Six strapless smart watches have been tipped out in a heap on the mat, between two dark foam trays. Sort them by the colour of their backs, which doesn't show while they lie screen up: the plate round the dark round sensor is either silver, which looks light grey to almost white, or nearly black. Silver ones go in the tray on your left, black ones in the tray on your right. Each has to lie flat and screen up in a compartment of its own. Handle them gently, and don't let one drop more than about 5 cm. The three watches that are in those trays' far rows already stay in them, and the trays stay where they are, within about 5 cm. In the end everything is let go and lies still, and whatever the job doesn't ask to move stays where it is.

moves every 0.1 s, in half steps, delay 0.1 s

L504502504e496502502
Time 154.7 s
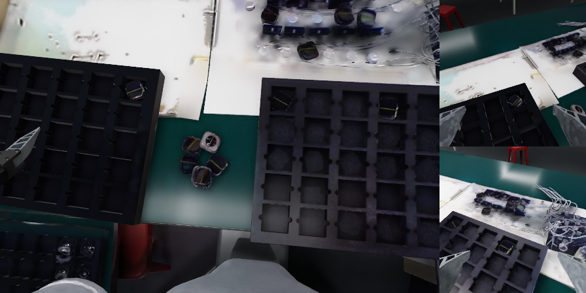C579 R597626271470558576593501536082e587595151 L403626282535559573590501456083e401583161

L517508511498504498500e487504511
L540518521496512496500e474508526
L559526531496518494500e461512539
L577532536493522493500e452514554
L593540536490526495500e448516569
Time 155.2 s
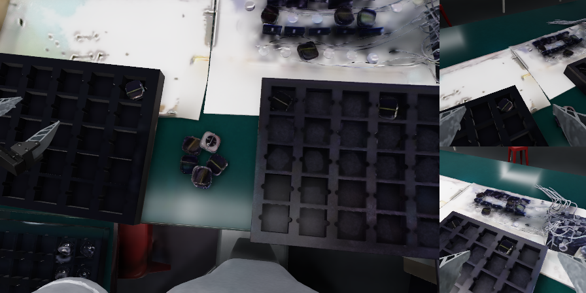C579 R597626271470558576593501536082e587595151 L409629286541560569586498450083e396584166

L609544535488530497500e445516583
L623546528488534499500e444512597
L630550517486538503500e449506609
L633554503485542507500e454502620
L630556489485544513500e465494629
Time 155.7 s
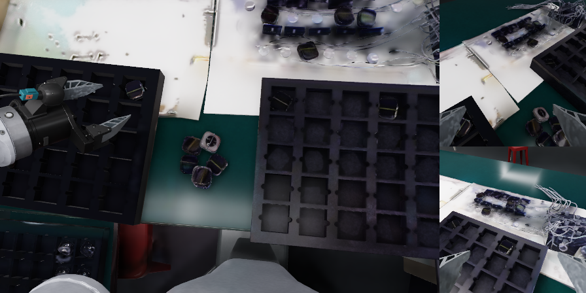C579 R597626271470558576593501536082e587595151 L440643293559567545568490427083e382587191

L618558476486544519500e477486634
L605562463486546523500e490478639
L587564455486546529500e504470638
L564568446489544533500e515466633
L543564444493542535500e528458624
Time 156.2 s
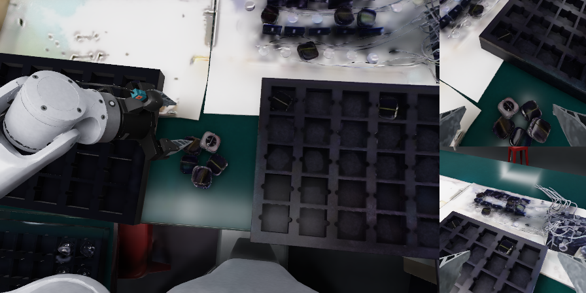C579 R597626271470558576593501536082e587595151 L465659286554583514538490408083e379582224

L514558451495540541500e538448615
L496552458499538540500e547448604
L481546465501536540500e552450590
L468540473501532538500e555452578
L462530483503528534500e554456564
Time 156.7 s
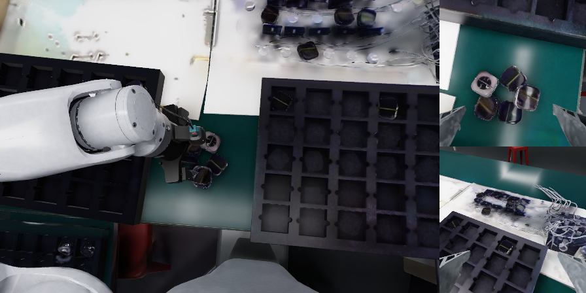C579 R597626271470558576593501536082e587595151 L466673275524597499509496400083e389571250

L461522489505524532500e548462550
L465516495504518526500e541468539
L474510498504514518500e532476527
L482506500503508512500e519486514
L492502499e508494505
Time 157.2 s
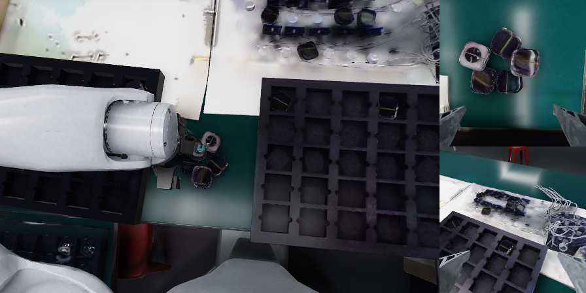C579 R597626271470558576593501536082e587595151 L457677274501600500493500400083e399563261

hold
hold
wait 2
L508518495e513510515
L531558481500506500500e542536551
L553588463498512500500e566566573
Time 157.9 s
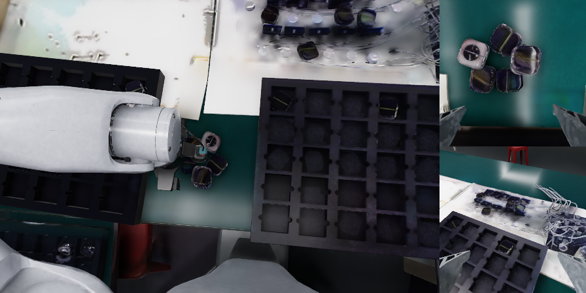C579 R597626271470558576593501536082e587595151 L457679274500600501492501400083e401563263

L548578456496510500500e559566559
L526538472496504498500e528536526
L509510491
hold
hold
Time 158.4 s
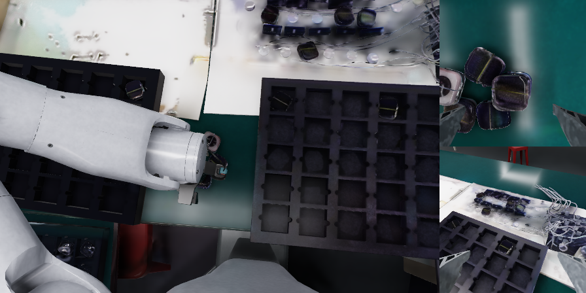C579 R597626271470558576593501536082e587595151 L465692267500600500487500401083e411573274

hold
L502508500500502500471
L502514498500502500471
L500514498500502500484
L500514498e529490516
L500514500e534486517
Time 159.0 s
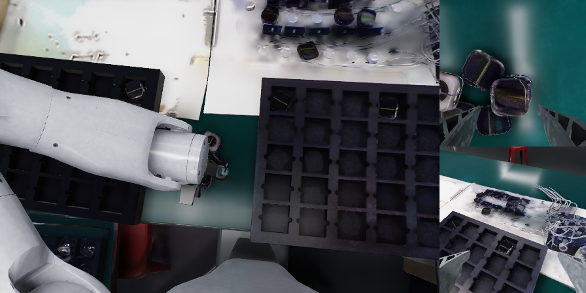C579 R597626271470558576593501536082e587595151 L466694267501600500486500401055e412574274

L494512504
L496510502
L498510498
L498510500500502500500e521496510
L498510500e523492510
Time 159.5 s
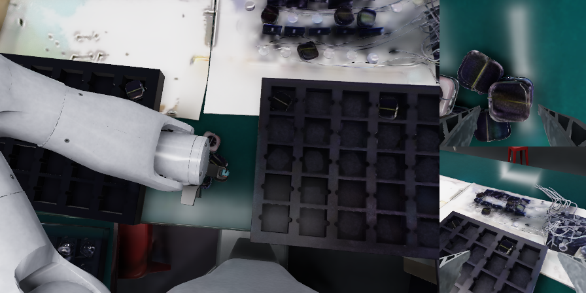C579 R597626271470558576593501536082e587595151 L466697267501600500485500401055e416573277

L496508502
L498508502
L498508500
L498506500
L498506498
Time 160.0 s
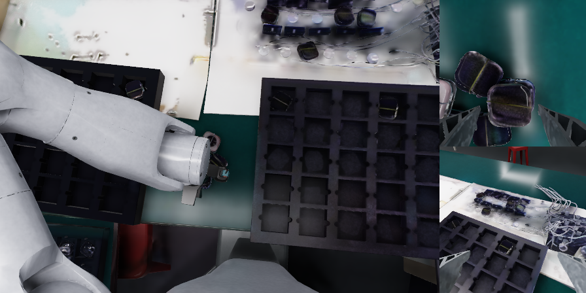C579 R597626271470558576593501536082e587595151 L466699267500600500485500401055e419573278

L498506500e515496507
L498508500e517496507
L496508504
L498508502
L498508498
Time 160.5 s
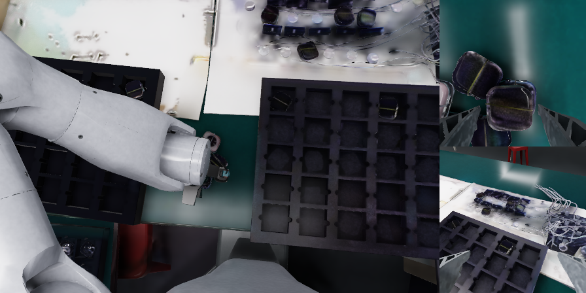C579 R597626271470558576593501536082e587595151 L466700267500600500485500401055e421573279

L498506498
L498504500
hold
hold
hold
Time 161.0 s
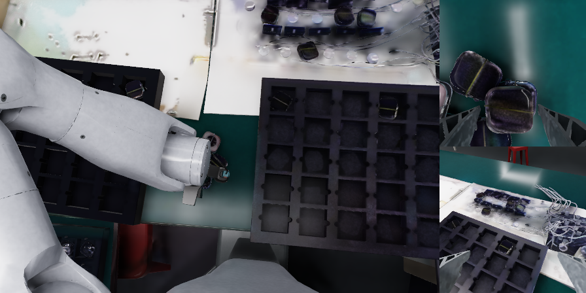C579 R597626271470558576593501536082e587595151 L466701267500600500485500401055e421574279

hold
L498500500500500500494
L500500500500500500494
L500500500500500500487
L500500500500500500487
L500500500500500500487
L500500500500500500487
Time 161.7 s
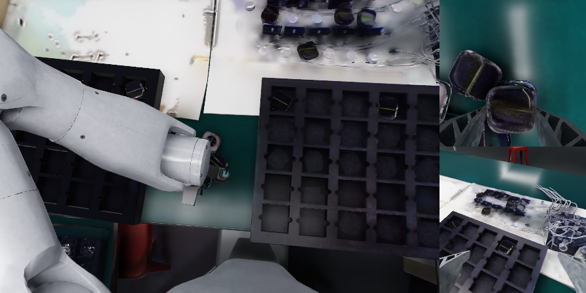C579 R597626271470558576593501536082e587595151 L466701267500600500485500401042e421574279

L500500500500500500494
L500500500500500500494
L500492500500500500494
L500482500500500500504
L500476500
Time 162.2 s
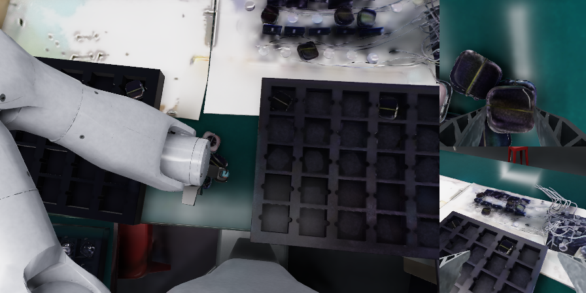C579 R597626271470558576593501536082e587595151 L466700267500600500485500401041e421573279

L500476500
L502476500
L502476500
L502476500
L502476500e506474496
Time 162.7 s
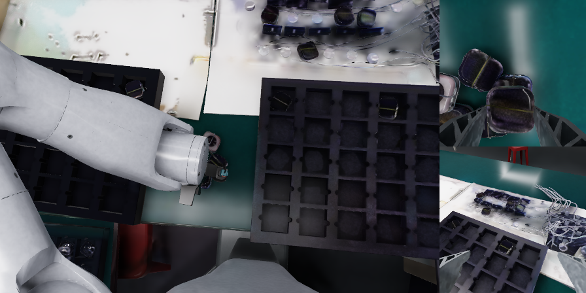C579 R597626271470558576593501536082e587595151 L465695267500600500485500401041e420568278

L502486500e508482499
L500496502
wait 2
Re504498502
R496504504496496504500e515492509
R493506509493492511500e530484520
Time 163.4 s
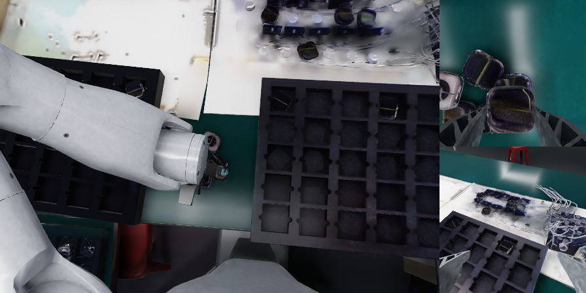C579 R597627271469558575593502536082e588595151 L466693267500600500485500401041e420565277

R489510513487490515500e543476531
R483514517484486519500e554470542
R478514524482482524500e563466555
R472516530478482526500e566464569
R465518535476480528500e567464583
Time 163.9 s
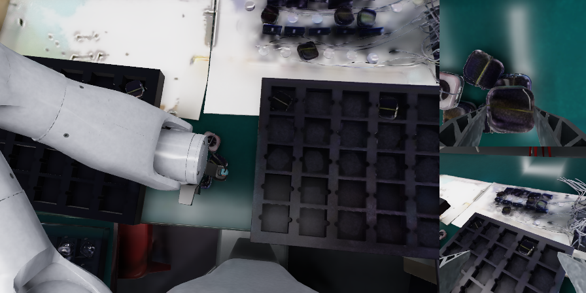C579 R593628275454559566588520544082e598589159 L466693267500600500485500401041e420565277

R457518540475478532500e566466597
R452520546471480535500e561472609
R442522551471480535500e554482620
R434522554471480537500e543492629
R426524556469480539500e531502634
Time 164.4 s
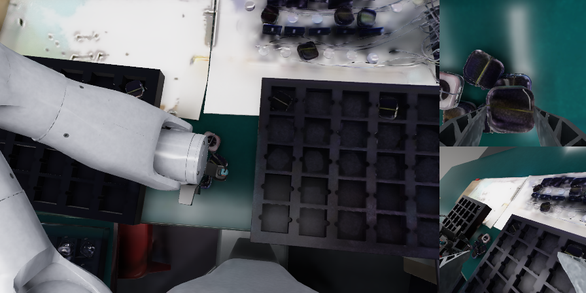C579 R581631287425551541566558548082e614582186 L466693267500600500485500401041e420565277

R421526559469482539500e520512637
R415526559471484539500e507522634
R410526556471484539500e495532627
R410526552473486536500e484538620
R412526548475488534500e475542606
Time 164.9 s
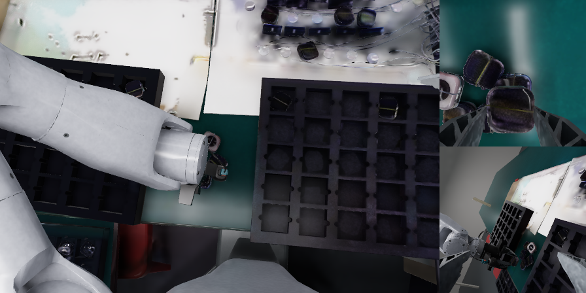C579 R561635302406528520533587537082e617586217 L466693267500600500485500401041e420565277

R415526541477490532500e470546593
R421524537478492528500e466544577
R430520528482494524500e467540563
R442514523486496521500e470534549
R457512516489496515500e477526534
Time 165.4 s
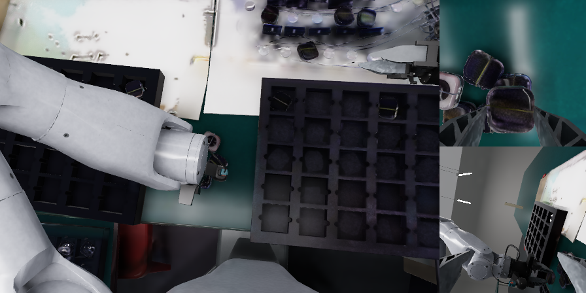C579 R543639312401505511507597521082e610596237 L466693267500600500485500401041e420565277

R475510508493498509500e486516519
R490504503e495506506
hold
hold
hold
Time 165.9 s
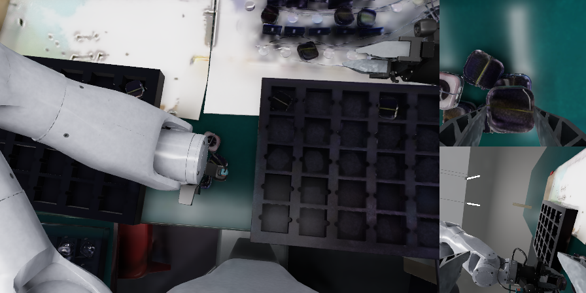C579 R538641313400500509502599517082e607599242 L466693267500600500485500401041e420565277

hold
L508496503500498496500e494500497
L532488517498490482500e473500486
L562474541499482462500e445500470
L580452572502476448500e424502456
L584424595505474437500e411506439
L574394614510478431500e405510426
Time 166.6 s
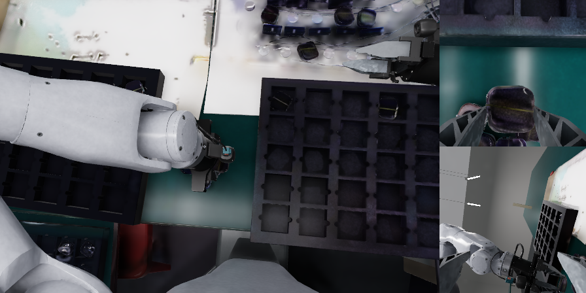C579 R538641313400500510501599517082e607599242 L480685276531595500497501400041e409566270

L550372622516482430500e409516415
L524360616521488436500e416522411
L496360601525492444500e430526412
L477376582526494454500e445526420
L471406557523498468500e461524437
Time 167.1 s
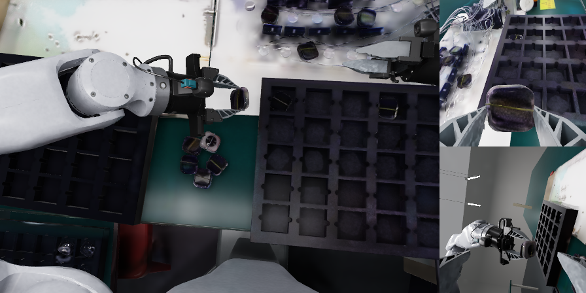C579 R538641313400500510501599517082e607599242 L490652301577561516510513401041e389570251

L477444534515498483500e479516462
L487476517505498494500e491506483
L495494508
L498498504
hold
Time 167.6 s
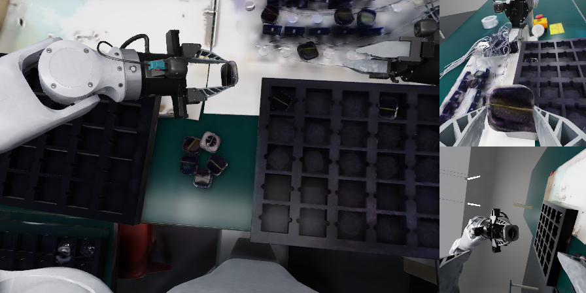C579 R538641313400500510501599517082e607599242 L486642307584550521512521403041e385573244

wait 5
L484534497497502512500e502496506
L435616485488508545500e516486529
L361694472479512582500e533472553
L287712470477514606500e548464566
L239670480479514612500e554464568
L251600495486510598500e551468558
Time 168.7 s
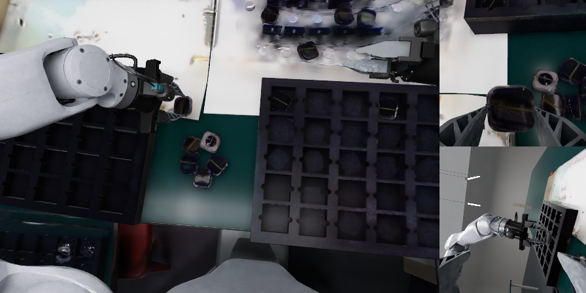C579 R538641313400500510501599517082e607599242 L451680302538593506494509401041e391568253

L328540504493506565500e537478537
L428510504496502526500e517490517
L486500501
hold
hold
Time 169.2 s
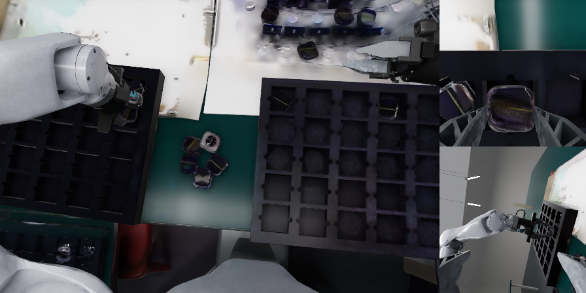C579 R538641313400500510501599517082e607599242 L423689302500600500489500401041e397564260

hold
L496506498
L492510499
L490512501
L494512501
L496512500
L498510500
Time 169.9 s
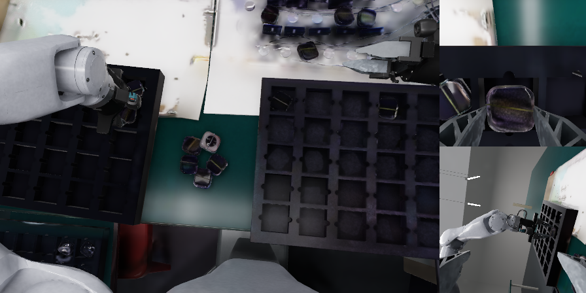C579 R538641313400500510501599517082e607599242 L421691302500600500489500401041e397565261

L498508502
L500508502
L500508502
L502508502
L502508502
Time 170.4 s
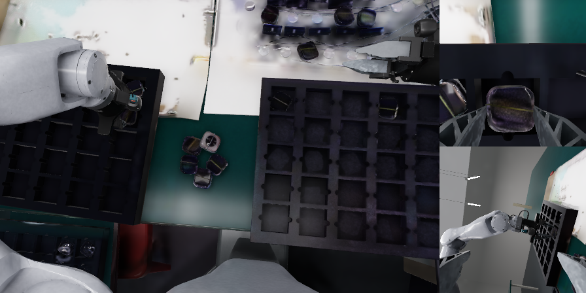C579 R538641313400500510501599517082e607599242 L421693302500600499489500401041e398567262

L500506502
L500506502
L502506502
L502506502
L500506502
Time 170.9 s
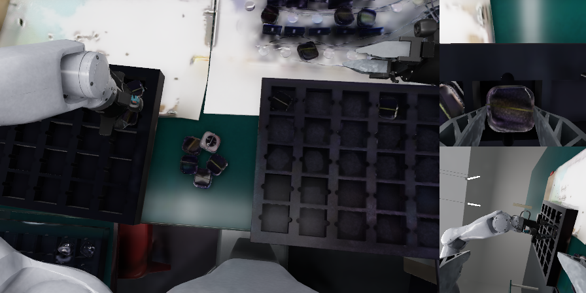C579 R538641313400500510501599517082e607599242 L421695302500600500488500401041e398568262

L500506502
L502508502
L502508502
L502504502
hold
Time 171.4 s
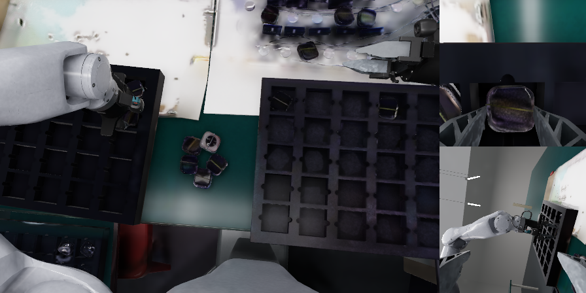C579 R538641313400500510501599517082e607599242 L421697302500600499488499401041e399569263

hold
hold
L500500500502500500514
L500500500500500500506
hold
hold
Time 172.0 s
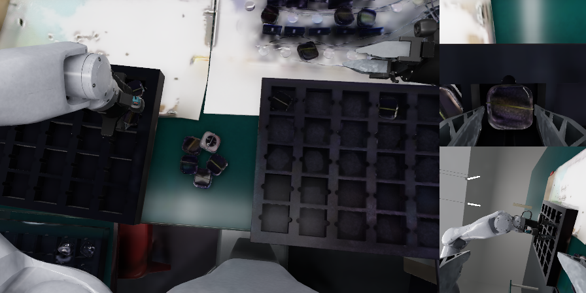C579 R538641313400500510501599517082e607599242 L421697302500600500488500401047e399569263

hold
hold
L500492500
L500484500
L500480500
L498480498
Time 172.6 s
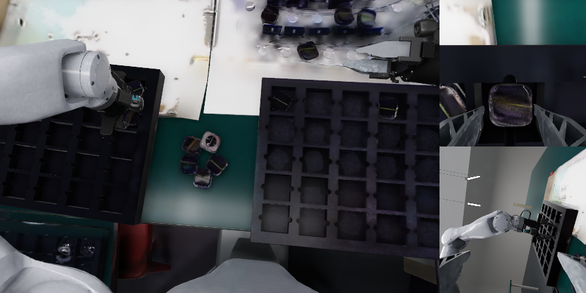C579 R538641313400500510501599517082e607599242 L421695302500600500488500401047e398568262

L498480498
L498480500
L498480500
L498480500
L498480500
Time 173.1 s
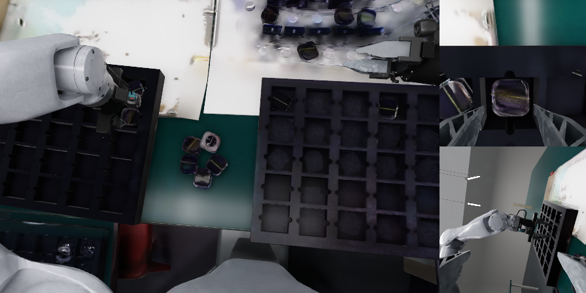C579 R538641313400500510501599517082e607599242 L421690302500600500488500401047e397565260

L498478500
L498486498
L498496498
hold
hold
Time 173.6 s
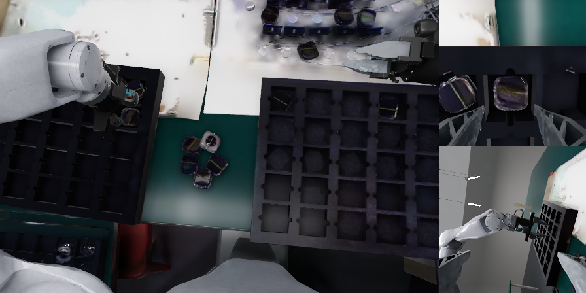C579 R538641313400500510501599517082e607599242 L421687302500600500488500401047e397563259

hold
R494502501500498498500e498500502
R478512498501496494500e495500508
R457524496501492490500e489502517
R435532491501486486500e484504525
R417542487502482482500e477504534
R402550480504480476500e471502541
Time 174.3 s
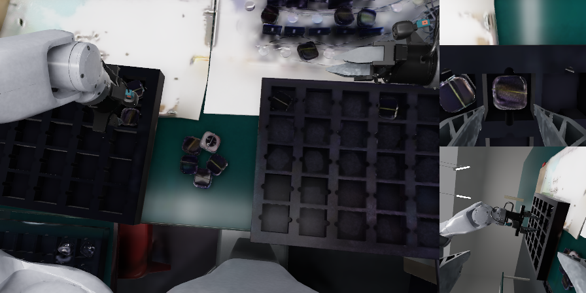C579 R529647312400509503509598518082e604600246 L421687302500600500488500401047e397563259

R394556475506476471500e468500545
R387556469508474471500e460500550
R386564461511472467500e454498552
R388564453513470465500e448494553
R394562453517470464500e444492553
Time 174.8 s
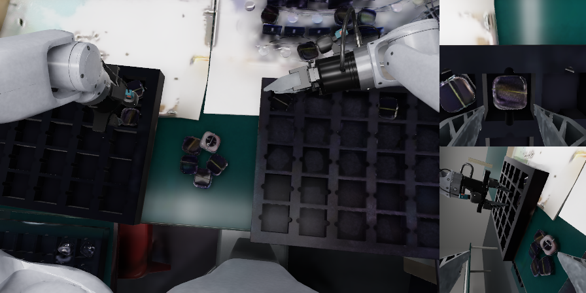C579 R503665305409538485533590528082e595600257 L421687302500600500488500401047e397563259

R403562450521468464500e440488553
R415562449525468462500e436486550
R426556452529470461500e436482546
R436550457529470463500e433480542
R449546462531470465500e431480538
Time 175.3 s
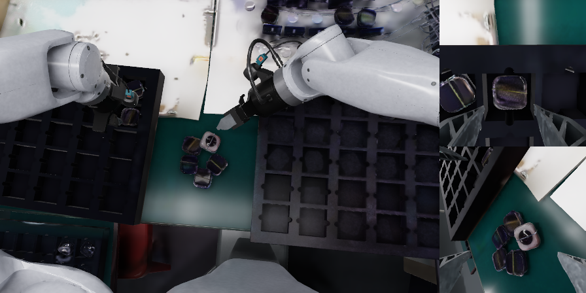C579 R483682294434571477551565556082e580597269 L421687302500600500488500401047e397563259

R459540469533472467500e433478534
R468532473534474469500e436476527
R474524480532476473500e440478523
R481518486530476477500e443478519
R485514491528480480500e449480514
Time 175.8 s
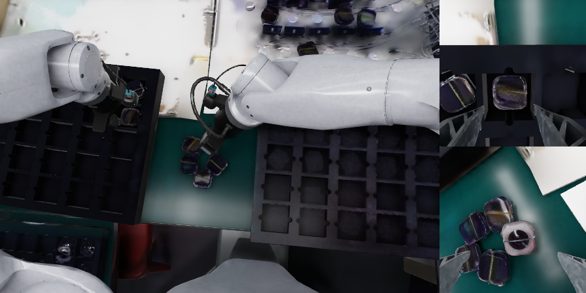C579 R475692289461592490550530581082e565592276 L421687302500600500488500401047e397563259

R490510495527484482500e457484512
R492504495521486486500e464486507
R494502495513490491500e474488504
R496500498508494495500e484492503
Re494496501
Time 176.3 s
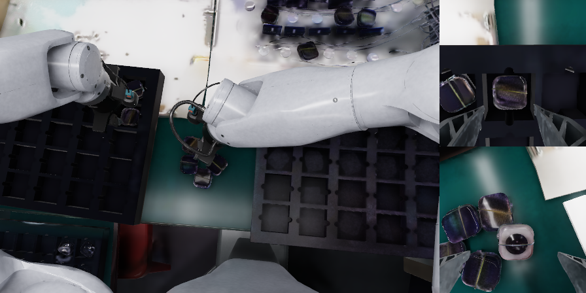C579 R473695288473596503542509590082e556589278 L421687302500600500488500401047e397563259

hold
hold
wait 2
R498506502500498500476
R498514504498498500476
R500516502496498500486
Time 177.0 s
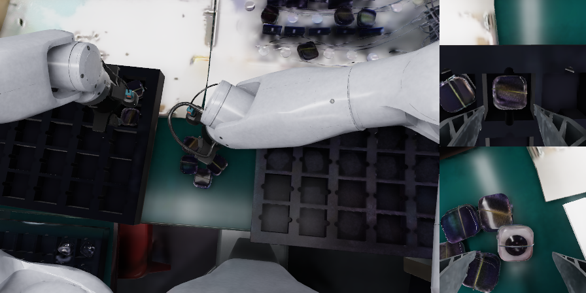C579 R473695288474596504541508591066e555588279 L421687302500600500488500401047e397563259

R500516500
R498514500
R498514498
R498512498
R498510498
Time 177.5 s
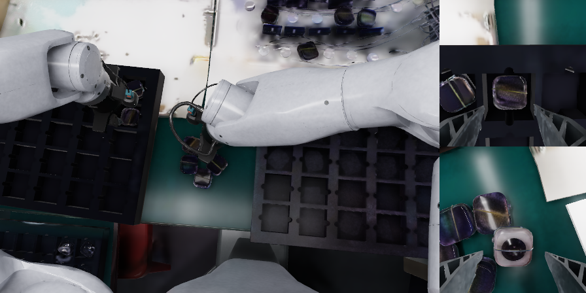C579 R473698289474596503540509591058e553590279 L421687302500600500488500401047e397563259

R498510498
R498510498
R498510498
R496508498
R498508498
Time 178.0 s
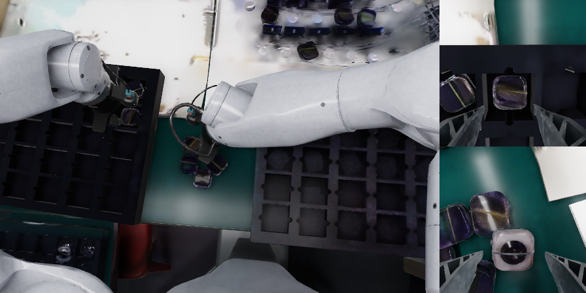C579 R472700289474596503540509591058e552592278 L421687302500600500488500401047e397563259

R498508498
R498508498
R498508498
R498510498
R498510498
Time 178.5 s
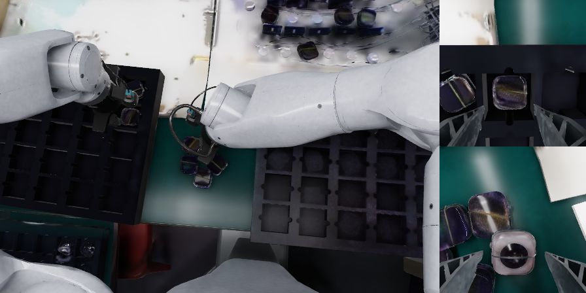C579 R472702289474596503540509591058e552593278 L421687302500600500488500401047e397563259

R498508498
R498506500
R498504500
hold
hold
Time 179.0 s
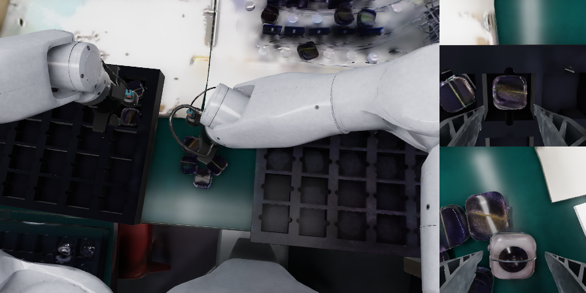C579 R472703289474596502540509591058e551594278 L421687302500600500488500401047e397563259

hold
R500502498498500500494
R500502498498500500494
R500500500500500498487
R500500500500500498487
R500500500500500500487
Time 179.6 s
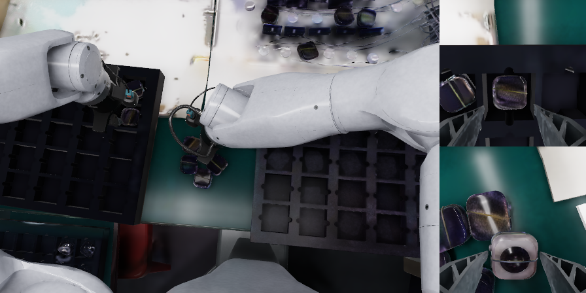C579 R471703288474597502540509591046e551594278 L421687302500600500488500401047e397563259

R500500500500500500487
R500500500500500500487
R500500500500500500494
R500500500500500500494
R502492500500500500494
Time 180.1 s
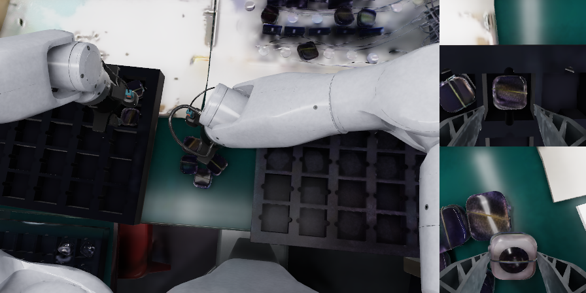C579 R471703288474597502540509591041e550594278 L421687302500600500488500401047e397563259

R502482500500500500504
R502476502
R500476504
R502476502
R502476502
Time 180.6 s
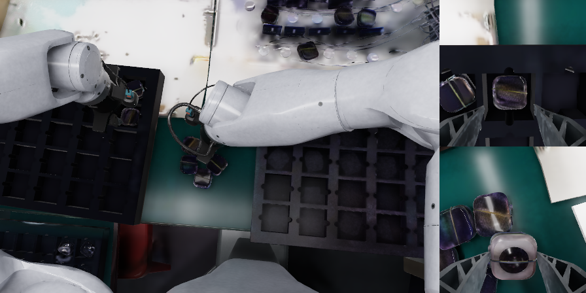C579 R472699288474597501540509591041e552591279 L421687302500600500488500401047e397563259

R502476502
R502476504
R500484502
R500494502
hold
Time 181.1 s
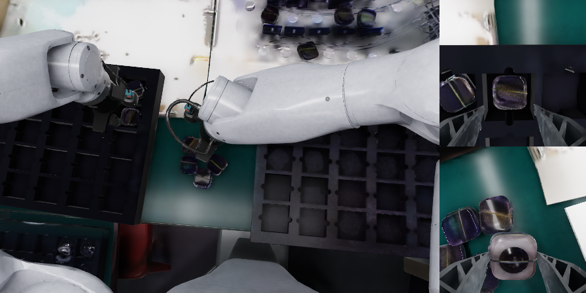C579 R472695288474597502540509591041e554589279 L421687302500600500488500401047e397563259

hold
R497496490492504505500e508504499
R487488465475512516500e532518493
R475470438453526532500e561536485
R466442429434538548500e588552473
R468408449427546558500e607560457
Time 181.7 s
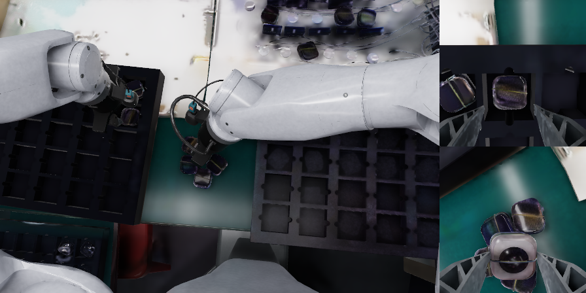C579 R468689279457589482547538580041e562593276 L421687302500600500488500401047e397563259

R481378484425554568500e617562438
R506356526430558572500e618556424
R542354565440560571500e611544412
R572364588453558566500e599530409
R592390589466550553500e581518415
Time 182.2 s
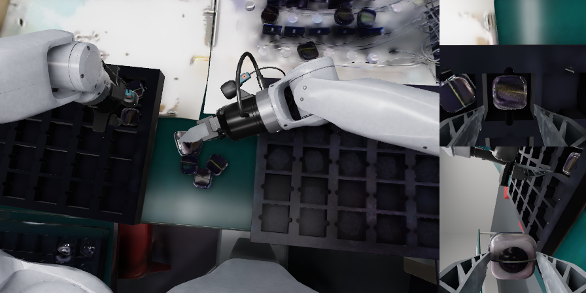C579 R467653282406527478523596517041e588605261 L421687302500600500488500401047e397563259

R589418575477540540500e560508431
R562454545488524523500e535502457
R527486516495510508500e514500481
R506496503
hold
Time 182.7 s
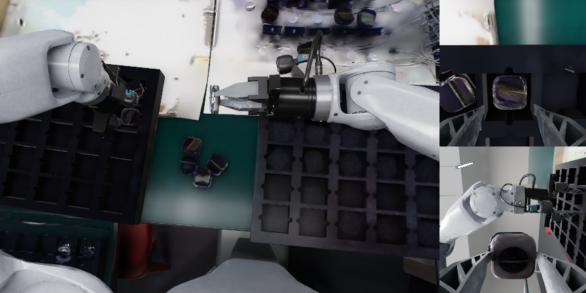C579 R481639295400501499501600500041e600607248 L421687302500600500488500401047e396563259

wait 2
L508502497500498498500e498502500
L527504484495498488500e496506498
L557508467486498473500e494514497
L583506455481496461500e490520497
L600496453480494454500e487526493
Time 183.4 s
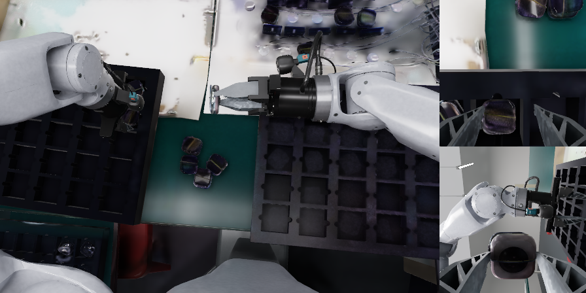C579 R481638295400500499500600500041e600607248 L430687297514599493490494401047e395565258

L614480450479492444500e485530491
L621464458479492436500e483532489
L618446468482492433500e483536487
L609428483488490431500e483534483
L594412496492488428500e482532481
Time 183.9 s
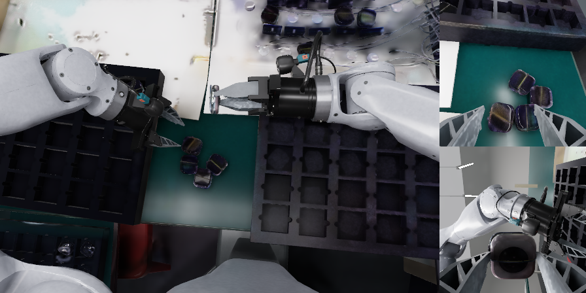C579 R481638295400500499500600500041e600607248 L461677286565573479488482402047e392572255

L571404510498486432500e482532479
L550404520503484438500e484528477
L530406528507484441500e486526479
L513416531512484449500e486522481
L499428530513484459500e488518481
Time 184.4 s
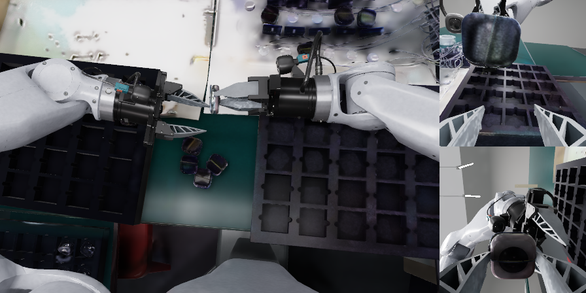C579 R481638295400500499500600500041e600607248 L477651290597522490492491401047e388579251

L492442525511484467500e491514483
L490458521510488477500e493510487
L493478511507494487500e495506492
L497492506504496496500e498502498
hold
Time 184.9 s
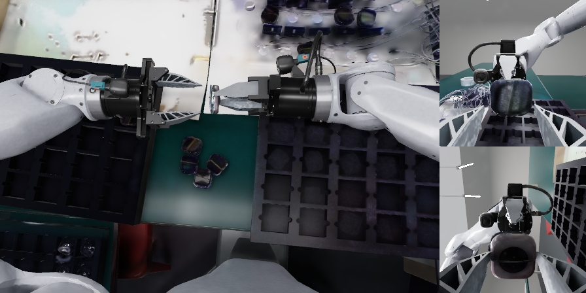C579 R481638295400500499500600500041e600607248 L475640294600500500500500400047e386582248

hold
hold
hold
L506500499500500500516
L510500497500500500516
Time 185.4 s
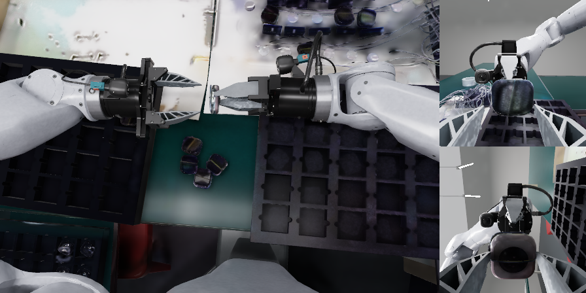C579 R481638295400500499500600500041e600607248 L475640294600500501501500400050e386582247

L512498497498502500509
L512498497
L512500499e498510494
L512500497e495512492
L508498499
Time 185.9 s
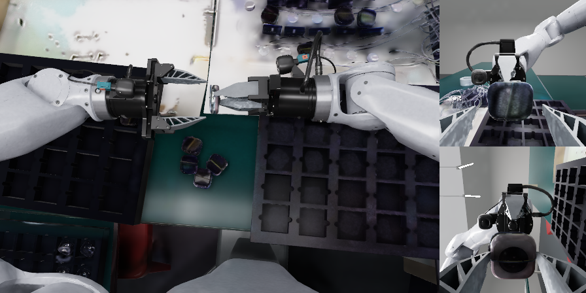C579 R481638295400500499500600500041e600607248 L478640294600500500500500400062e386583248

L508500499
L508500499
L508500499
L508498499
L510500499e498510494
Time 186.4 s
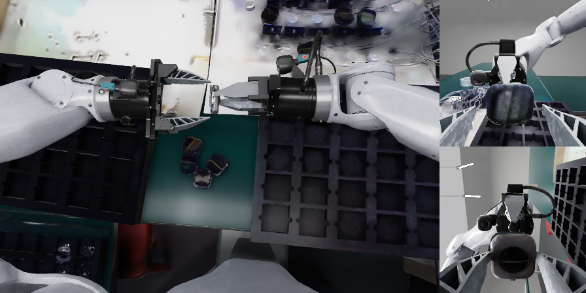C579 R481638295400500499500600500041e600607248 L480640294600500500500499400062e386584247

L508500499e497512492
L504498502
L506500501
L508500501
L508500499
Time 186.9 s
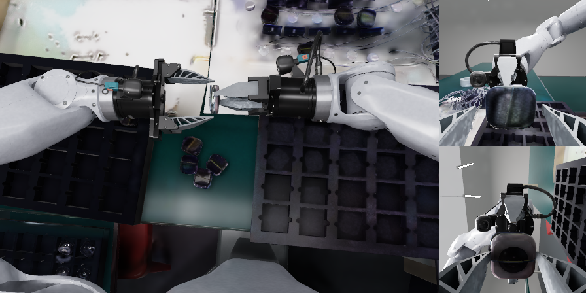C579 R481638295400500499500600500041e600607248 L481640294600500500500499400062e386585247

L508498499
L508500499
L506500499
Le498506494
Le498506494
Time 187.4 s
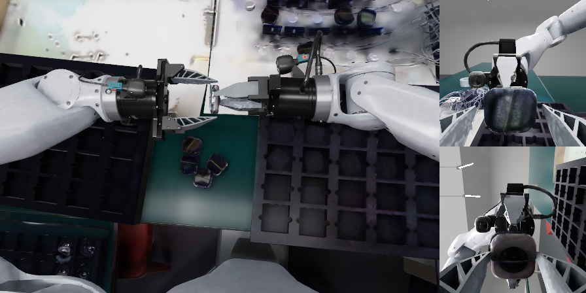C579 R481638295400500499500600500041e600607248 L483640294600500500500499400062e386585247

hold
hold
hold
L500500500500500500494
L500500500500500500494
L500500500500500500487
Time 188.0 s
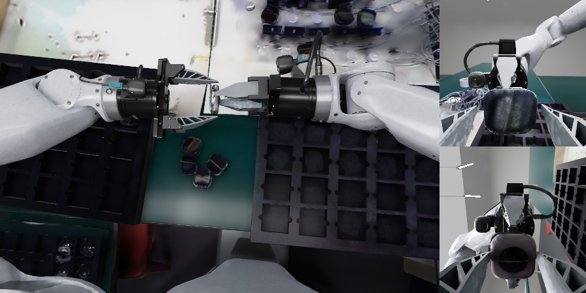C579 R481638295400500499500600500041e600607248 L483640294600500500500499400059e386586247

L500500500500500500487
L500500500500500500487
L500500500500500500487
L500500500500500500487
L500500500500500500494
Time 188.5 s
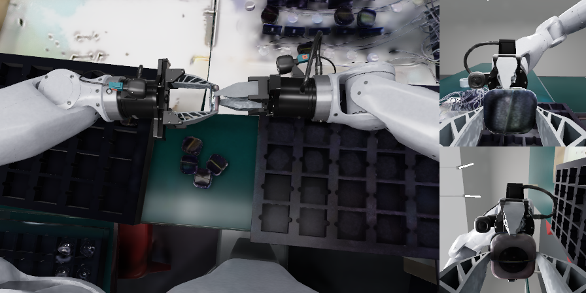C579 R481638295400500499500600500041e600607248 L483640294600500500500499400045e386586247

L500500500500500500494
L500500500500500500494
L500500500500500500504
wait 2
R500500498500500500517
R500500498500500500517
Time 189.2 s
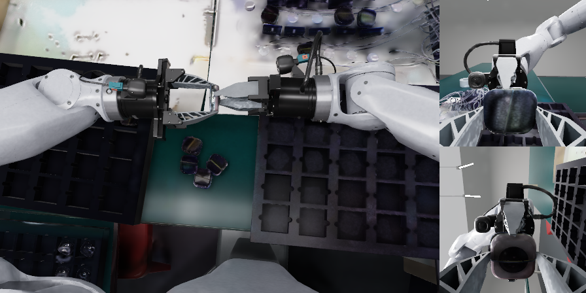C579 R481638295400500499500600500044e600607248 L483640294600500500500499400045e386586247

R500500500500500500511
hold
hold
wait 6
R530502501e513490489
R588502501e535472467
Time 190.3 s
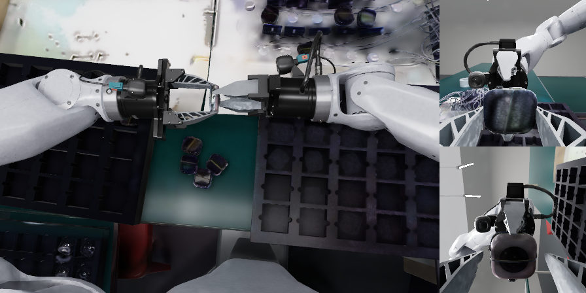C579 R482638294400499499499600500057e600607248 L483640294600500500500499400045e386586247

R607504503e541468458
R563504509e522482476
R518502504
hold
hold
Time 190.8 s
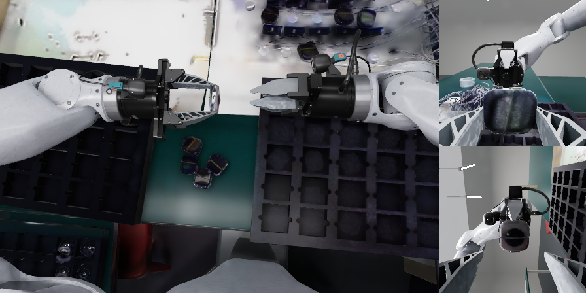C579 R496638295400500500500600500057e606603242 L483640294600500500500499400045e386586247

hold
L502506496498500504500e500498500
L511526485495506512500e505492508
L520552470488512525500e510484521
L520576456485516539500e516472529
L505596445486518553500e521460532
L479614444490518567500e525450534
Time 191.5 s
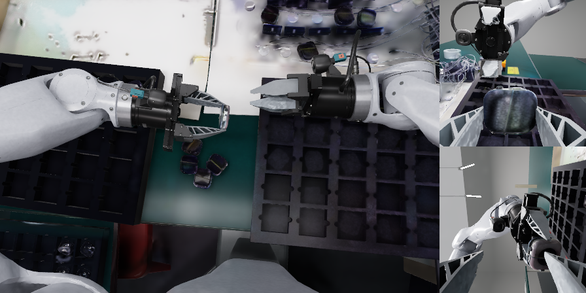C579 R496638295400500499500600500057e606603242 L485653287597523491493490401045e388582251

L441622449496518577500e529440534
L398616462505516582500e531430530
L358602482511514585500e532424521
L328576502519512585500e531422511
L313546522525510580500e530424503
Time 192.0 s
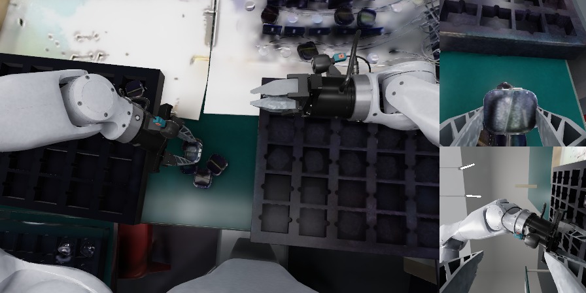C579 R496638295400500499500600500057e606603242 L460684277554582482491485402045e395566258

L318516531524508572500e528430496
L340492533523506560500e523440492
L376482530520504544500e517454491
L425484518512504525500e511472493
L470492506505502510500e506488498
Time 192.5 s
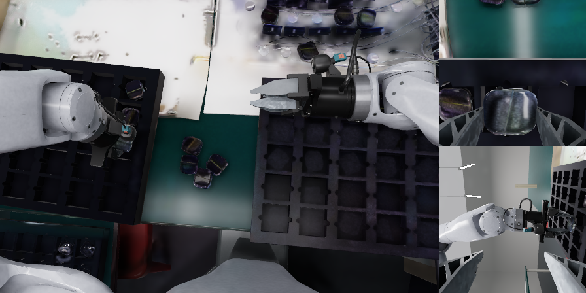C579 R496638295400500499500600500057e606603242 L421686284503600499489499401045e400552257

L492496501
hold
hold
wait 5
L500510502
L500516502
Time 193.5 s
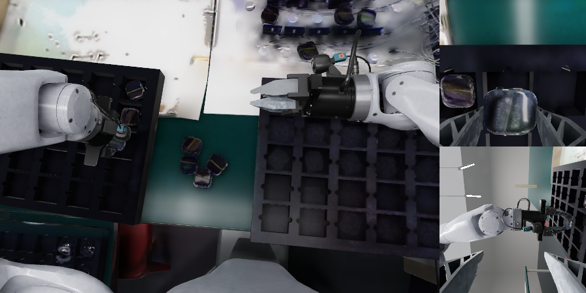C579 R496638295400500499500600500057e606603242 L419686285500600500489500401045e401550257

L500512502
L500512502
L498514504
L498514502
L500514502
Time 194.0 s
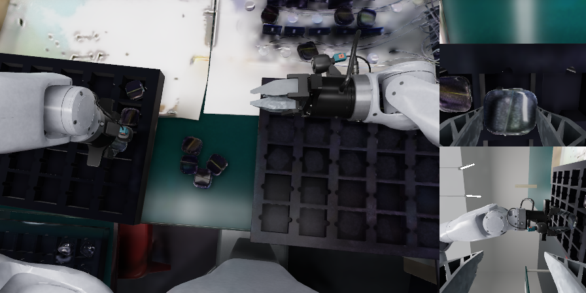C579 R496638295400500499500600500057e606603242 L419689285500600500489500401045e401553259

L502514502
L500512502
L500510502
L500510502
L500508502
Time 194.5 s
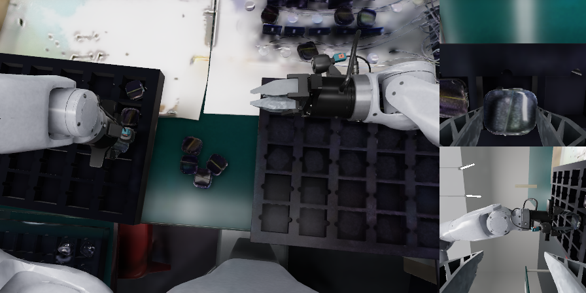C579 R496638295400500499500600500057e606603242 L419692285500600500489500401045e401555260

L500508504
L500508504
L498508502
L498506502
L500506504
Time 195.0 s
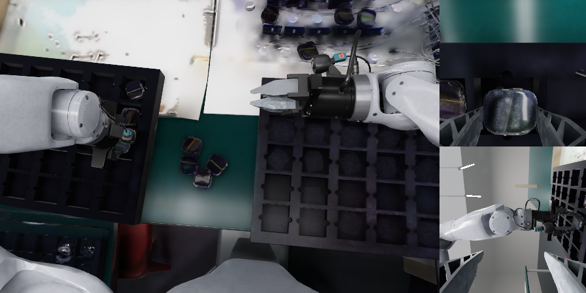C579 R496638295400500499500600500057e606603242 L419693285500600500489500401045e401557261

L502508504
L500508502
L500508502
L500508502
L500508502
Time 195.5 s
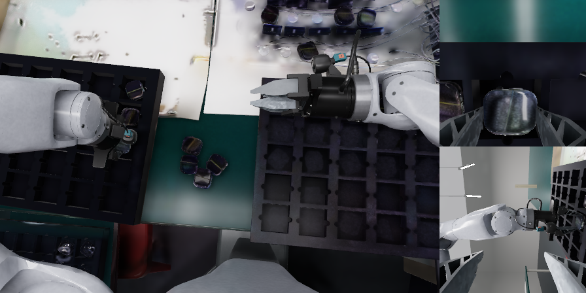C579 R496638295400500499500600500057e606603242 L419695285500600500489500401045e401558262

L500504502
hold
hold
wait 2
L500502502500500500514
L500502502500498500506
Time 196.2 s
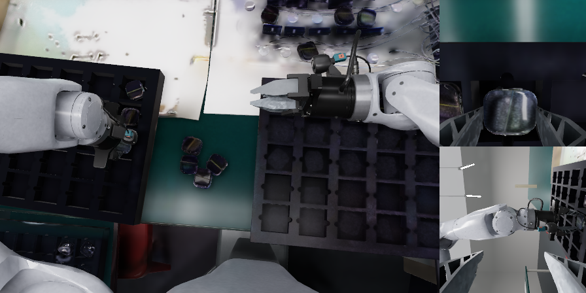C579 R496638295400500499500600500057e606603242 L419696285500600500489500401046e401559262

hold
hold
hold
L500492500
L500482500
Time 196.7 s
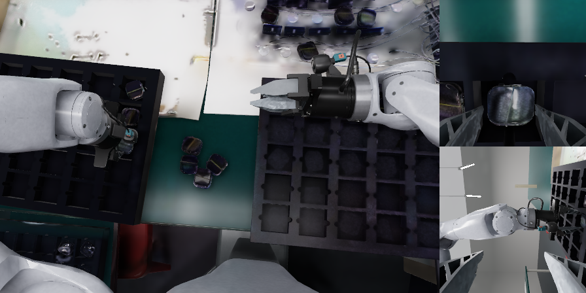C579 R496638295400500499500600500057e606603242 L419696285500600500489500401049e401558262

L500476500
L500476500
L500476500
L500476500
L500478500
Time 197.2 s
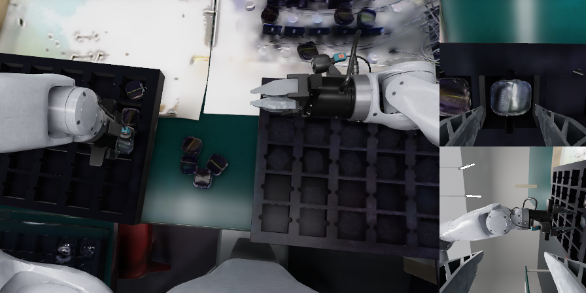C579 R496638295400500499500600500057e606603242 L419690285500600500489500401049e401555259

L500478500
L500486500
L500494500
hold
hold
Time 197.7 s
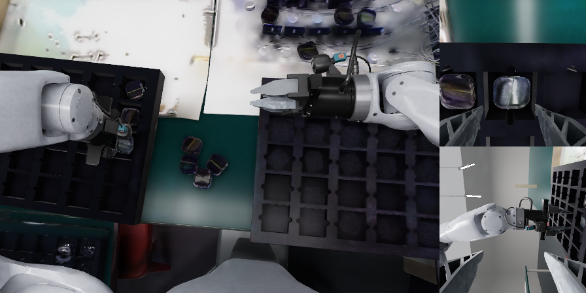C579 R496638295400500499500600500057e606603242 L419687286500600500490500401049e401552258

R507500507502500500500e500500500
R530504526508504501500e502498500
R562508547512508501500e502498498
R589512561514510499500e504496496
R610510565516510499500e503496494
R621510560516510499500e503496494
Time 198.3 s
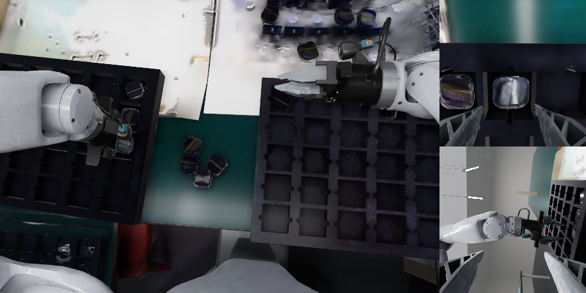C579 R510640303400499503499600509057e606602242 L419687285500600500489500401049e401552258

R623508550512510497500e503496494
R611506537508510497500e503496494
R589502527504508498500e504498496
R555502515e502500498
R523500508e500500500
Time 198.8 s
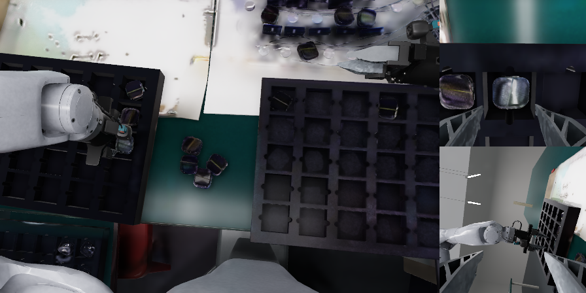C579 R536641313400500509501599517057e607601240 L419687285500600500489500401049e401552258

R504502502
hold
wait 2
L506500501e502500502
L521504508502496496500e502504506
L542508517507492491500e503510510
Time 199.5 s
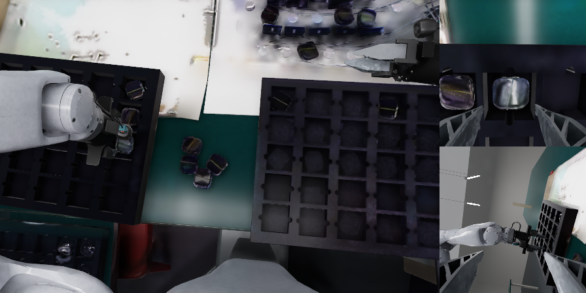C579 R538641313400500509502599517057e607601240 L420687285501600500490500400049e401552258

L560512525511488487500e503516514
L577514528511482485500e504522518
L587514531513478483500e506528522
L595514530512474481500e506532524
L597514526510470481500e506538524
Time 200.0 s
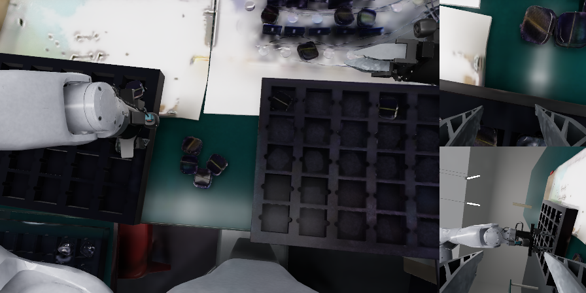C579 R538641313400500509502599517057e607601240 L438690293513598512509511401049e402557262

L594514522509468483500e508542523
L590512515505466486500e508544523
L583512505503464488500e508548521
L574512496499462492500e508550519
L565514483494462495500e507552517
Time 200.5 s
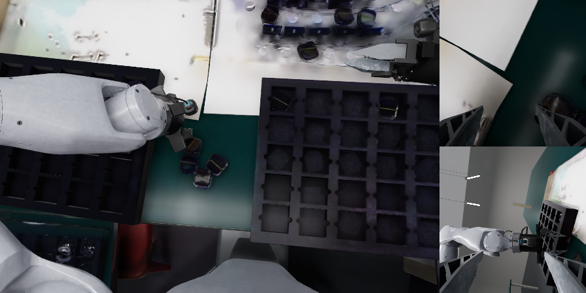C579 R538641313400500509502599517057e607601240 L459693298518595524543515411049e404568267

L556512473492464497500e507552515
L547512462488466501500e507552511
L540510450484468503500e507552509
L536506445482472504500e504548506
L527504444480478506500e504546504
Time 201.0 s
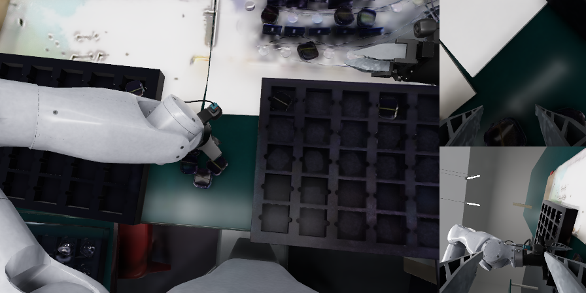C579 R538641313400500509502599517057e607601240 L470695290509598519570508429049e406580271

L523502444480482506500e504542502
L520498446482486505500e504538500
L516496450484490505500e502532498
L513496459486492503500e502526498
L509496469488494503500e502520498
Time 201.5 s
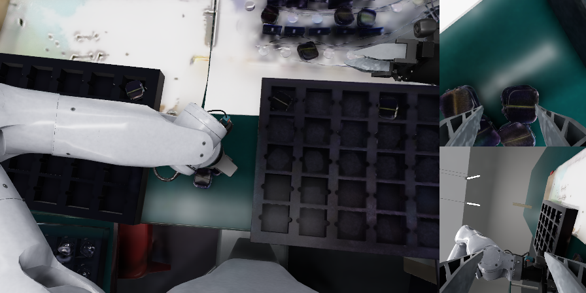C579 R538641313400500509502599517057e607601240 L474695276501600504580502440049e407589271

L505496484494496502500e500512498
L504498496e500506500
hold
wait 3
L500508502500496500509
L500516502500494500509
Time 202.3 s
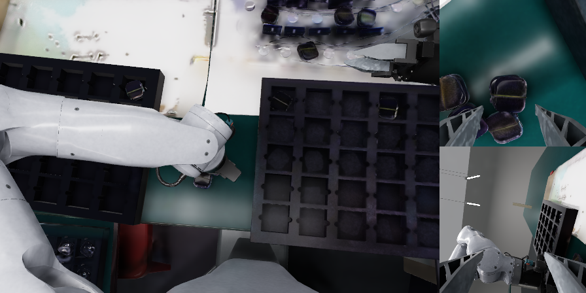C579 R538641313400500509502599517057e607601240 L475695273500600500582500442051e407592271

L498514500500496500505
L498512500500496500500
L498516502500494500500
L498516502
L498514500
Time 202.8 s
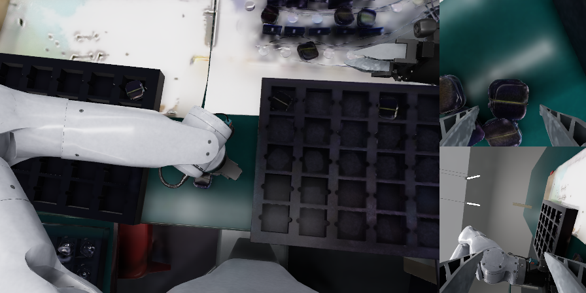C579 R538641313400500509502599517057e607601240 L475698273500600500584500446057e407594271

L498514500500498500500
L498514500
L498512498
L498510498
L498510500
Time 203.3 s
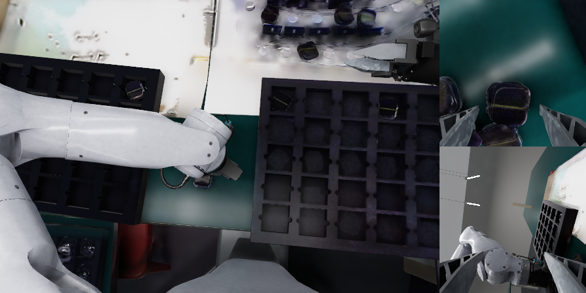C579 R538641313400500509502599517057e607601240 L475701273501600500585500447057e408595271

L498510500
L498508500
L498508500
L498508500
L496510500
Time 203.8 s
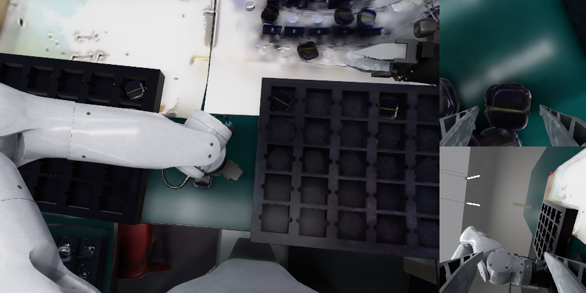C579 R538641313400500509502599517057e607601240 L475702273501600500585500447057e408596271

L498510500
L498508500
L498508500
L498510500
L498510500
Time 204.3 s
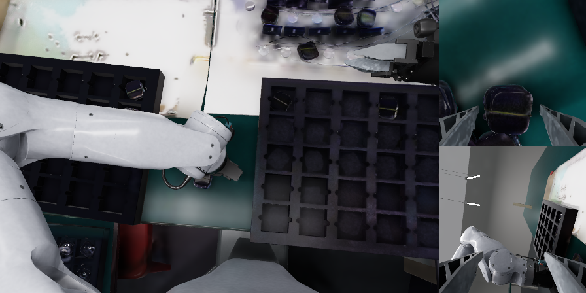C579 R538641313400500509502599517057e607601240 L475704273501600500585500447057e409597271

L498506500
L498504500
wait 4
L498500500500498500494
L500500500500498500494
L500500500500500500487
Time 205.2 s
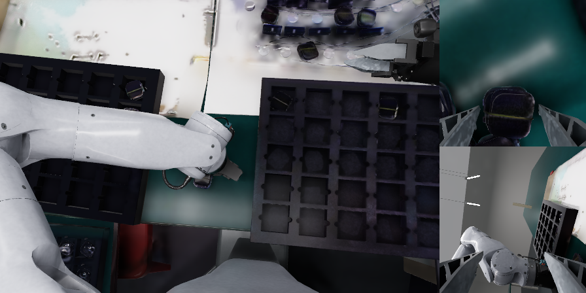C579 R538641313400500509502599517057e607601240 L475705273500600500585500447054e409598271

L500500500500500500487
L500500500500500500487
L500500500500500500487
L500500500500500500487
L500500500500500500494
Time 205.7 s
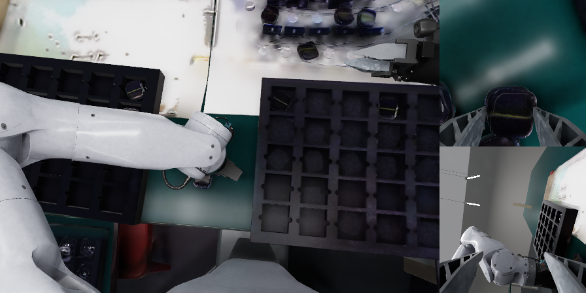C579 R538641313400500509502599517057e607601240 L475705273500600500585500447041e409598271

L500500500500500500494
L500490500500500500494
L500482500500500500504
L500476502
L502476502
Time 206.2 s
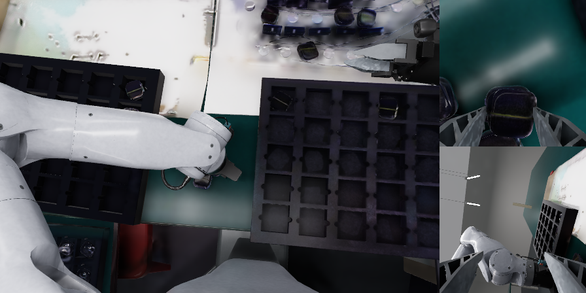C579 R538641313400500509502599517057e607601240 L475703273500600500585500447041e409597271

L502476502
L502474502
L502474504
L502476504
L502484504
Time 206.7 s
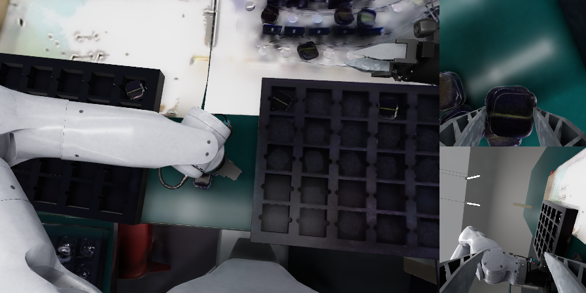C579 R538641313400500509502599517057e607601240 L475698273500600500585500447041e407594271

L502492502
hold
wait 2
L504496504e500498500
L513494511499496492500e494498495
L524490522500494482500e483496487
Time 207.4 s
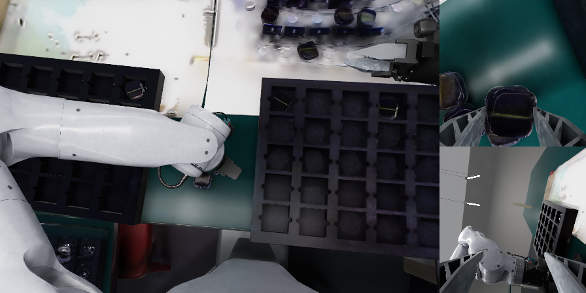C579 R538641313400500509502599517057e607601240 L476696273502600500585499448041e406593270

L529482536504490476500e474492480
L536472545505488469500e470490474
L539462557507488463500e463488469
L538450565509490459500e461488463
L532436570510490457500e458488459
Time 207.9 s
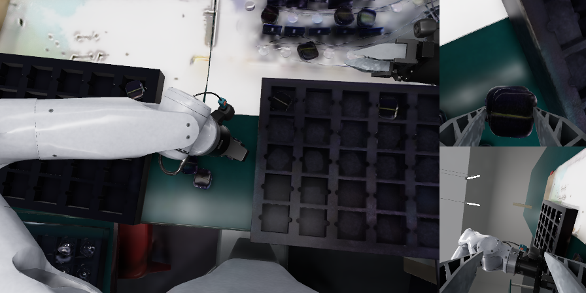C579 R538641313400500509502599517057e607601240 L486689283529596504585476454041e399591264

L524424572512492457500e458486453
L514416573515494459500e460488451
L506410568517496458500e462488449
L497406558519498460500e464486449
L486406549517500466500e468488449
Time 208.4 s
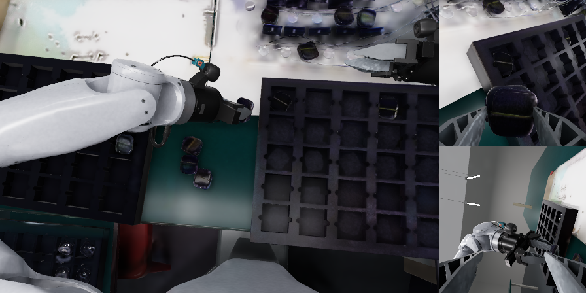C579 R538641313400500509502599517057e607601240 L492668299564575515571449452041e389588253

L479408540518502470500e472490450
L477418532516504475500e476490454
L476428522514504479500e481492461
L477442516513504483500e485494467
L481458510509502489500e490496475
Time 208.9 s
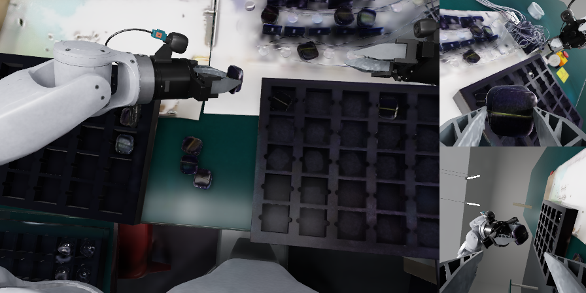C579 R538641313400500509502599517057e607601240 L489648305580556520556441442041e383586242

L487476507505500494500e495498484
L494490502e498498494
hold
hold
hold
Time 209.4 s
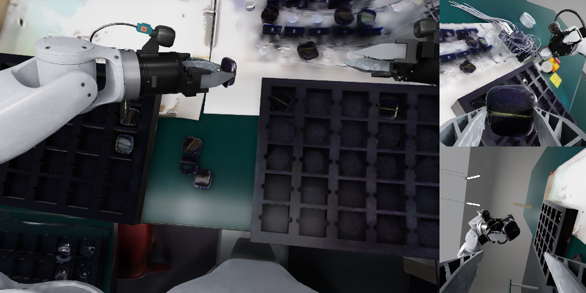C579 R538641313400500509502599517057e607601240 L486642307584550522552440439041e382585239

hold
L502504500500502502500e502500506
L514512495500508504500e507500517
L531522487499514508500e515502537
L546532480497520512500e525500554
L556542473497526516500e536498569
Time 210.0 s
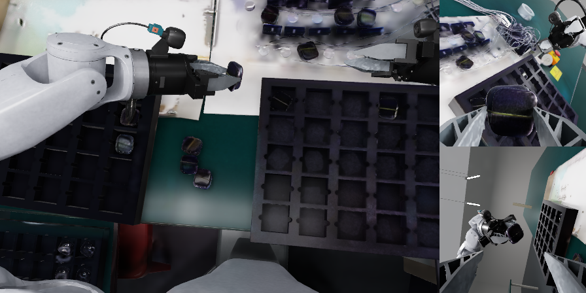C579 R538641313400500509502599517057e607601240 L490645305583554516550442436041e385585244

L562550469498532520500e547496580
L563558463500536524500e560494587
L563562461502540528500e572490588
L557566459505542532500e584484589
L549568462509542535500e595478584
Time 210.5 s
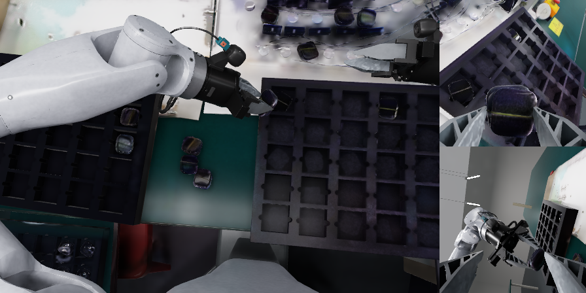C579 R538641313400500509502599517057e607601240 L505660296571570492540452422041e399583264

L539568465511544539500e605474575
L530564471515544539500e612472567
L522560480517542539500e615470555
L511556491519540541500e616470542
L506546501523536538500e613470529
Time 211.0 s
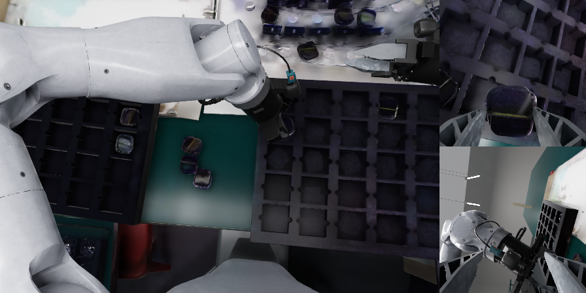C579 R538641313400500509502599517057e607601240 L512677289537591482520473406041e425577281

L505536510525534534500e606472519
L501528514523532532500e597476510
L502520518520526528500e585480503
L501514516518520521500e570484498
L501508514513516515500e550488496
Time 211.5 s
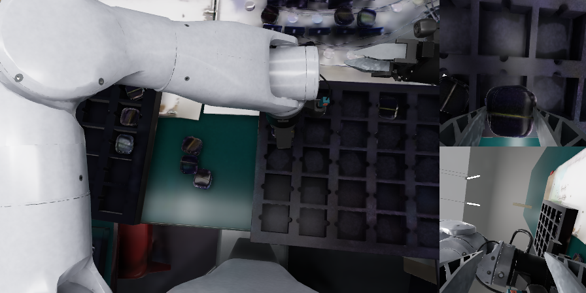C579 R538641313400500509502599517057e607601240 L512684292506600495499495400041e449571284

L499504510509510509500e530494497
L500502504504504504500e514498499
L500500502
hold
hold
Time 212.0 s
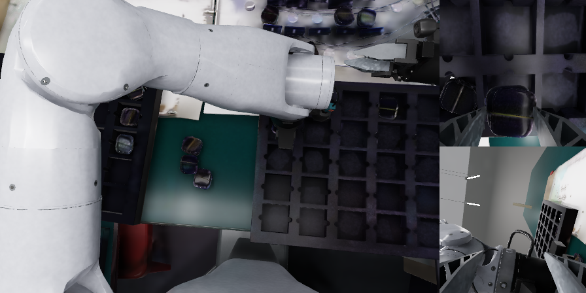C579 R538641313400500509502599517057e607601240 L512685294500600500493500400041e455570284

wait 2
L498508500
L496514500500498500500
L496516498
L498516498e526488496
L498516498e532482493
L497512506
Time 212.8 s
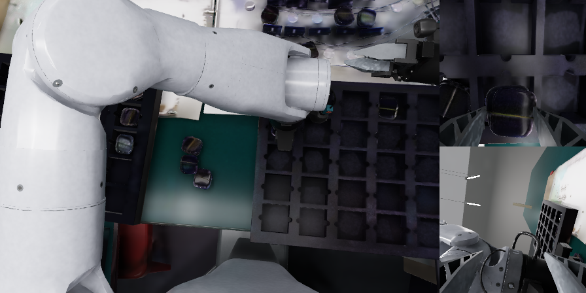C579 R538641313400500509502599517057e607601240 L512688293501600499494499400041e457570284

L498510502
L500510500
L500510498e518496496
L500510500e520494496
L498508504
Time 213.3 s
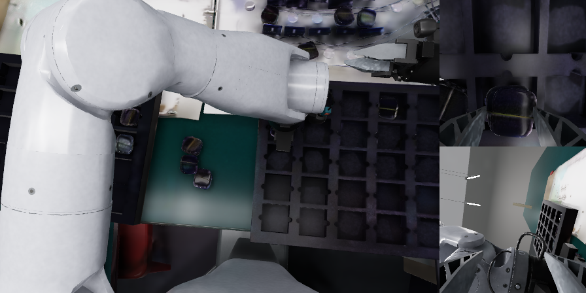C579 R538641313400500509502599517057e607601240 L512691294501600500494500400041e460569283

L500508502
L502508498
L502506498
L500506500
L500508500e514498497
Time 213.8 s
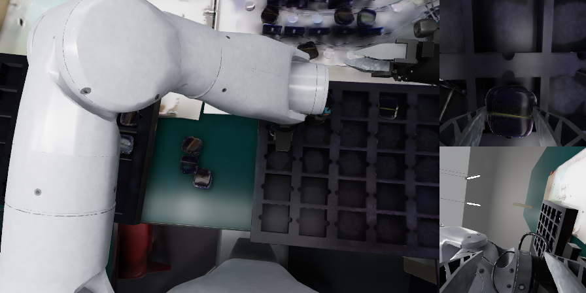C579 R538641313400500509502599517057e607601240 L512692294500600500494500400041e462569283

L500508498e516498497
L500506500
L500506502
L502508500
L500508500
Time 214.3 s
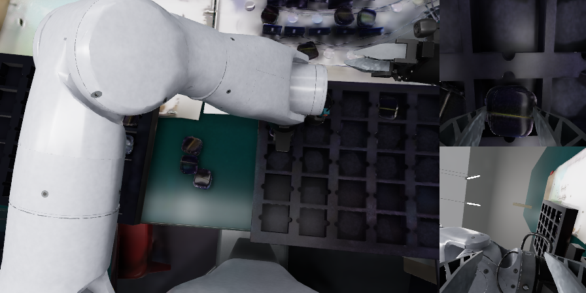C579 R538641313400500509502599517057e607601240 L511694294500600500494500400041e463569283

L500506500
hold
hold
hold
L502502498500498500514
L502502498500498500506
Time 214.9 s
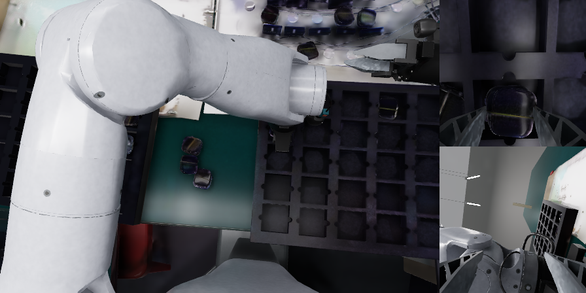C579 R538641313400500509502599517057e607601240 L511695294500600500494500400041e464570283

hold
hold
hold
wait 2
L500490500
L500480500
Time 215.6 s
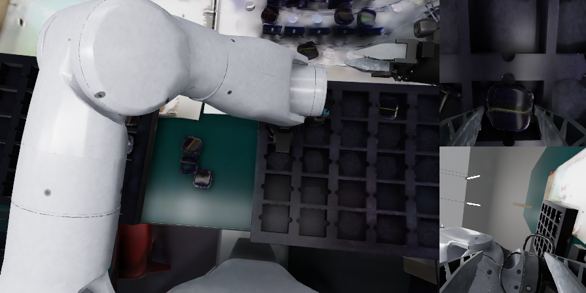C579 R538641313400500509502599517057e607601240 L512695294500600500494500400048e464570283

L500474500
L498474500
L498476500
L498476500
L498474500
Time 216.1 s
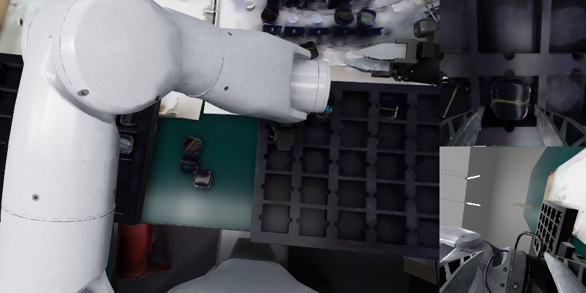C579 R538641313400500509502599517057e607601240 L512689294500600500494500400048e463566282

L498474500e505472492
L500484500e507480493
L496496502
L496500498
L496500498
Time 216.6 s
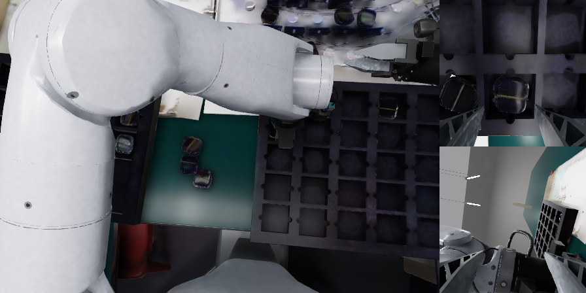C579 R538641313400500509502599517057e607601240 L512685294500600500494500400048e462562281

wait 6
L496502500500498498500e496500500
L486506501498488494500e480500504
L472508502497476490500e456500508
L456512502499464486500e434500508
L442514497498452482500e418500505
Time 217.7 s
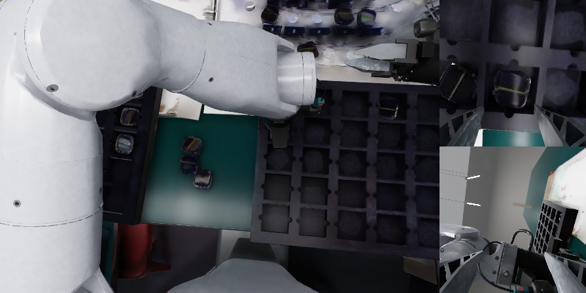C579 R538641313400500509502599517057e607601240 L508686294506600500507499400048e456562281

L425514492497440484500e406502500
L411514489497430488500e397504495
L400514480497424492500e393508487
L389514465496422498500e392510479
L383514450492422505500e397512471
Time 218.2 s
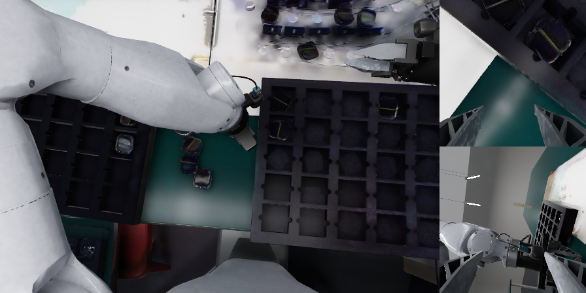C579 R538641313400500509502599517057e607601240 L487690292516599507563495423048e433562280

L386512435489426509500e405514466
L399508424487436513500e419514465
L417504423485446513500e435514467
L442502433487460511500e452510474
L466500459493478507500e470506482
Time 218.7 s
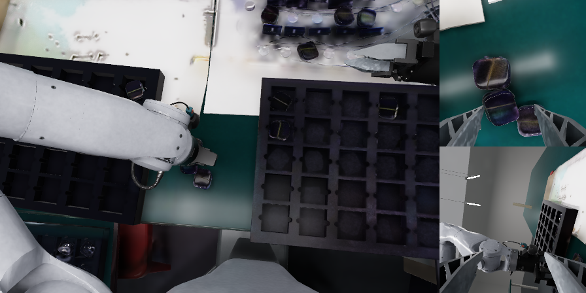C579 R538641313400500509502599517057e607601240 L461692275502600502596499472048e412565273

L489500483496492502500e487502493
L496500496
hold
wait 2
L500510502500492500507
L500518504500482500507
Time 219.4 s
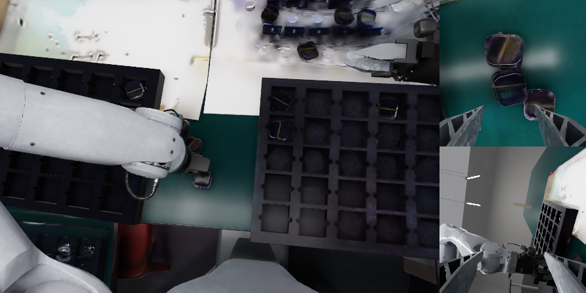C579 R538641313400500509502599517057e607601240 L459692271500600500598500479049e409567271

L501522506500478500505
L502520506500480500500
L502512504500488500500
L502512502502492500500
L500514504502490500500
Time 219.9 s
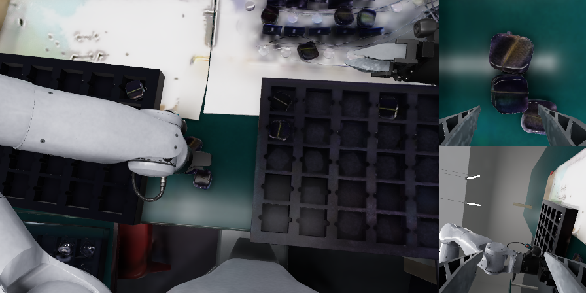C579 R538641313400500509502599517057e607601240 L459696272500600499600500493054e409571272

L500514502500490500500
L500514504500492500500
L502512502500494500500
L502512502500494498500
L502510502
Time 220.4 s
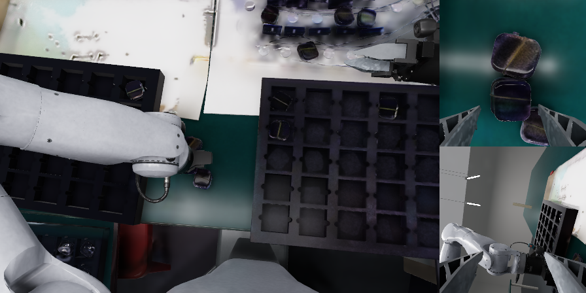C579 R538641313400500509502599517057e607601240 L459700272500600500600500501054e409574273

L500510502
L500508502
L502508504e494516499
L502508504e494516497
L502508500500498500500
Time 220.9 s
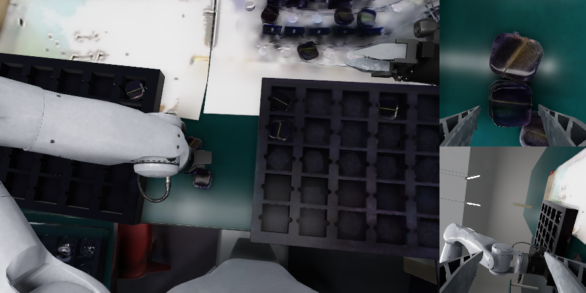C579 R538641313400500509502599517057e607601240 L459702272500600500600500502054e409576273

L500506502
L500506502
L500508502
L502508502
L502508504
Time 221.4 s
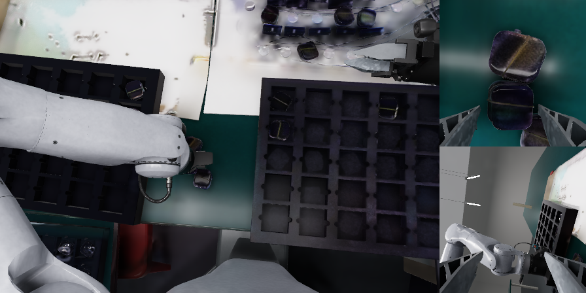C579 R538641313400500509502599517057e607601240 L459704272500600499600500503054e409578273

L502508504
L502508504
L502506502
hold
hold
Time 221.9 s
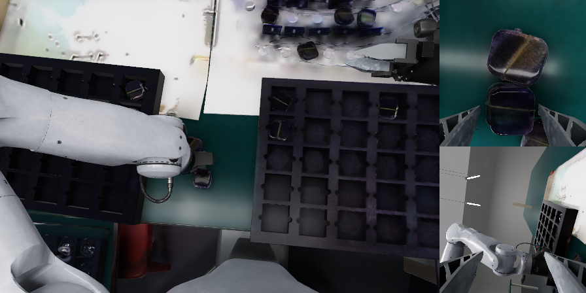C579 R538641313400500509502599517057e607601240 L459705272500600499600500503054e409579273

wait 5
L500500500500500500494
L500500500500500500494
L500500500500500500487
L500500500500500500487
L500500500500500500487
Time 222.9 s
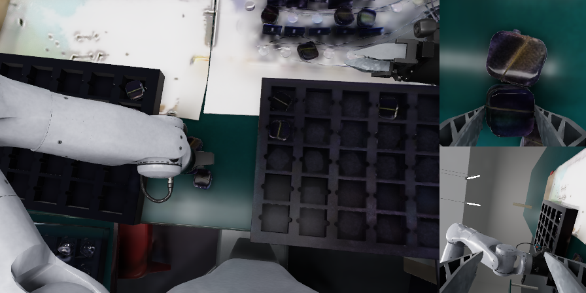C579 R538641313400500509502599517057e607601240 L459705273500600500600500503043e409579273

L500500500500500500487
L500500500500500500494
L500500500500500500494
L500490500500500500494
L500482500500500500504
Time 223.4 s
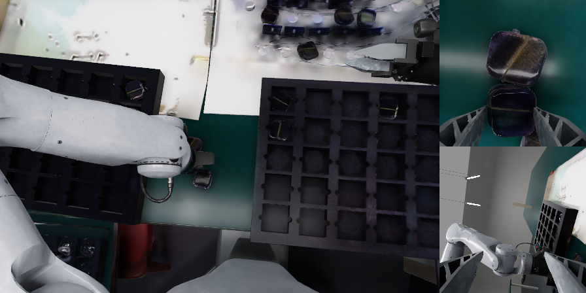C579 R538641313400500509502599517057e607601240 L459705273500600500600500503042e409579273

L500476500
L500476498
L500476498
L498478498
L498478498
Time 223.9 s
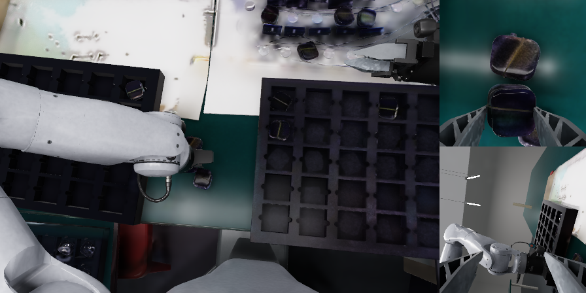C579 R538641313400500509502599517057e607601240 L459700273500600500600500503042e407575272

L498478498
L498486496
L498494498e491504493
L498500496e492506495
hold
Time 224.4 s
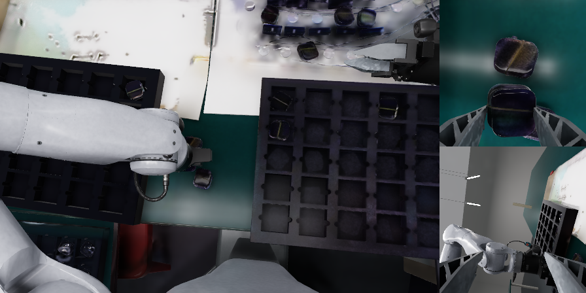C579 R538641313400500509502599517057e607601240 L459696273500600500600500503042e406573270

hold
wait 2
L506498503502500496500e496500496
L526492520505502488500e489502491
L552482542510504475500e481502484
L574468564517506462500e472504476
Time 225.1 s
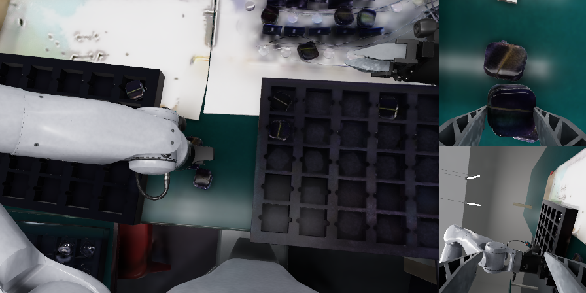C579 R538641313400500509502599517057e607601240 L463695275507600502600493501042e403574268

L581450576522510454500e463504467
L581432581524512450500e458506459
L573412586526514450500e456508454
L561396583528516449500e456508450
L544388573528516453500e457508447
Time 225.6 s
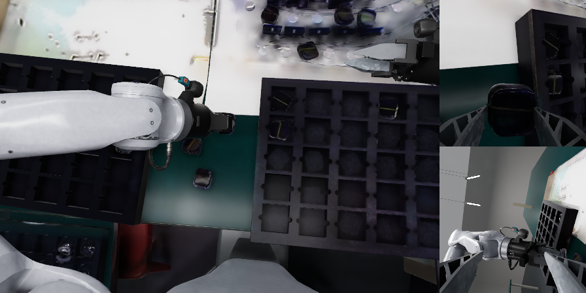C579 R538641313400500509502599517057e607601240 L484678294550585517586452483042e394576259

L523386560529516459500e461510445
L508390547527516464500e463510445
L493400535524516470500e470510448
L482416524518514476500e474508452
L479432516515510483500e481508459
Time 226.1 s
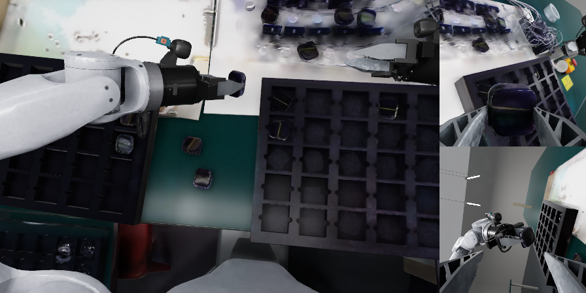C579 R538641313400500509502599517057e607601240 L489651305579558522561434456042e386578247

L481450512511508489500e485506469
L487472507507504493500e493504483
L492490505e497500492
hold
hold
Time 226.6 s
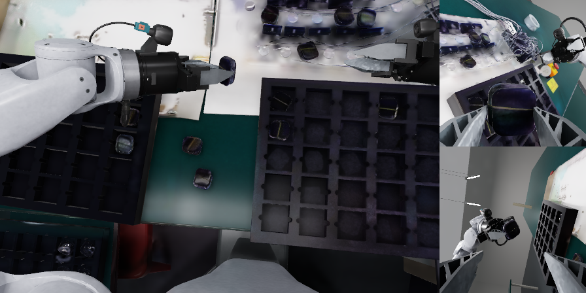C579 R538641313400500509502599517057e607601240 L486642307584550522554433449042e383579241

hold
hold
L504504498500502502500e502498506
L515516491499508508500e510494521
L528532480497516516500e519490541
L538546471498524522500e531486558
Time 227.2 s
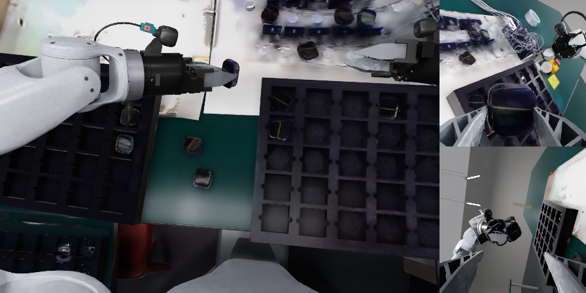C579 R538641313400500509502599517057e607601240 L488644305582554518554435447042e385578244

L543558462499532530500e544484573
L546568454501538536500e557482584
L548570450503542538500e572480588
L543576444506546542500e586480589
L537578445508548544500e600480588
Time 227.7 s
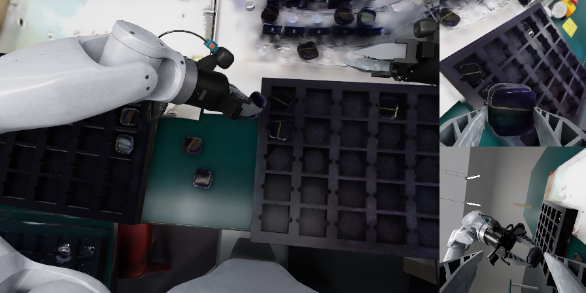C579 R538641313400500509502599517057e607601240 L498660295565576496552452430042e398574263

L534574447512550543500e611482579
L528568453516552543500e618486568
L524562456517552541500e623490556
L523554464519550537500e624492544
L521546468521546532500e619494530
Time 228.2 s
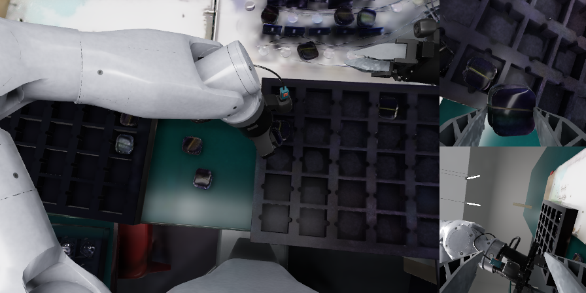C579 R538641313400500509502599517057e607601240 L505677283527595487528479406042e426570280

L520538476520542528500e610498519
L518530480518538525500e597500510
L519524486516532519500e581502503
L515516489511524513500e560502501
L507510493507514507500e536502499
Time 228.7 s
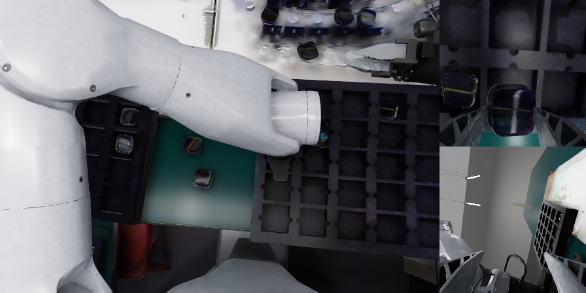C579 R538641313400500509502599517057e607601240 L510685278502600498498498400042e450569284

L502504500504504504500e514500499
hold
hold
hold
hold
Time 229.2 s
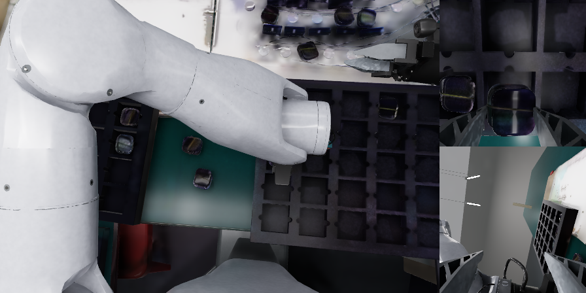C579 R538641313400500509502599517057e607601240 L510686277500600500495500400042e454569284

L500508500
L500514500
L500516500e528486494
L500514502e534478493
L497512506
L498512502500502500500
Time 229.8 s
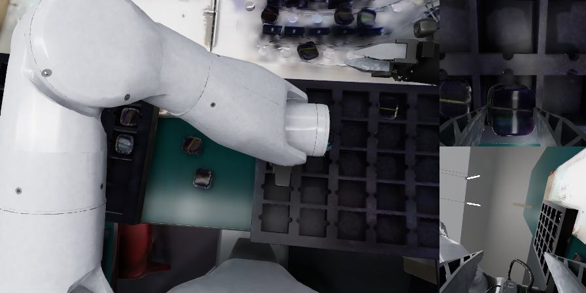C579 R538641313400500509502599517057e607601240 L511689277500600500495500400042e458568283

L500510500
L500510500e522492494
L500510500e524488494
L496508504
L498508502
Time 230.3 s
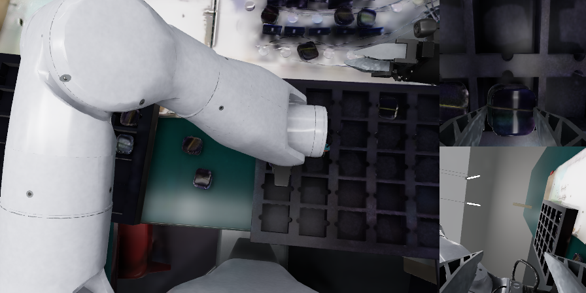C579 R538641313400500509502599517057e607601240 L511692277500600500494500400042e461567283

L500508500
L500508500
L500508500
L500508500e514498497
L500508500e514496497
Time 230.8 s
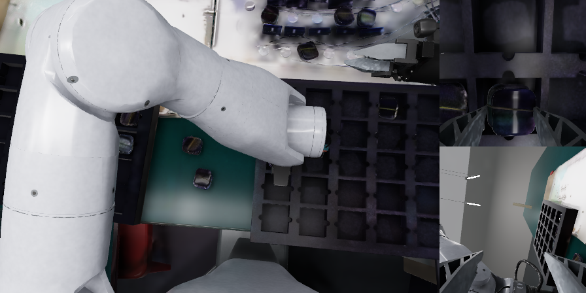C579 R538641313400500509502599517057e607601240 L511693277500600500494500400042e462568283

L498506504
L500506502
L500508500
L500508500
L500504500
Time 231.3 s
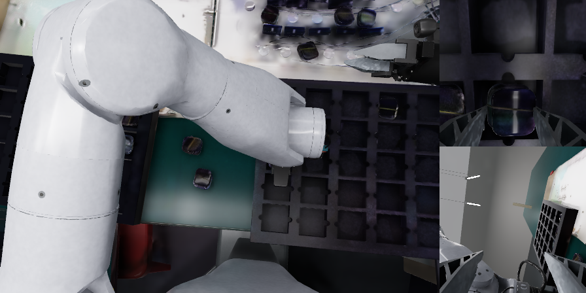C579 R538641313400500509502599517057e607601240 L510695277500600500494500400042e464568282

hold
hold
hold
L500500500500500500514
L500500500500500500506
hold
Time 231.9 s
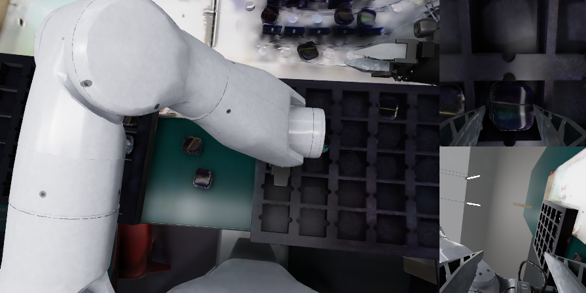C579 R538641313400500509502599517057e607601240 L511695277500600500494500400047e464569282

hold
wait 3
L500492500
L500482500
L500474500
L500474502
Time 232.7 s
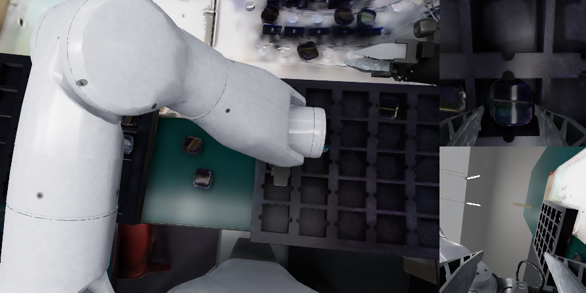C579 R538641313400500509502599517057e607601240 L510693277500600500494500400048e463567282

L500474502
L502474500
L502474500
L502474500
L500484502e505480494
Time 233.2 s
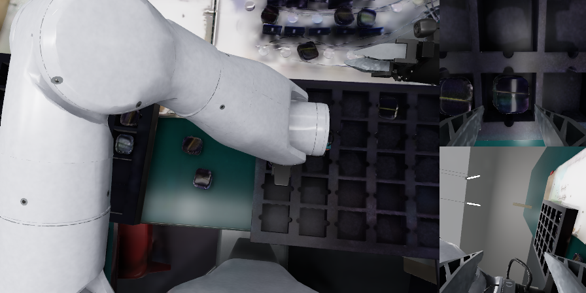C579 R538641313400500509502599517057e607601240 L510687277500600500494500400048e462563281

L500492502e508486495
hold
hold
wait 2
L494502504e496500500
L475504518502502500500e482500504
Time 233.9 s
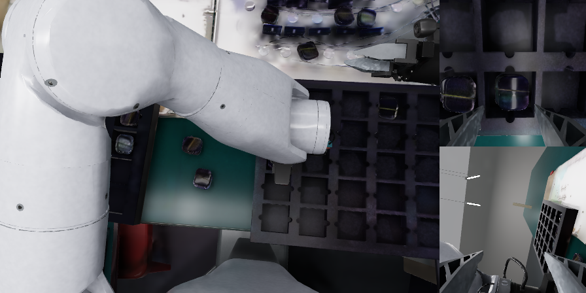C579 R538641313400500509502599517057e607601240 L510686277500600500494500400048e461560281

L449506538506502499500e458498506
L424510549506502499500e438498507
L404514548504504500500e424500506
L389516539502506502500e414502501
L380518526500506502500e407504496
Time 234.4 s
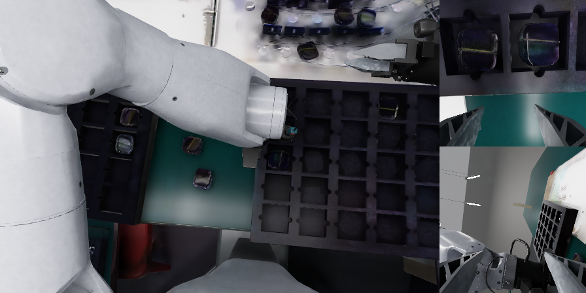C579 R538641313400500509502599517057e607601240 L496688286501600504489504401048e451560282

L381520512498504500500e407504490
L383520496496504500500e410506485
L396518483496506500500e418508483
L416516477494506501500e432508482
L438512477494504501500e449508484
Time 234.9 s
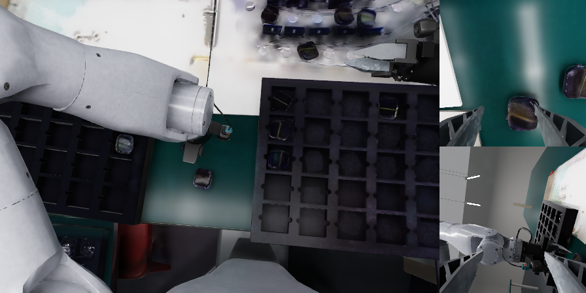C579 R538641313400500509502599517057e607601240 L465693288500600502481502402048e428561279

L465508485e469504489
L487502493e488502495
L498500500
hold
hold
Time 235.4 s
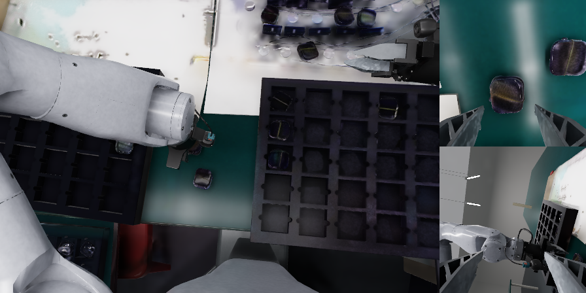C579 R538641313400500509502599517057e607601240 L459695285500600500479500402048e422562277

hold
L498508502500498500510
L498516502500494500510
L500514502500494500506
L500512502
L500512504500496500500
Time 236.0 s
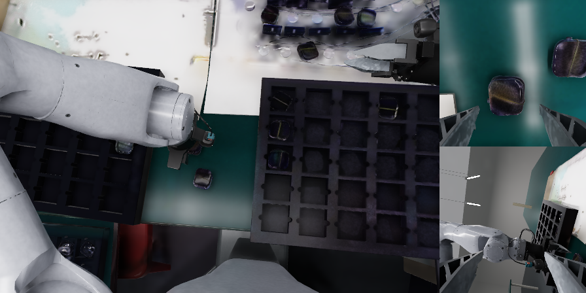C579 R538641313400500509502599517057e607601240 L459697285500600500482500402057e422564278

L500514504
L502512504
L502512502
L502512502
L502510502500498500500
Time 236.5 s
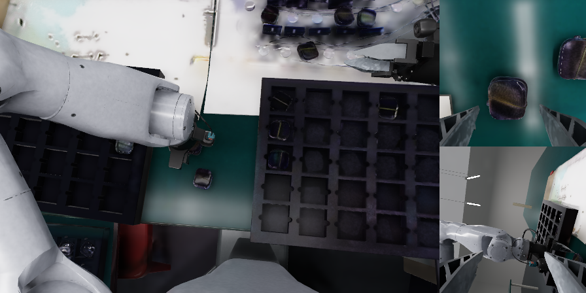C579 R538641313400500509502599517057e607601240 L458700286500600500484500401057e422567278

L502508502
L502508502
L502508502
L502508502
L502508502
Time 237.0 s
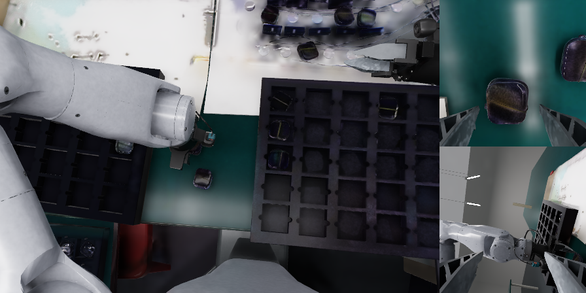C579 R538641313400500509502599517057e607601240 L458702286499600499485499401057e423569279

L502506504
L502506504
L504508502
L504508502
L502506502
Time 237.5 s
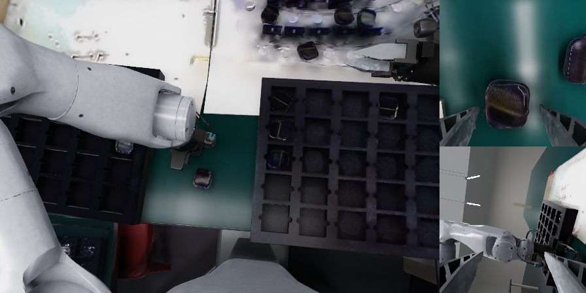C579 R538641313400500509502599517057e607601240 L458704286499600499485499401057e423570279

L502506502
L502508502
L502506502
L502502504
L502500504
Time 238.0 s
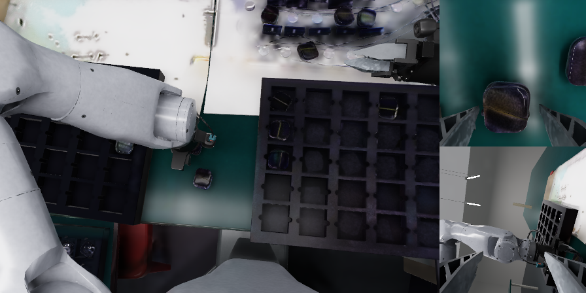C579 R538641313400500509502599517057e607601240 L458705285499600499485499401057e423571280

L502500502
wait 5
L502500502500500500494
L500500502500500500494
L500500500500500500487
L500500498500500500487
L500500498500500500487
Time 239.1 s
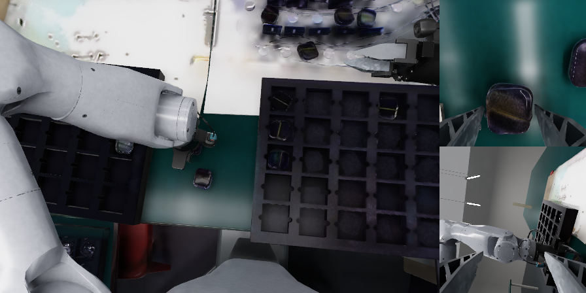C579 R538641313400500509502599517057e607601240 L459705286500600500485500401045e424571280

L500500498500500500487
L500500500500500500494
L498500500500500500494
L498492500500500500494
L500482500500500500504
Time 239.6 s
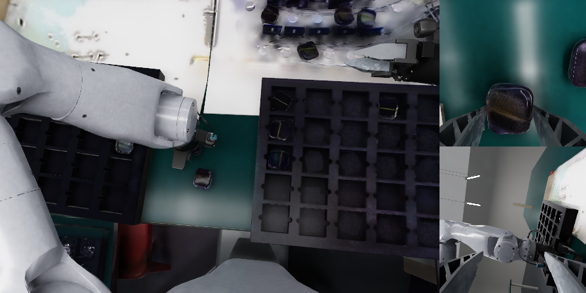C579 R538641313400500509502599517057e607601240 L459705286500600500484500401042e423571280

L500478500
L500478500
L498478500
L498478502
L498476502
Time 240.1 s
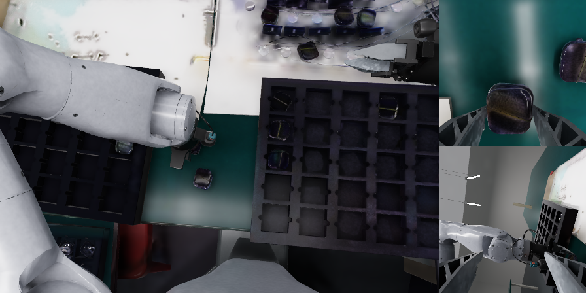C579 R538641313400500509502599517057e607601240 L459700286500600500484500401042e422567279

L498476502
L498486502
L498496500
hold
hold
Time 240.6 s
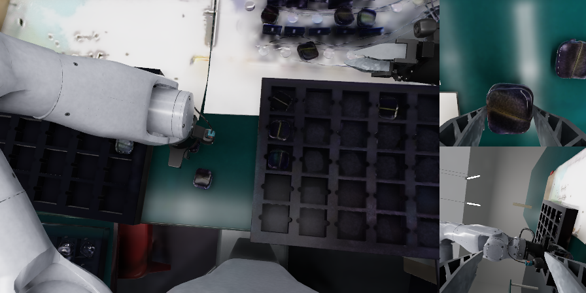C579 R538641313400500509502599517057e607601240 L459696286500600500484500401042e420564277

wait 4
L508494503499496494500e490498495
L531478513500490476500e462494481
L563448529500484454500e430490460
L584414547505480435500e406490438
L592378565510478423500e397496420
L582346573515482418500e396506406
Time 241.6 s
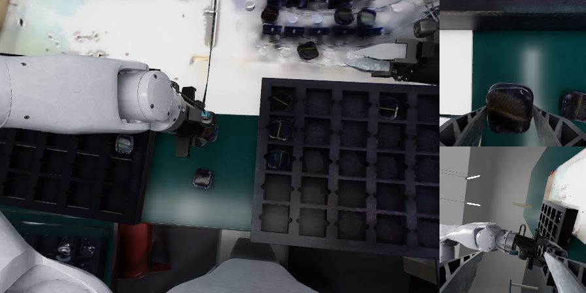C579 R538641313400500509502599517057e607601240 L473684292537593502497504400042e407563268

L566326575523488420500e405516402
L543328563528492429500e424524408
L522356544524494446500e445524424
L508408525515496469500e468518453
L501460512507498487500e488508479
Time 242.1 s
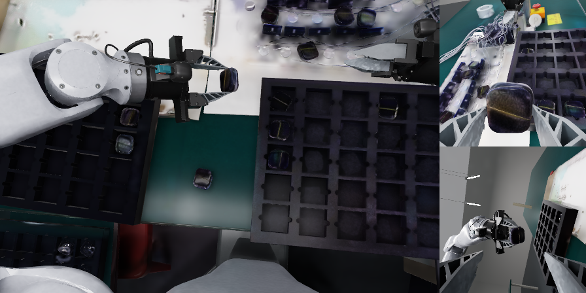C579 R538641313400500509502599517057e607601240 L486645306582554520512519403042e388566247

L502488502
hold
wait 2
L504502504500500502500e504498506
L513514511497494506500e514490523
L523532516489488515500e530482544
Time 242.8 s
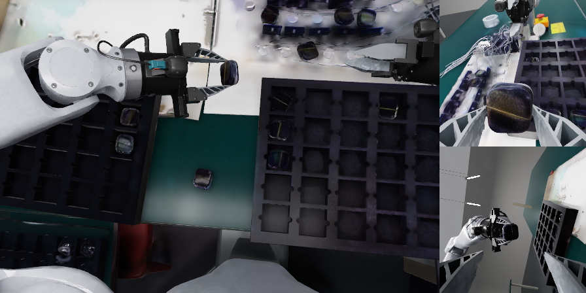C579 R538641313400500509502599517057e607601240 L486642307583551522513521403042e386567245

L537550513484488523500e548478564
L550568504480488530500e565480581
L555586487479488538500e584486589
L559598461480492544500e600494594
L560602431480500548500e614504591
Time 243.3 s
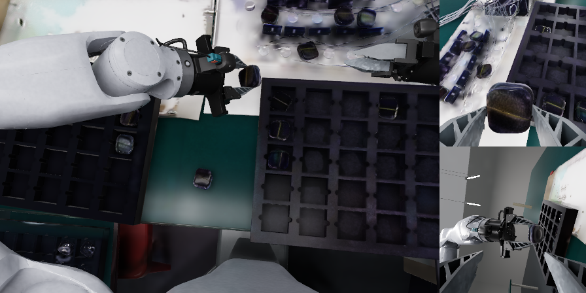C579 R538641313400500509502599517057e607601240 L496659309562575524525510404042e403563264

L558602401480508552500e627518584
L552592379482514554500e632528571
L543576364484522550500e633536557
L534556361488528545500e626540540
L525540369491530539500e612542525
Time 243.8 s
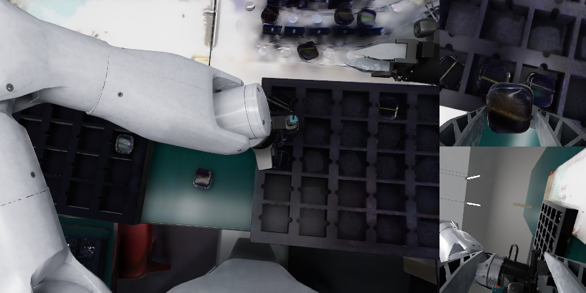C579 R538641313400500509502599517057e607601240 L506681286525596509516505401042e431567281

L521524386491530531500e596538514
L513512413494524523500e571528506
L512506449497516510500e544518502
L506502477498508502500e518508500
L501500494
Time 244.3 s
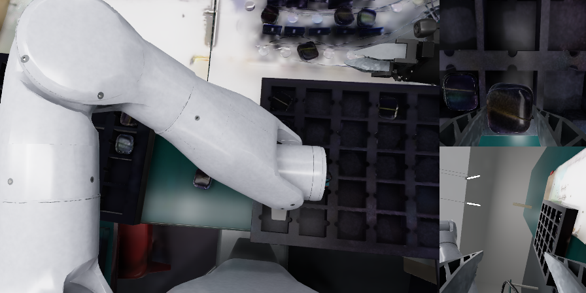C579 R538641313400500509502599517057e607601240 L509687261500600500494500400042e452575285

hold
hold
hold
L502508498
L500514498
L500516500e530480495
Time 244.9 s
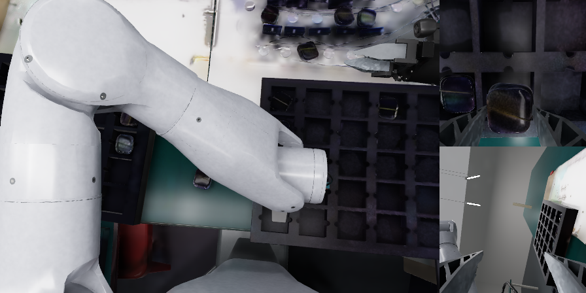C579 R538641313400500509502599517057e607601240 L509687260501600500493500400042e453575285

L498514502e536472493
L495512510
L497512506
L500510502
L500510502e524488494
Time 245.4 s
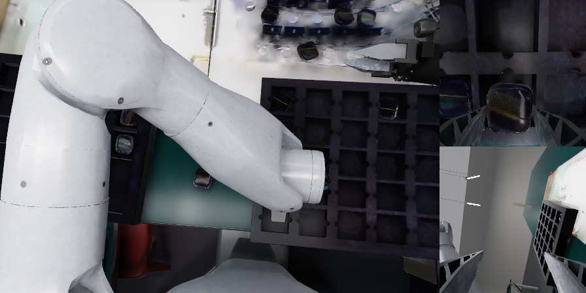C579 R538641313400500509502599517057e607601240 L509690260500600500493500400042e457572284

L500510502e526484494
L497508506
L496508504
L498508504
L500510502
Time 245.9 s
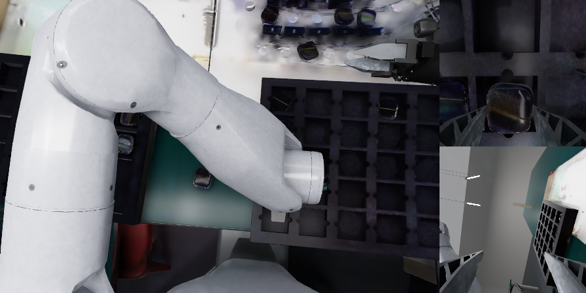C579 R538641313400500509502599517057e607601240 L509692260500600500493500400042e460571283

L500510502e516496497
L498508502e516494497
L496506504
L498508504
L500510504
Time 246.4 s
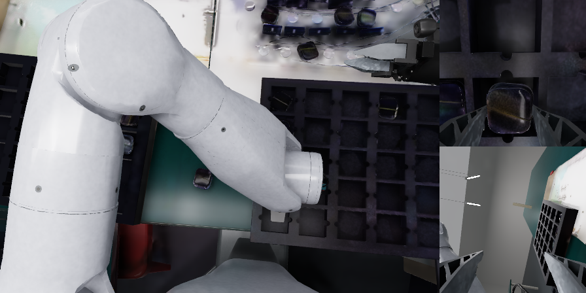C579 R538641313400500509502599517057e607601240 L509694260500600500493500400042e462571283

L500510502
L500506500
hold
L498502504
L498502504
hold
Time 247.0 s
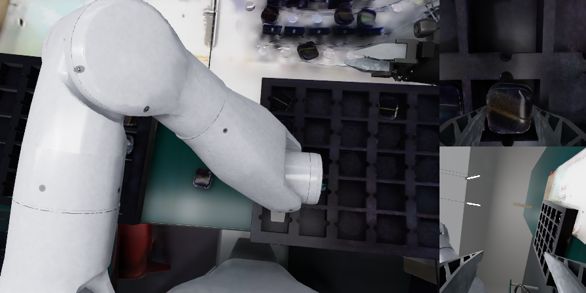C579 R538641313400500509502599517057e607601240 L509695260500600500493500400042e463572283

hold
L500500500500498500514
L500500500500498500506
hold
hold
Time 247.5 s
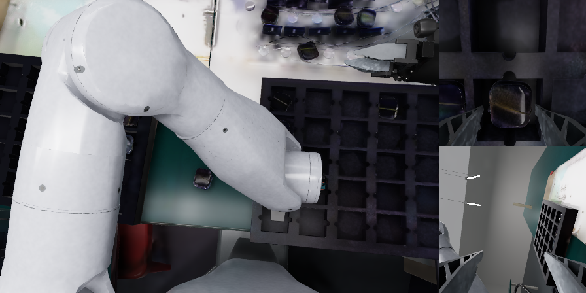C579 R538641313400500509502599517057e607601240 L509695261500600500494500400048e463572283

hold
hold
L500490500
L500482500
L502476500
L500474500
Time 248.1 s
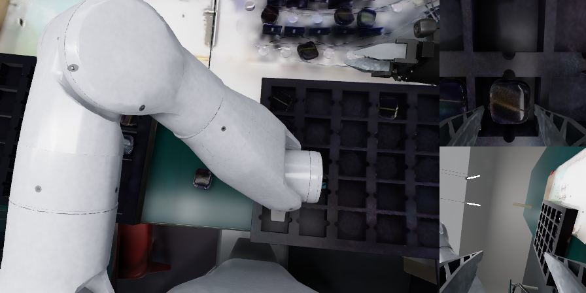C579 R538641313400500509502599517057e607601240 L509693260500600500494500400048e462570283

L500474500
L500474500
L500474500e505470492
L500476502e505468492
L500486504
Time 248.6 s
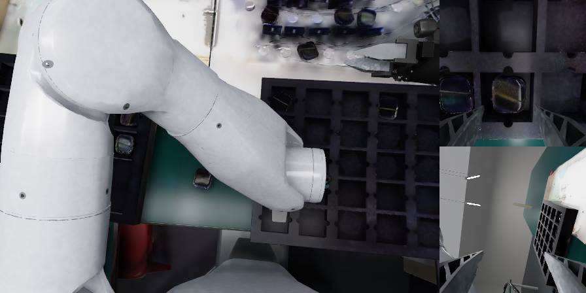C579 R538641313400500509502599517057e607601240 L509687260501600500495500400048e461565282

L500494500
hold
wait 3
L498500502500496500500e494502501
L493502511498480494500e468508507
L484506519495458486500e433516512
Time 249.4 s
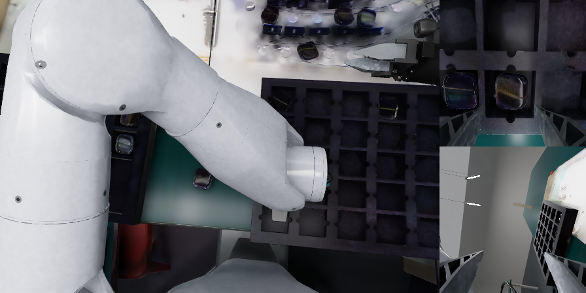C579 R538641313400500509502599517057e607601240 L509686261500600500495500400048e461563282

L466510531496438482500e403524512
L443514537497422484500e382532506
L416520533493412491500e369538493
L394526523492406499500e364542479
L376528506492404505500e369544467
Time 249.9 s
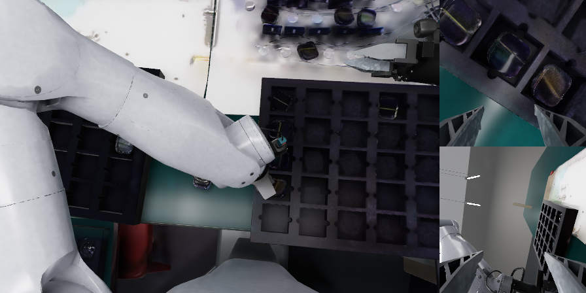C579 R538641313400500509502599517057e607601240 L496689270513599503559495419048e434570282

L370528485491412511500e380540456
L379526468487424515500e402534454
L404520462487442513500e426526460
L441512471493466509500e455516472
L477504486496486504500e483508487
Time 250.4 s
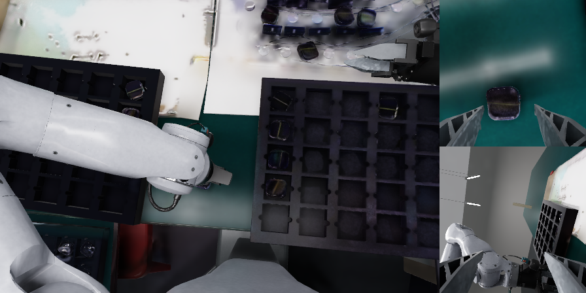C579 R538641313400500509502599517057e607601240 L469694266501600501596499473048e409578273

L496502494
hold
hold
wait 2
L498510500500500500510
L500516498500500500510
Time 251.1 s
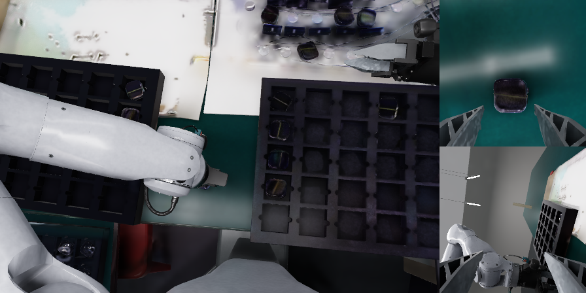C579 R538641313400500509502599517057e607601240 L467695265500600500597500477050e408579272

L500512496500500500506
L500512496
L500516498
L498516498
L498514496
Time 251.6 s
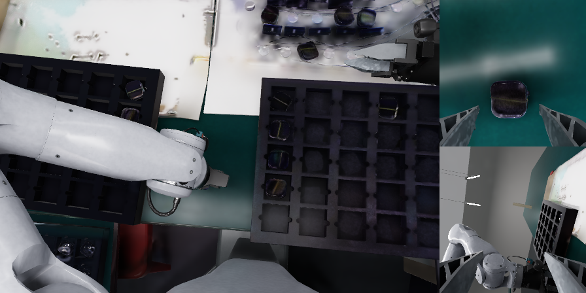C579 R538641313400500509502599517057e607601240 L468698265500600500597500477057e409581273

L500512498
L500512498
L498510500
L498510498
L498510498
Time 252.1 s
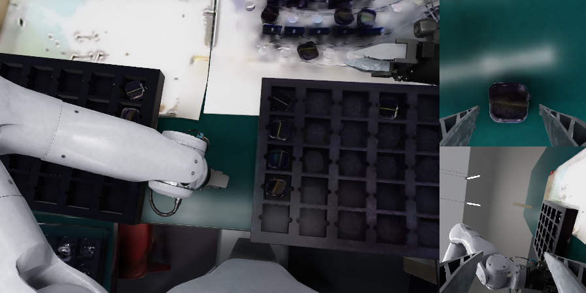C579 R538641313400500509502599517057e607601240 L468701264500600500597500477057e410583274

L500510498
L500508500
L498508500
L498508500
L498508498
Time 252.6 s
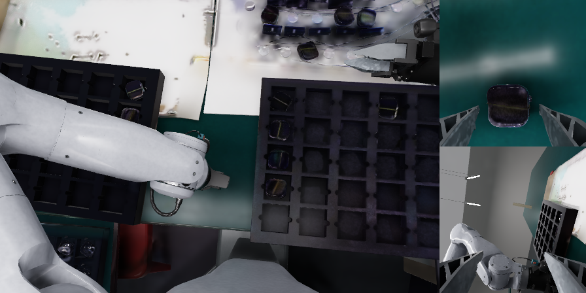C579 R538641313400500509502599517057e607601240 L468703264500600500597500477057e410584274

L500508498
L500508500
L498508500
L498508500
L498510498
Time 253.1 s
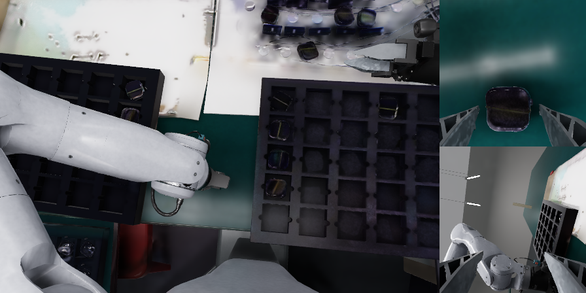C579 R538641313400500509502599517057e607601240 L468704264500600500597500477057e411585274

L498506498
hold
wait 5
L500500500500500500494
L500500500500500500494
L500500500500500500487
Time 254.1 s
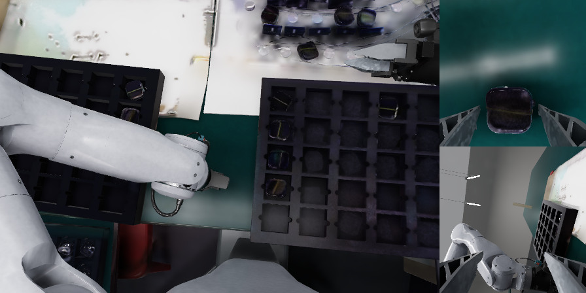C579 R538641313400500509502599517057e607601240 L467705264500600500597500477054e411586274

L500500500500500500487
L500500500500500500487
L500500500500500500487
L500500500500500500494
L500500500500500500494
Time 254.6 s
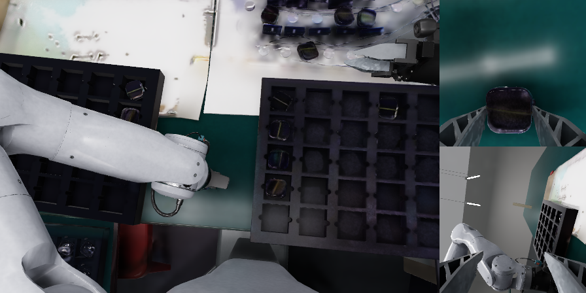C579 R538641313400500509502599517057e607601240 L467705264500600500597500477041e411586274

L500492500500500500494
L500482500500500500504
L500478500
L502476502
L502476502
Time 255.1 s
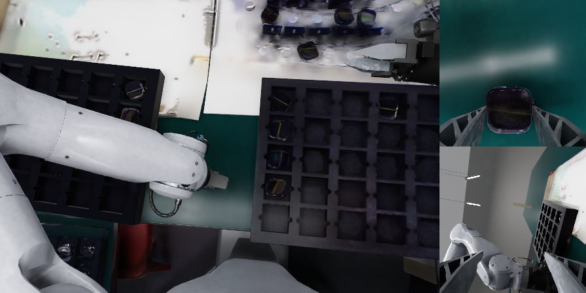C579 R538641313400500509502599517057e607601240 L467702264500600500597500477041e410584274

L502476502
L502476500
L502476502
L502486502
L502494502
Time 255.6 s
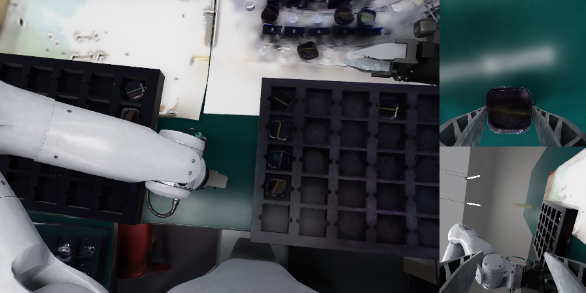C579 R538641313400500509502599517057e607601240 L467697264500600500597500477041e408581273

hold
hold
L508496505502500496500e498500498
L523494516503500488500e491500493
L543488533504500478500e481502488
L557478551507498469500e472502478
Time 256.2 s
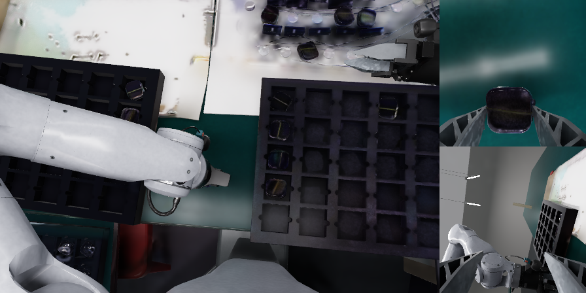C579 R538641313400500509502599517057e607601240 L471696266507600501597494476041e406580271

L566466567511498463500e466502473
L569452577512500457500e461502465
L565438583516500452500e456502460
L554424588518500452500e454504454
L539410587518504454500e456504450
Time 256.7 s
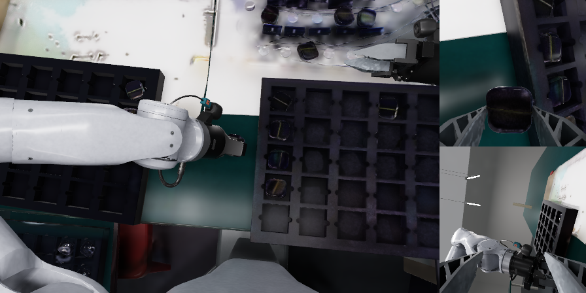C579 R538641313400500509502599517057e607601240 L489683283544589511587460472041e397581263

L521404585519504458500e457504445
L504400576519504460500e459502445
L491402565519504464500e463502443
L478408554520504470500e467502445
L469416543516506477500e472502448
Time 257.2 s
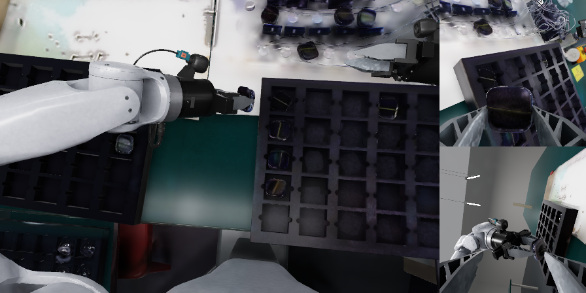C579 R538641313400500509502599517057e607601240 L493658301574564519565437458041e387582250

L464430531512504481500e478502454
L468442525511502485500e483502461
L473458516509502491500e488502471
L483476511506502496500e493500483
L492492505e498500494
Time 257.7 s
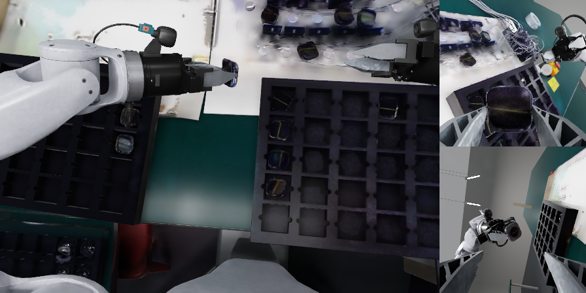C579 R538641313400500509502599517057e607601240 L487643306583551521554433449041e382582240

hold
hold
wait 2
L494508501498498502500e498502496
L480526498495494508500e497504490
L461550491491488517500e493506483
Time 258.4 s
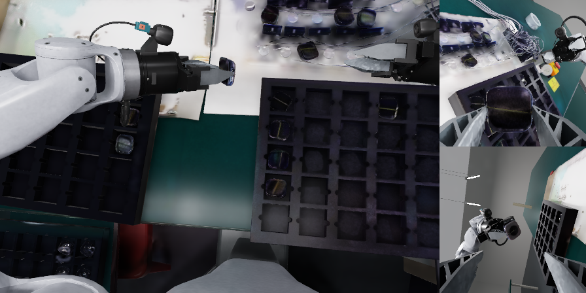C579 R538641313400500509502599517057e607601240 L485643307582552522556434450041e382582239

L444570483486484523500e492506475
L427588470480484530500e489508469
L412598457479482536500e489508463
L399598444477482540500e488506457
L388594429476484544500e490504453
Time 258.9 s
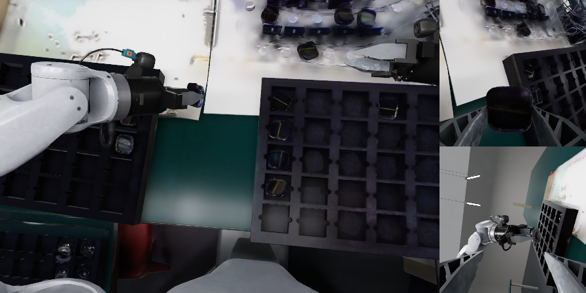C579 R538641313400500509502599517057e607601240 L466665300561576523579447469041e380584232

L381586422476484546500e490502453
L380574414476488544500e492498453
L384558409477492542500e494496454
L390544413479494542500e496494458
L405530420481496536500e497494464
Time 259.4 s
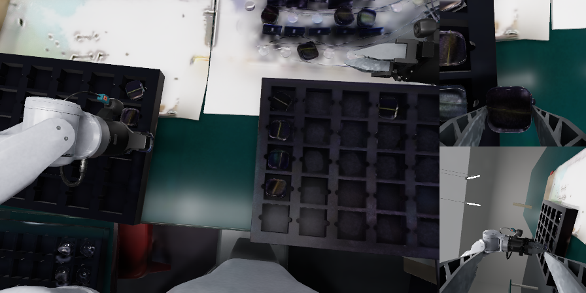C579 R538641313400500509502599517057e607601240 L434684280521597510597481486041e378584220

L422518432484498529500e499494468
L442510451490498521500e500494476
L469504470495500510500e499494486
L489502487e499498494
L499500494
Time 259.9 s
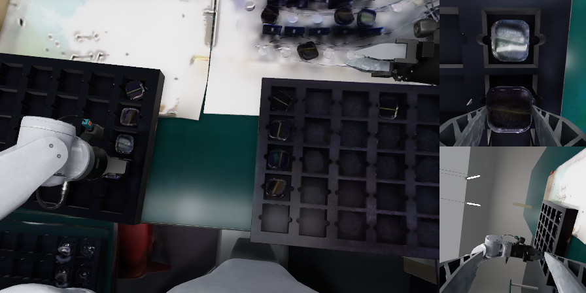C579 R538641313400500509502599517057e607601240 L418688267500600501599500489041e377582214

hold
hold
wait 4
L502508500
L502514498
L502516498
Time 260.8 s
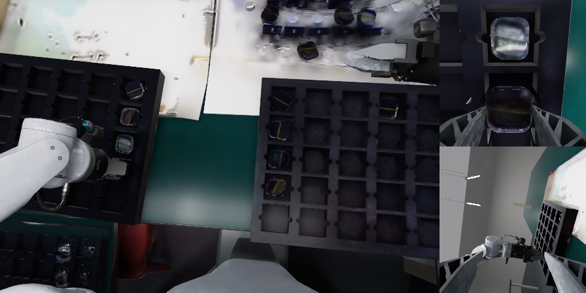C579 R538641313400500509502599517057e607601240 L418688267500600501599500489041e377583214

L500516498
L502514498
L502514498
L500512498
L500512498
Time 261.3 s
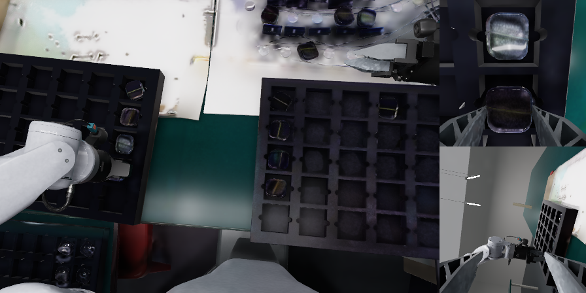C579 R538641313400500509502599517057e607601240 L419692267500600501599500488041e377583216

L500510500
L500510500
L500510500
L500508498
L500508498
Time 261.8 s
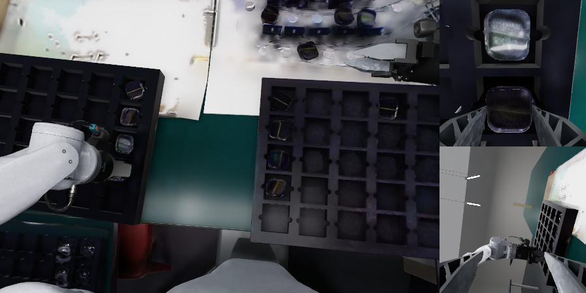C579 R538641313400500509502599517057e607601240 L419694267500600501599500489041e378584218

L500506500
L500506500
L500508500
L498510500
L498510498
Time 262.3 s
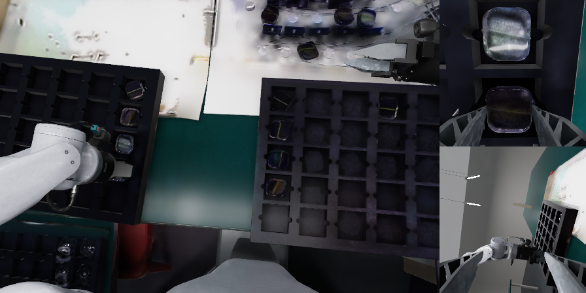C579 R538641313400500509502599517057e607601240 L419695267500600501599500489041e378584219

L500508498
L500508500
L500508500
L500506500
hold
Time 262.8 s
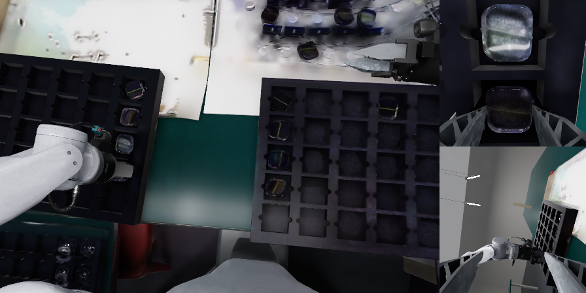C579 R538641313400500509502599517057e607601240 L419697267500600501599500489041e378584220

hold
hold
L500500500498498500514
L500500500498500500506
hold
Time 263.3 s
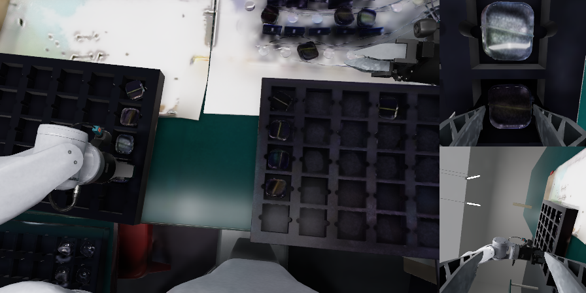C579 R538641313400500509502599517057e607601240 L418697266500600500599500489046e378584220

hold
hold
L500490500
L500480500
L500476502
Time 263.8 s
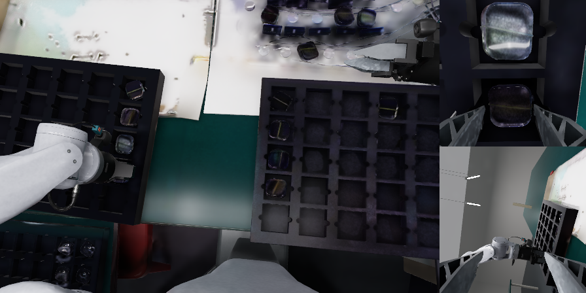C579 R538641313400500509502599517057e607601240 L418696266500600499599500488046e378584220

L500474502
L500474502
L500474502
L498474502
L498476502
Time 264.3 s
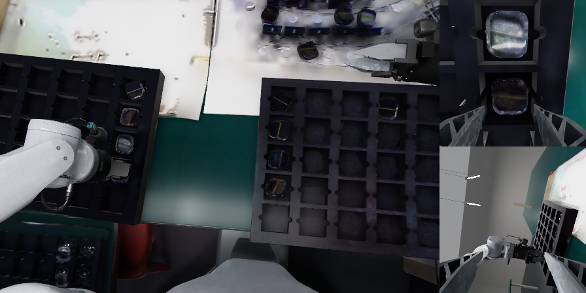C579 R538641313400500509502599517057e607601240 L419690266500600499599500488046e377583216

L500486502
L500494500
hold
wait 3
L496498502e499498494
L490494503502498498500e501494488
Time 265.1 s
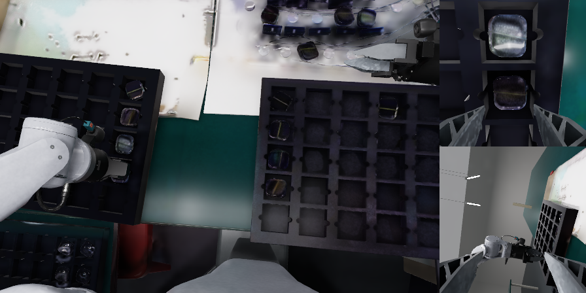C579 R538641313400500509502599517057e607601240 L419687266500600500599500488046e377582214

L480492502502496496500e500484478
L464486499502494496500e502476472
L450480498e503468470
L439474495e505460469
L435468495e508454473
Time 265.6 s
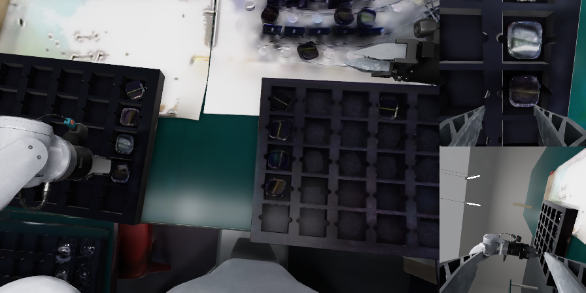C579 R538641313400500509502599517057e607601240 L412683267504600502599496490046e378577209

L435464493e508448479
L437462493499500506500e511448485
L445464493497502508500e509454493
L459472495497502506500e508464497
L474482496e506478499
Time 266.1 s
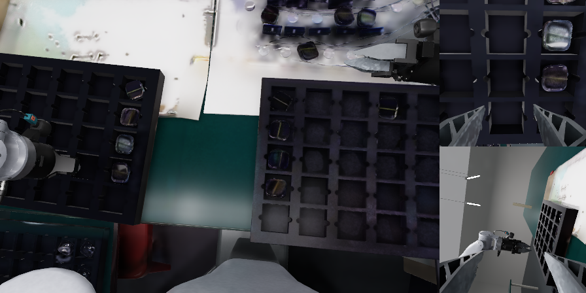C579 R538641313400500509502599517057e607601240 L399674267501600501599499489046e380566204

L488494497e502490500
L494500499
hold
hold
hold
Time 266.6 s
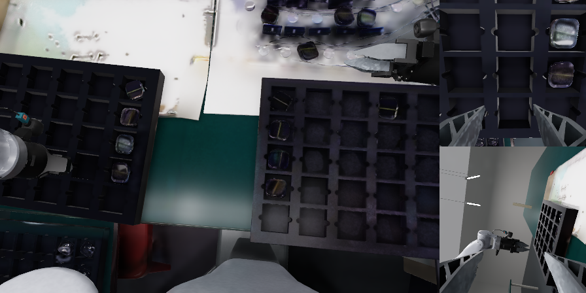C579 R538641313400500509502599517057e607601240 L396672266500600500599500489046e380564204

hold
hold
hold
hold
hold
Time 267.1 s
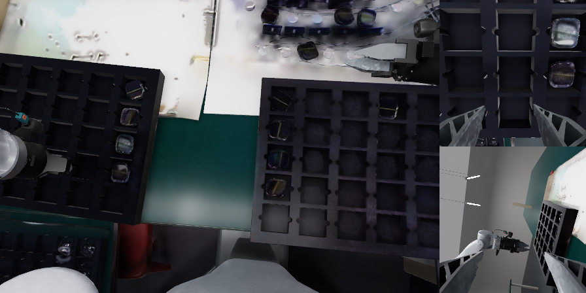C579 R538641313400500509502599517057e607601240 L396672266500600500599500489046e380564204

hold
hold
hold
hold
hold
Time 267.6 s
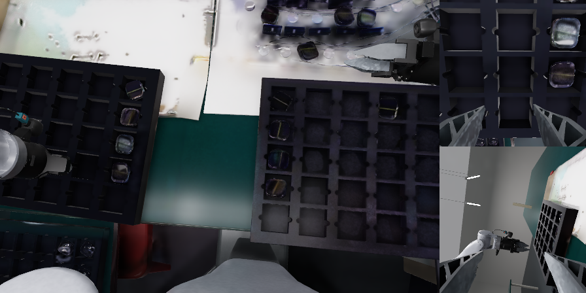C579 R538641313400500509502599517057e607601240 L396673266500600500599500489046e380564204

done
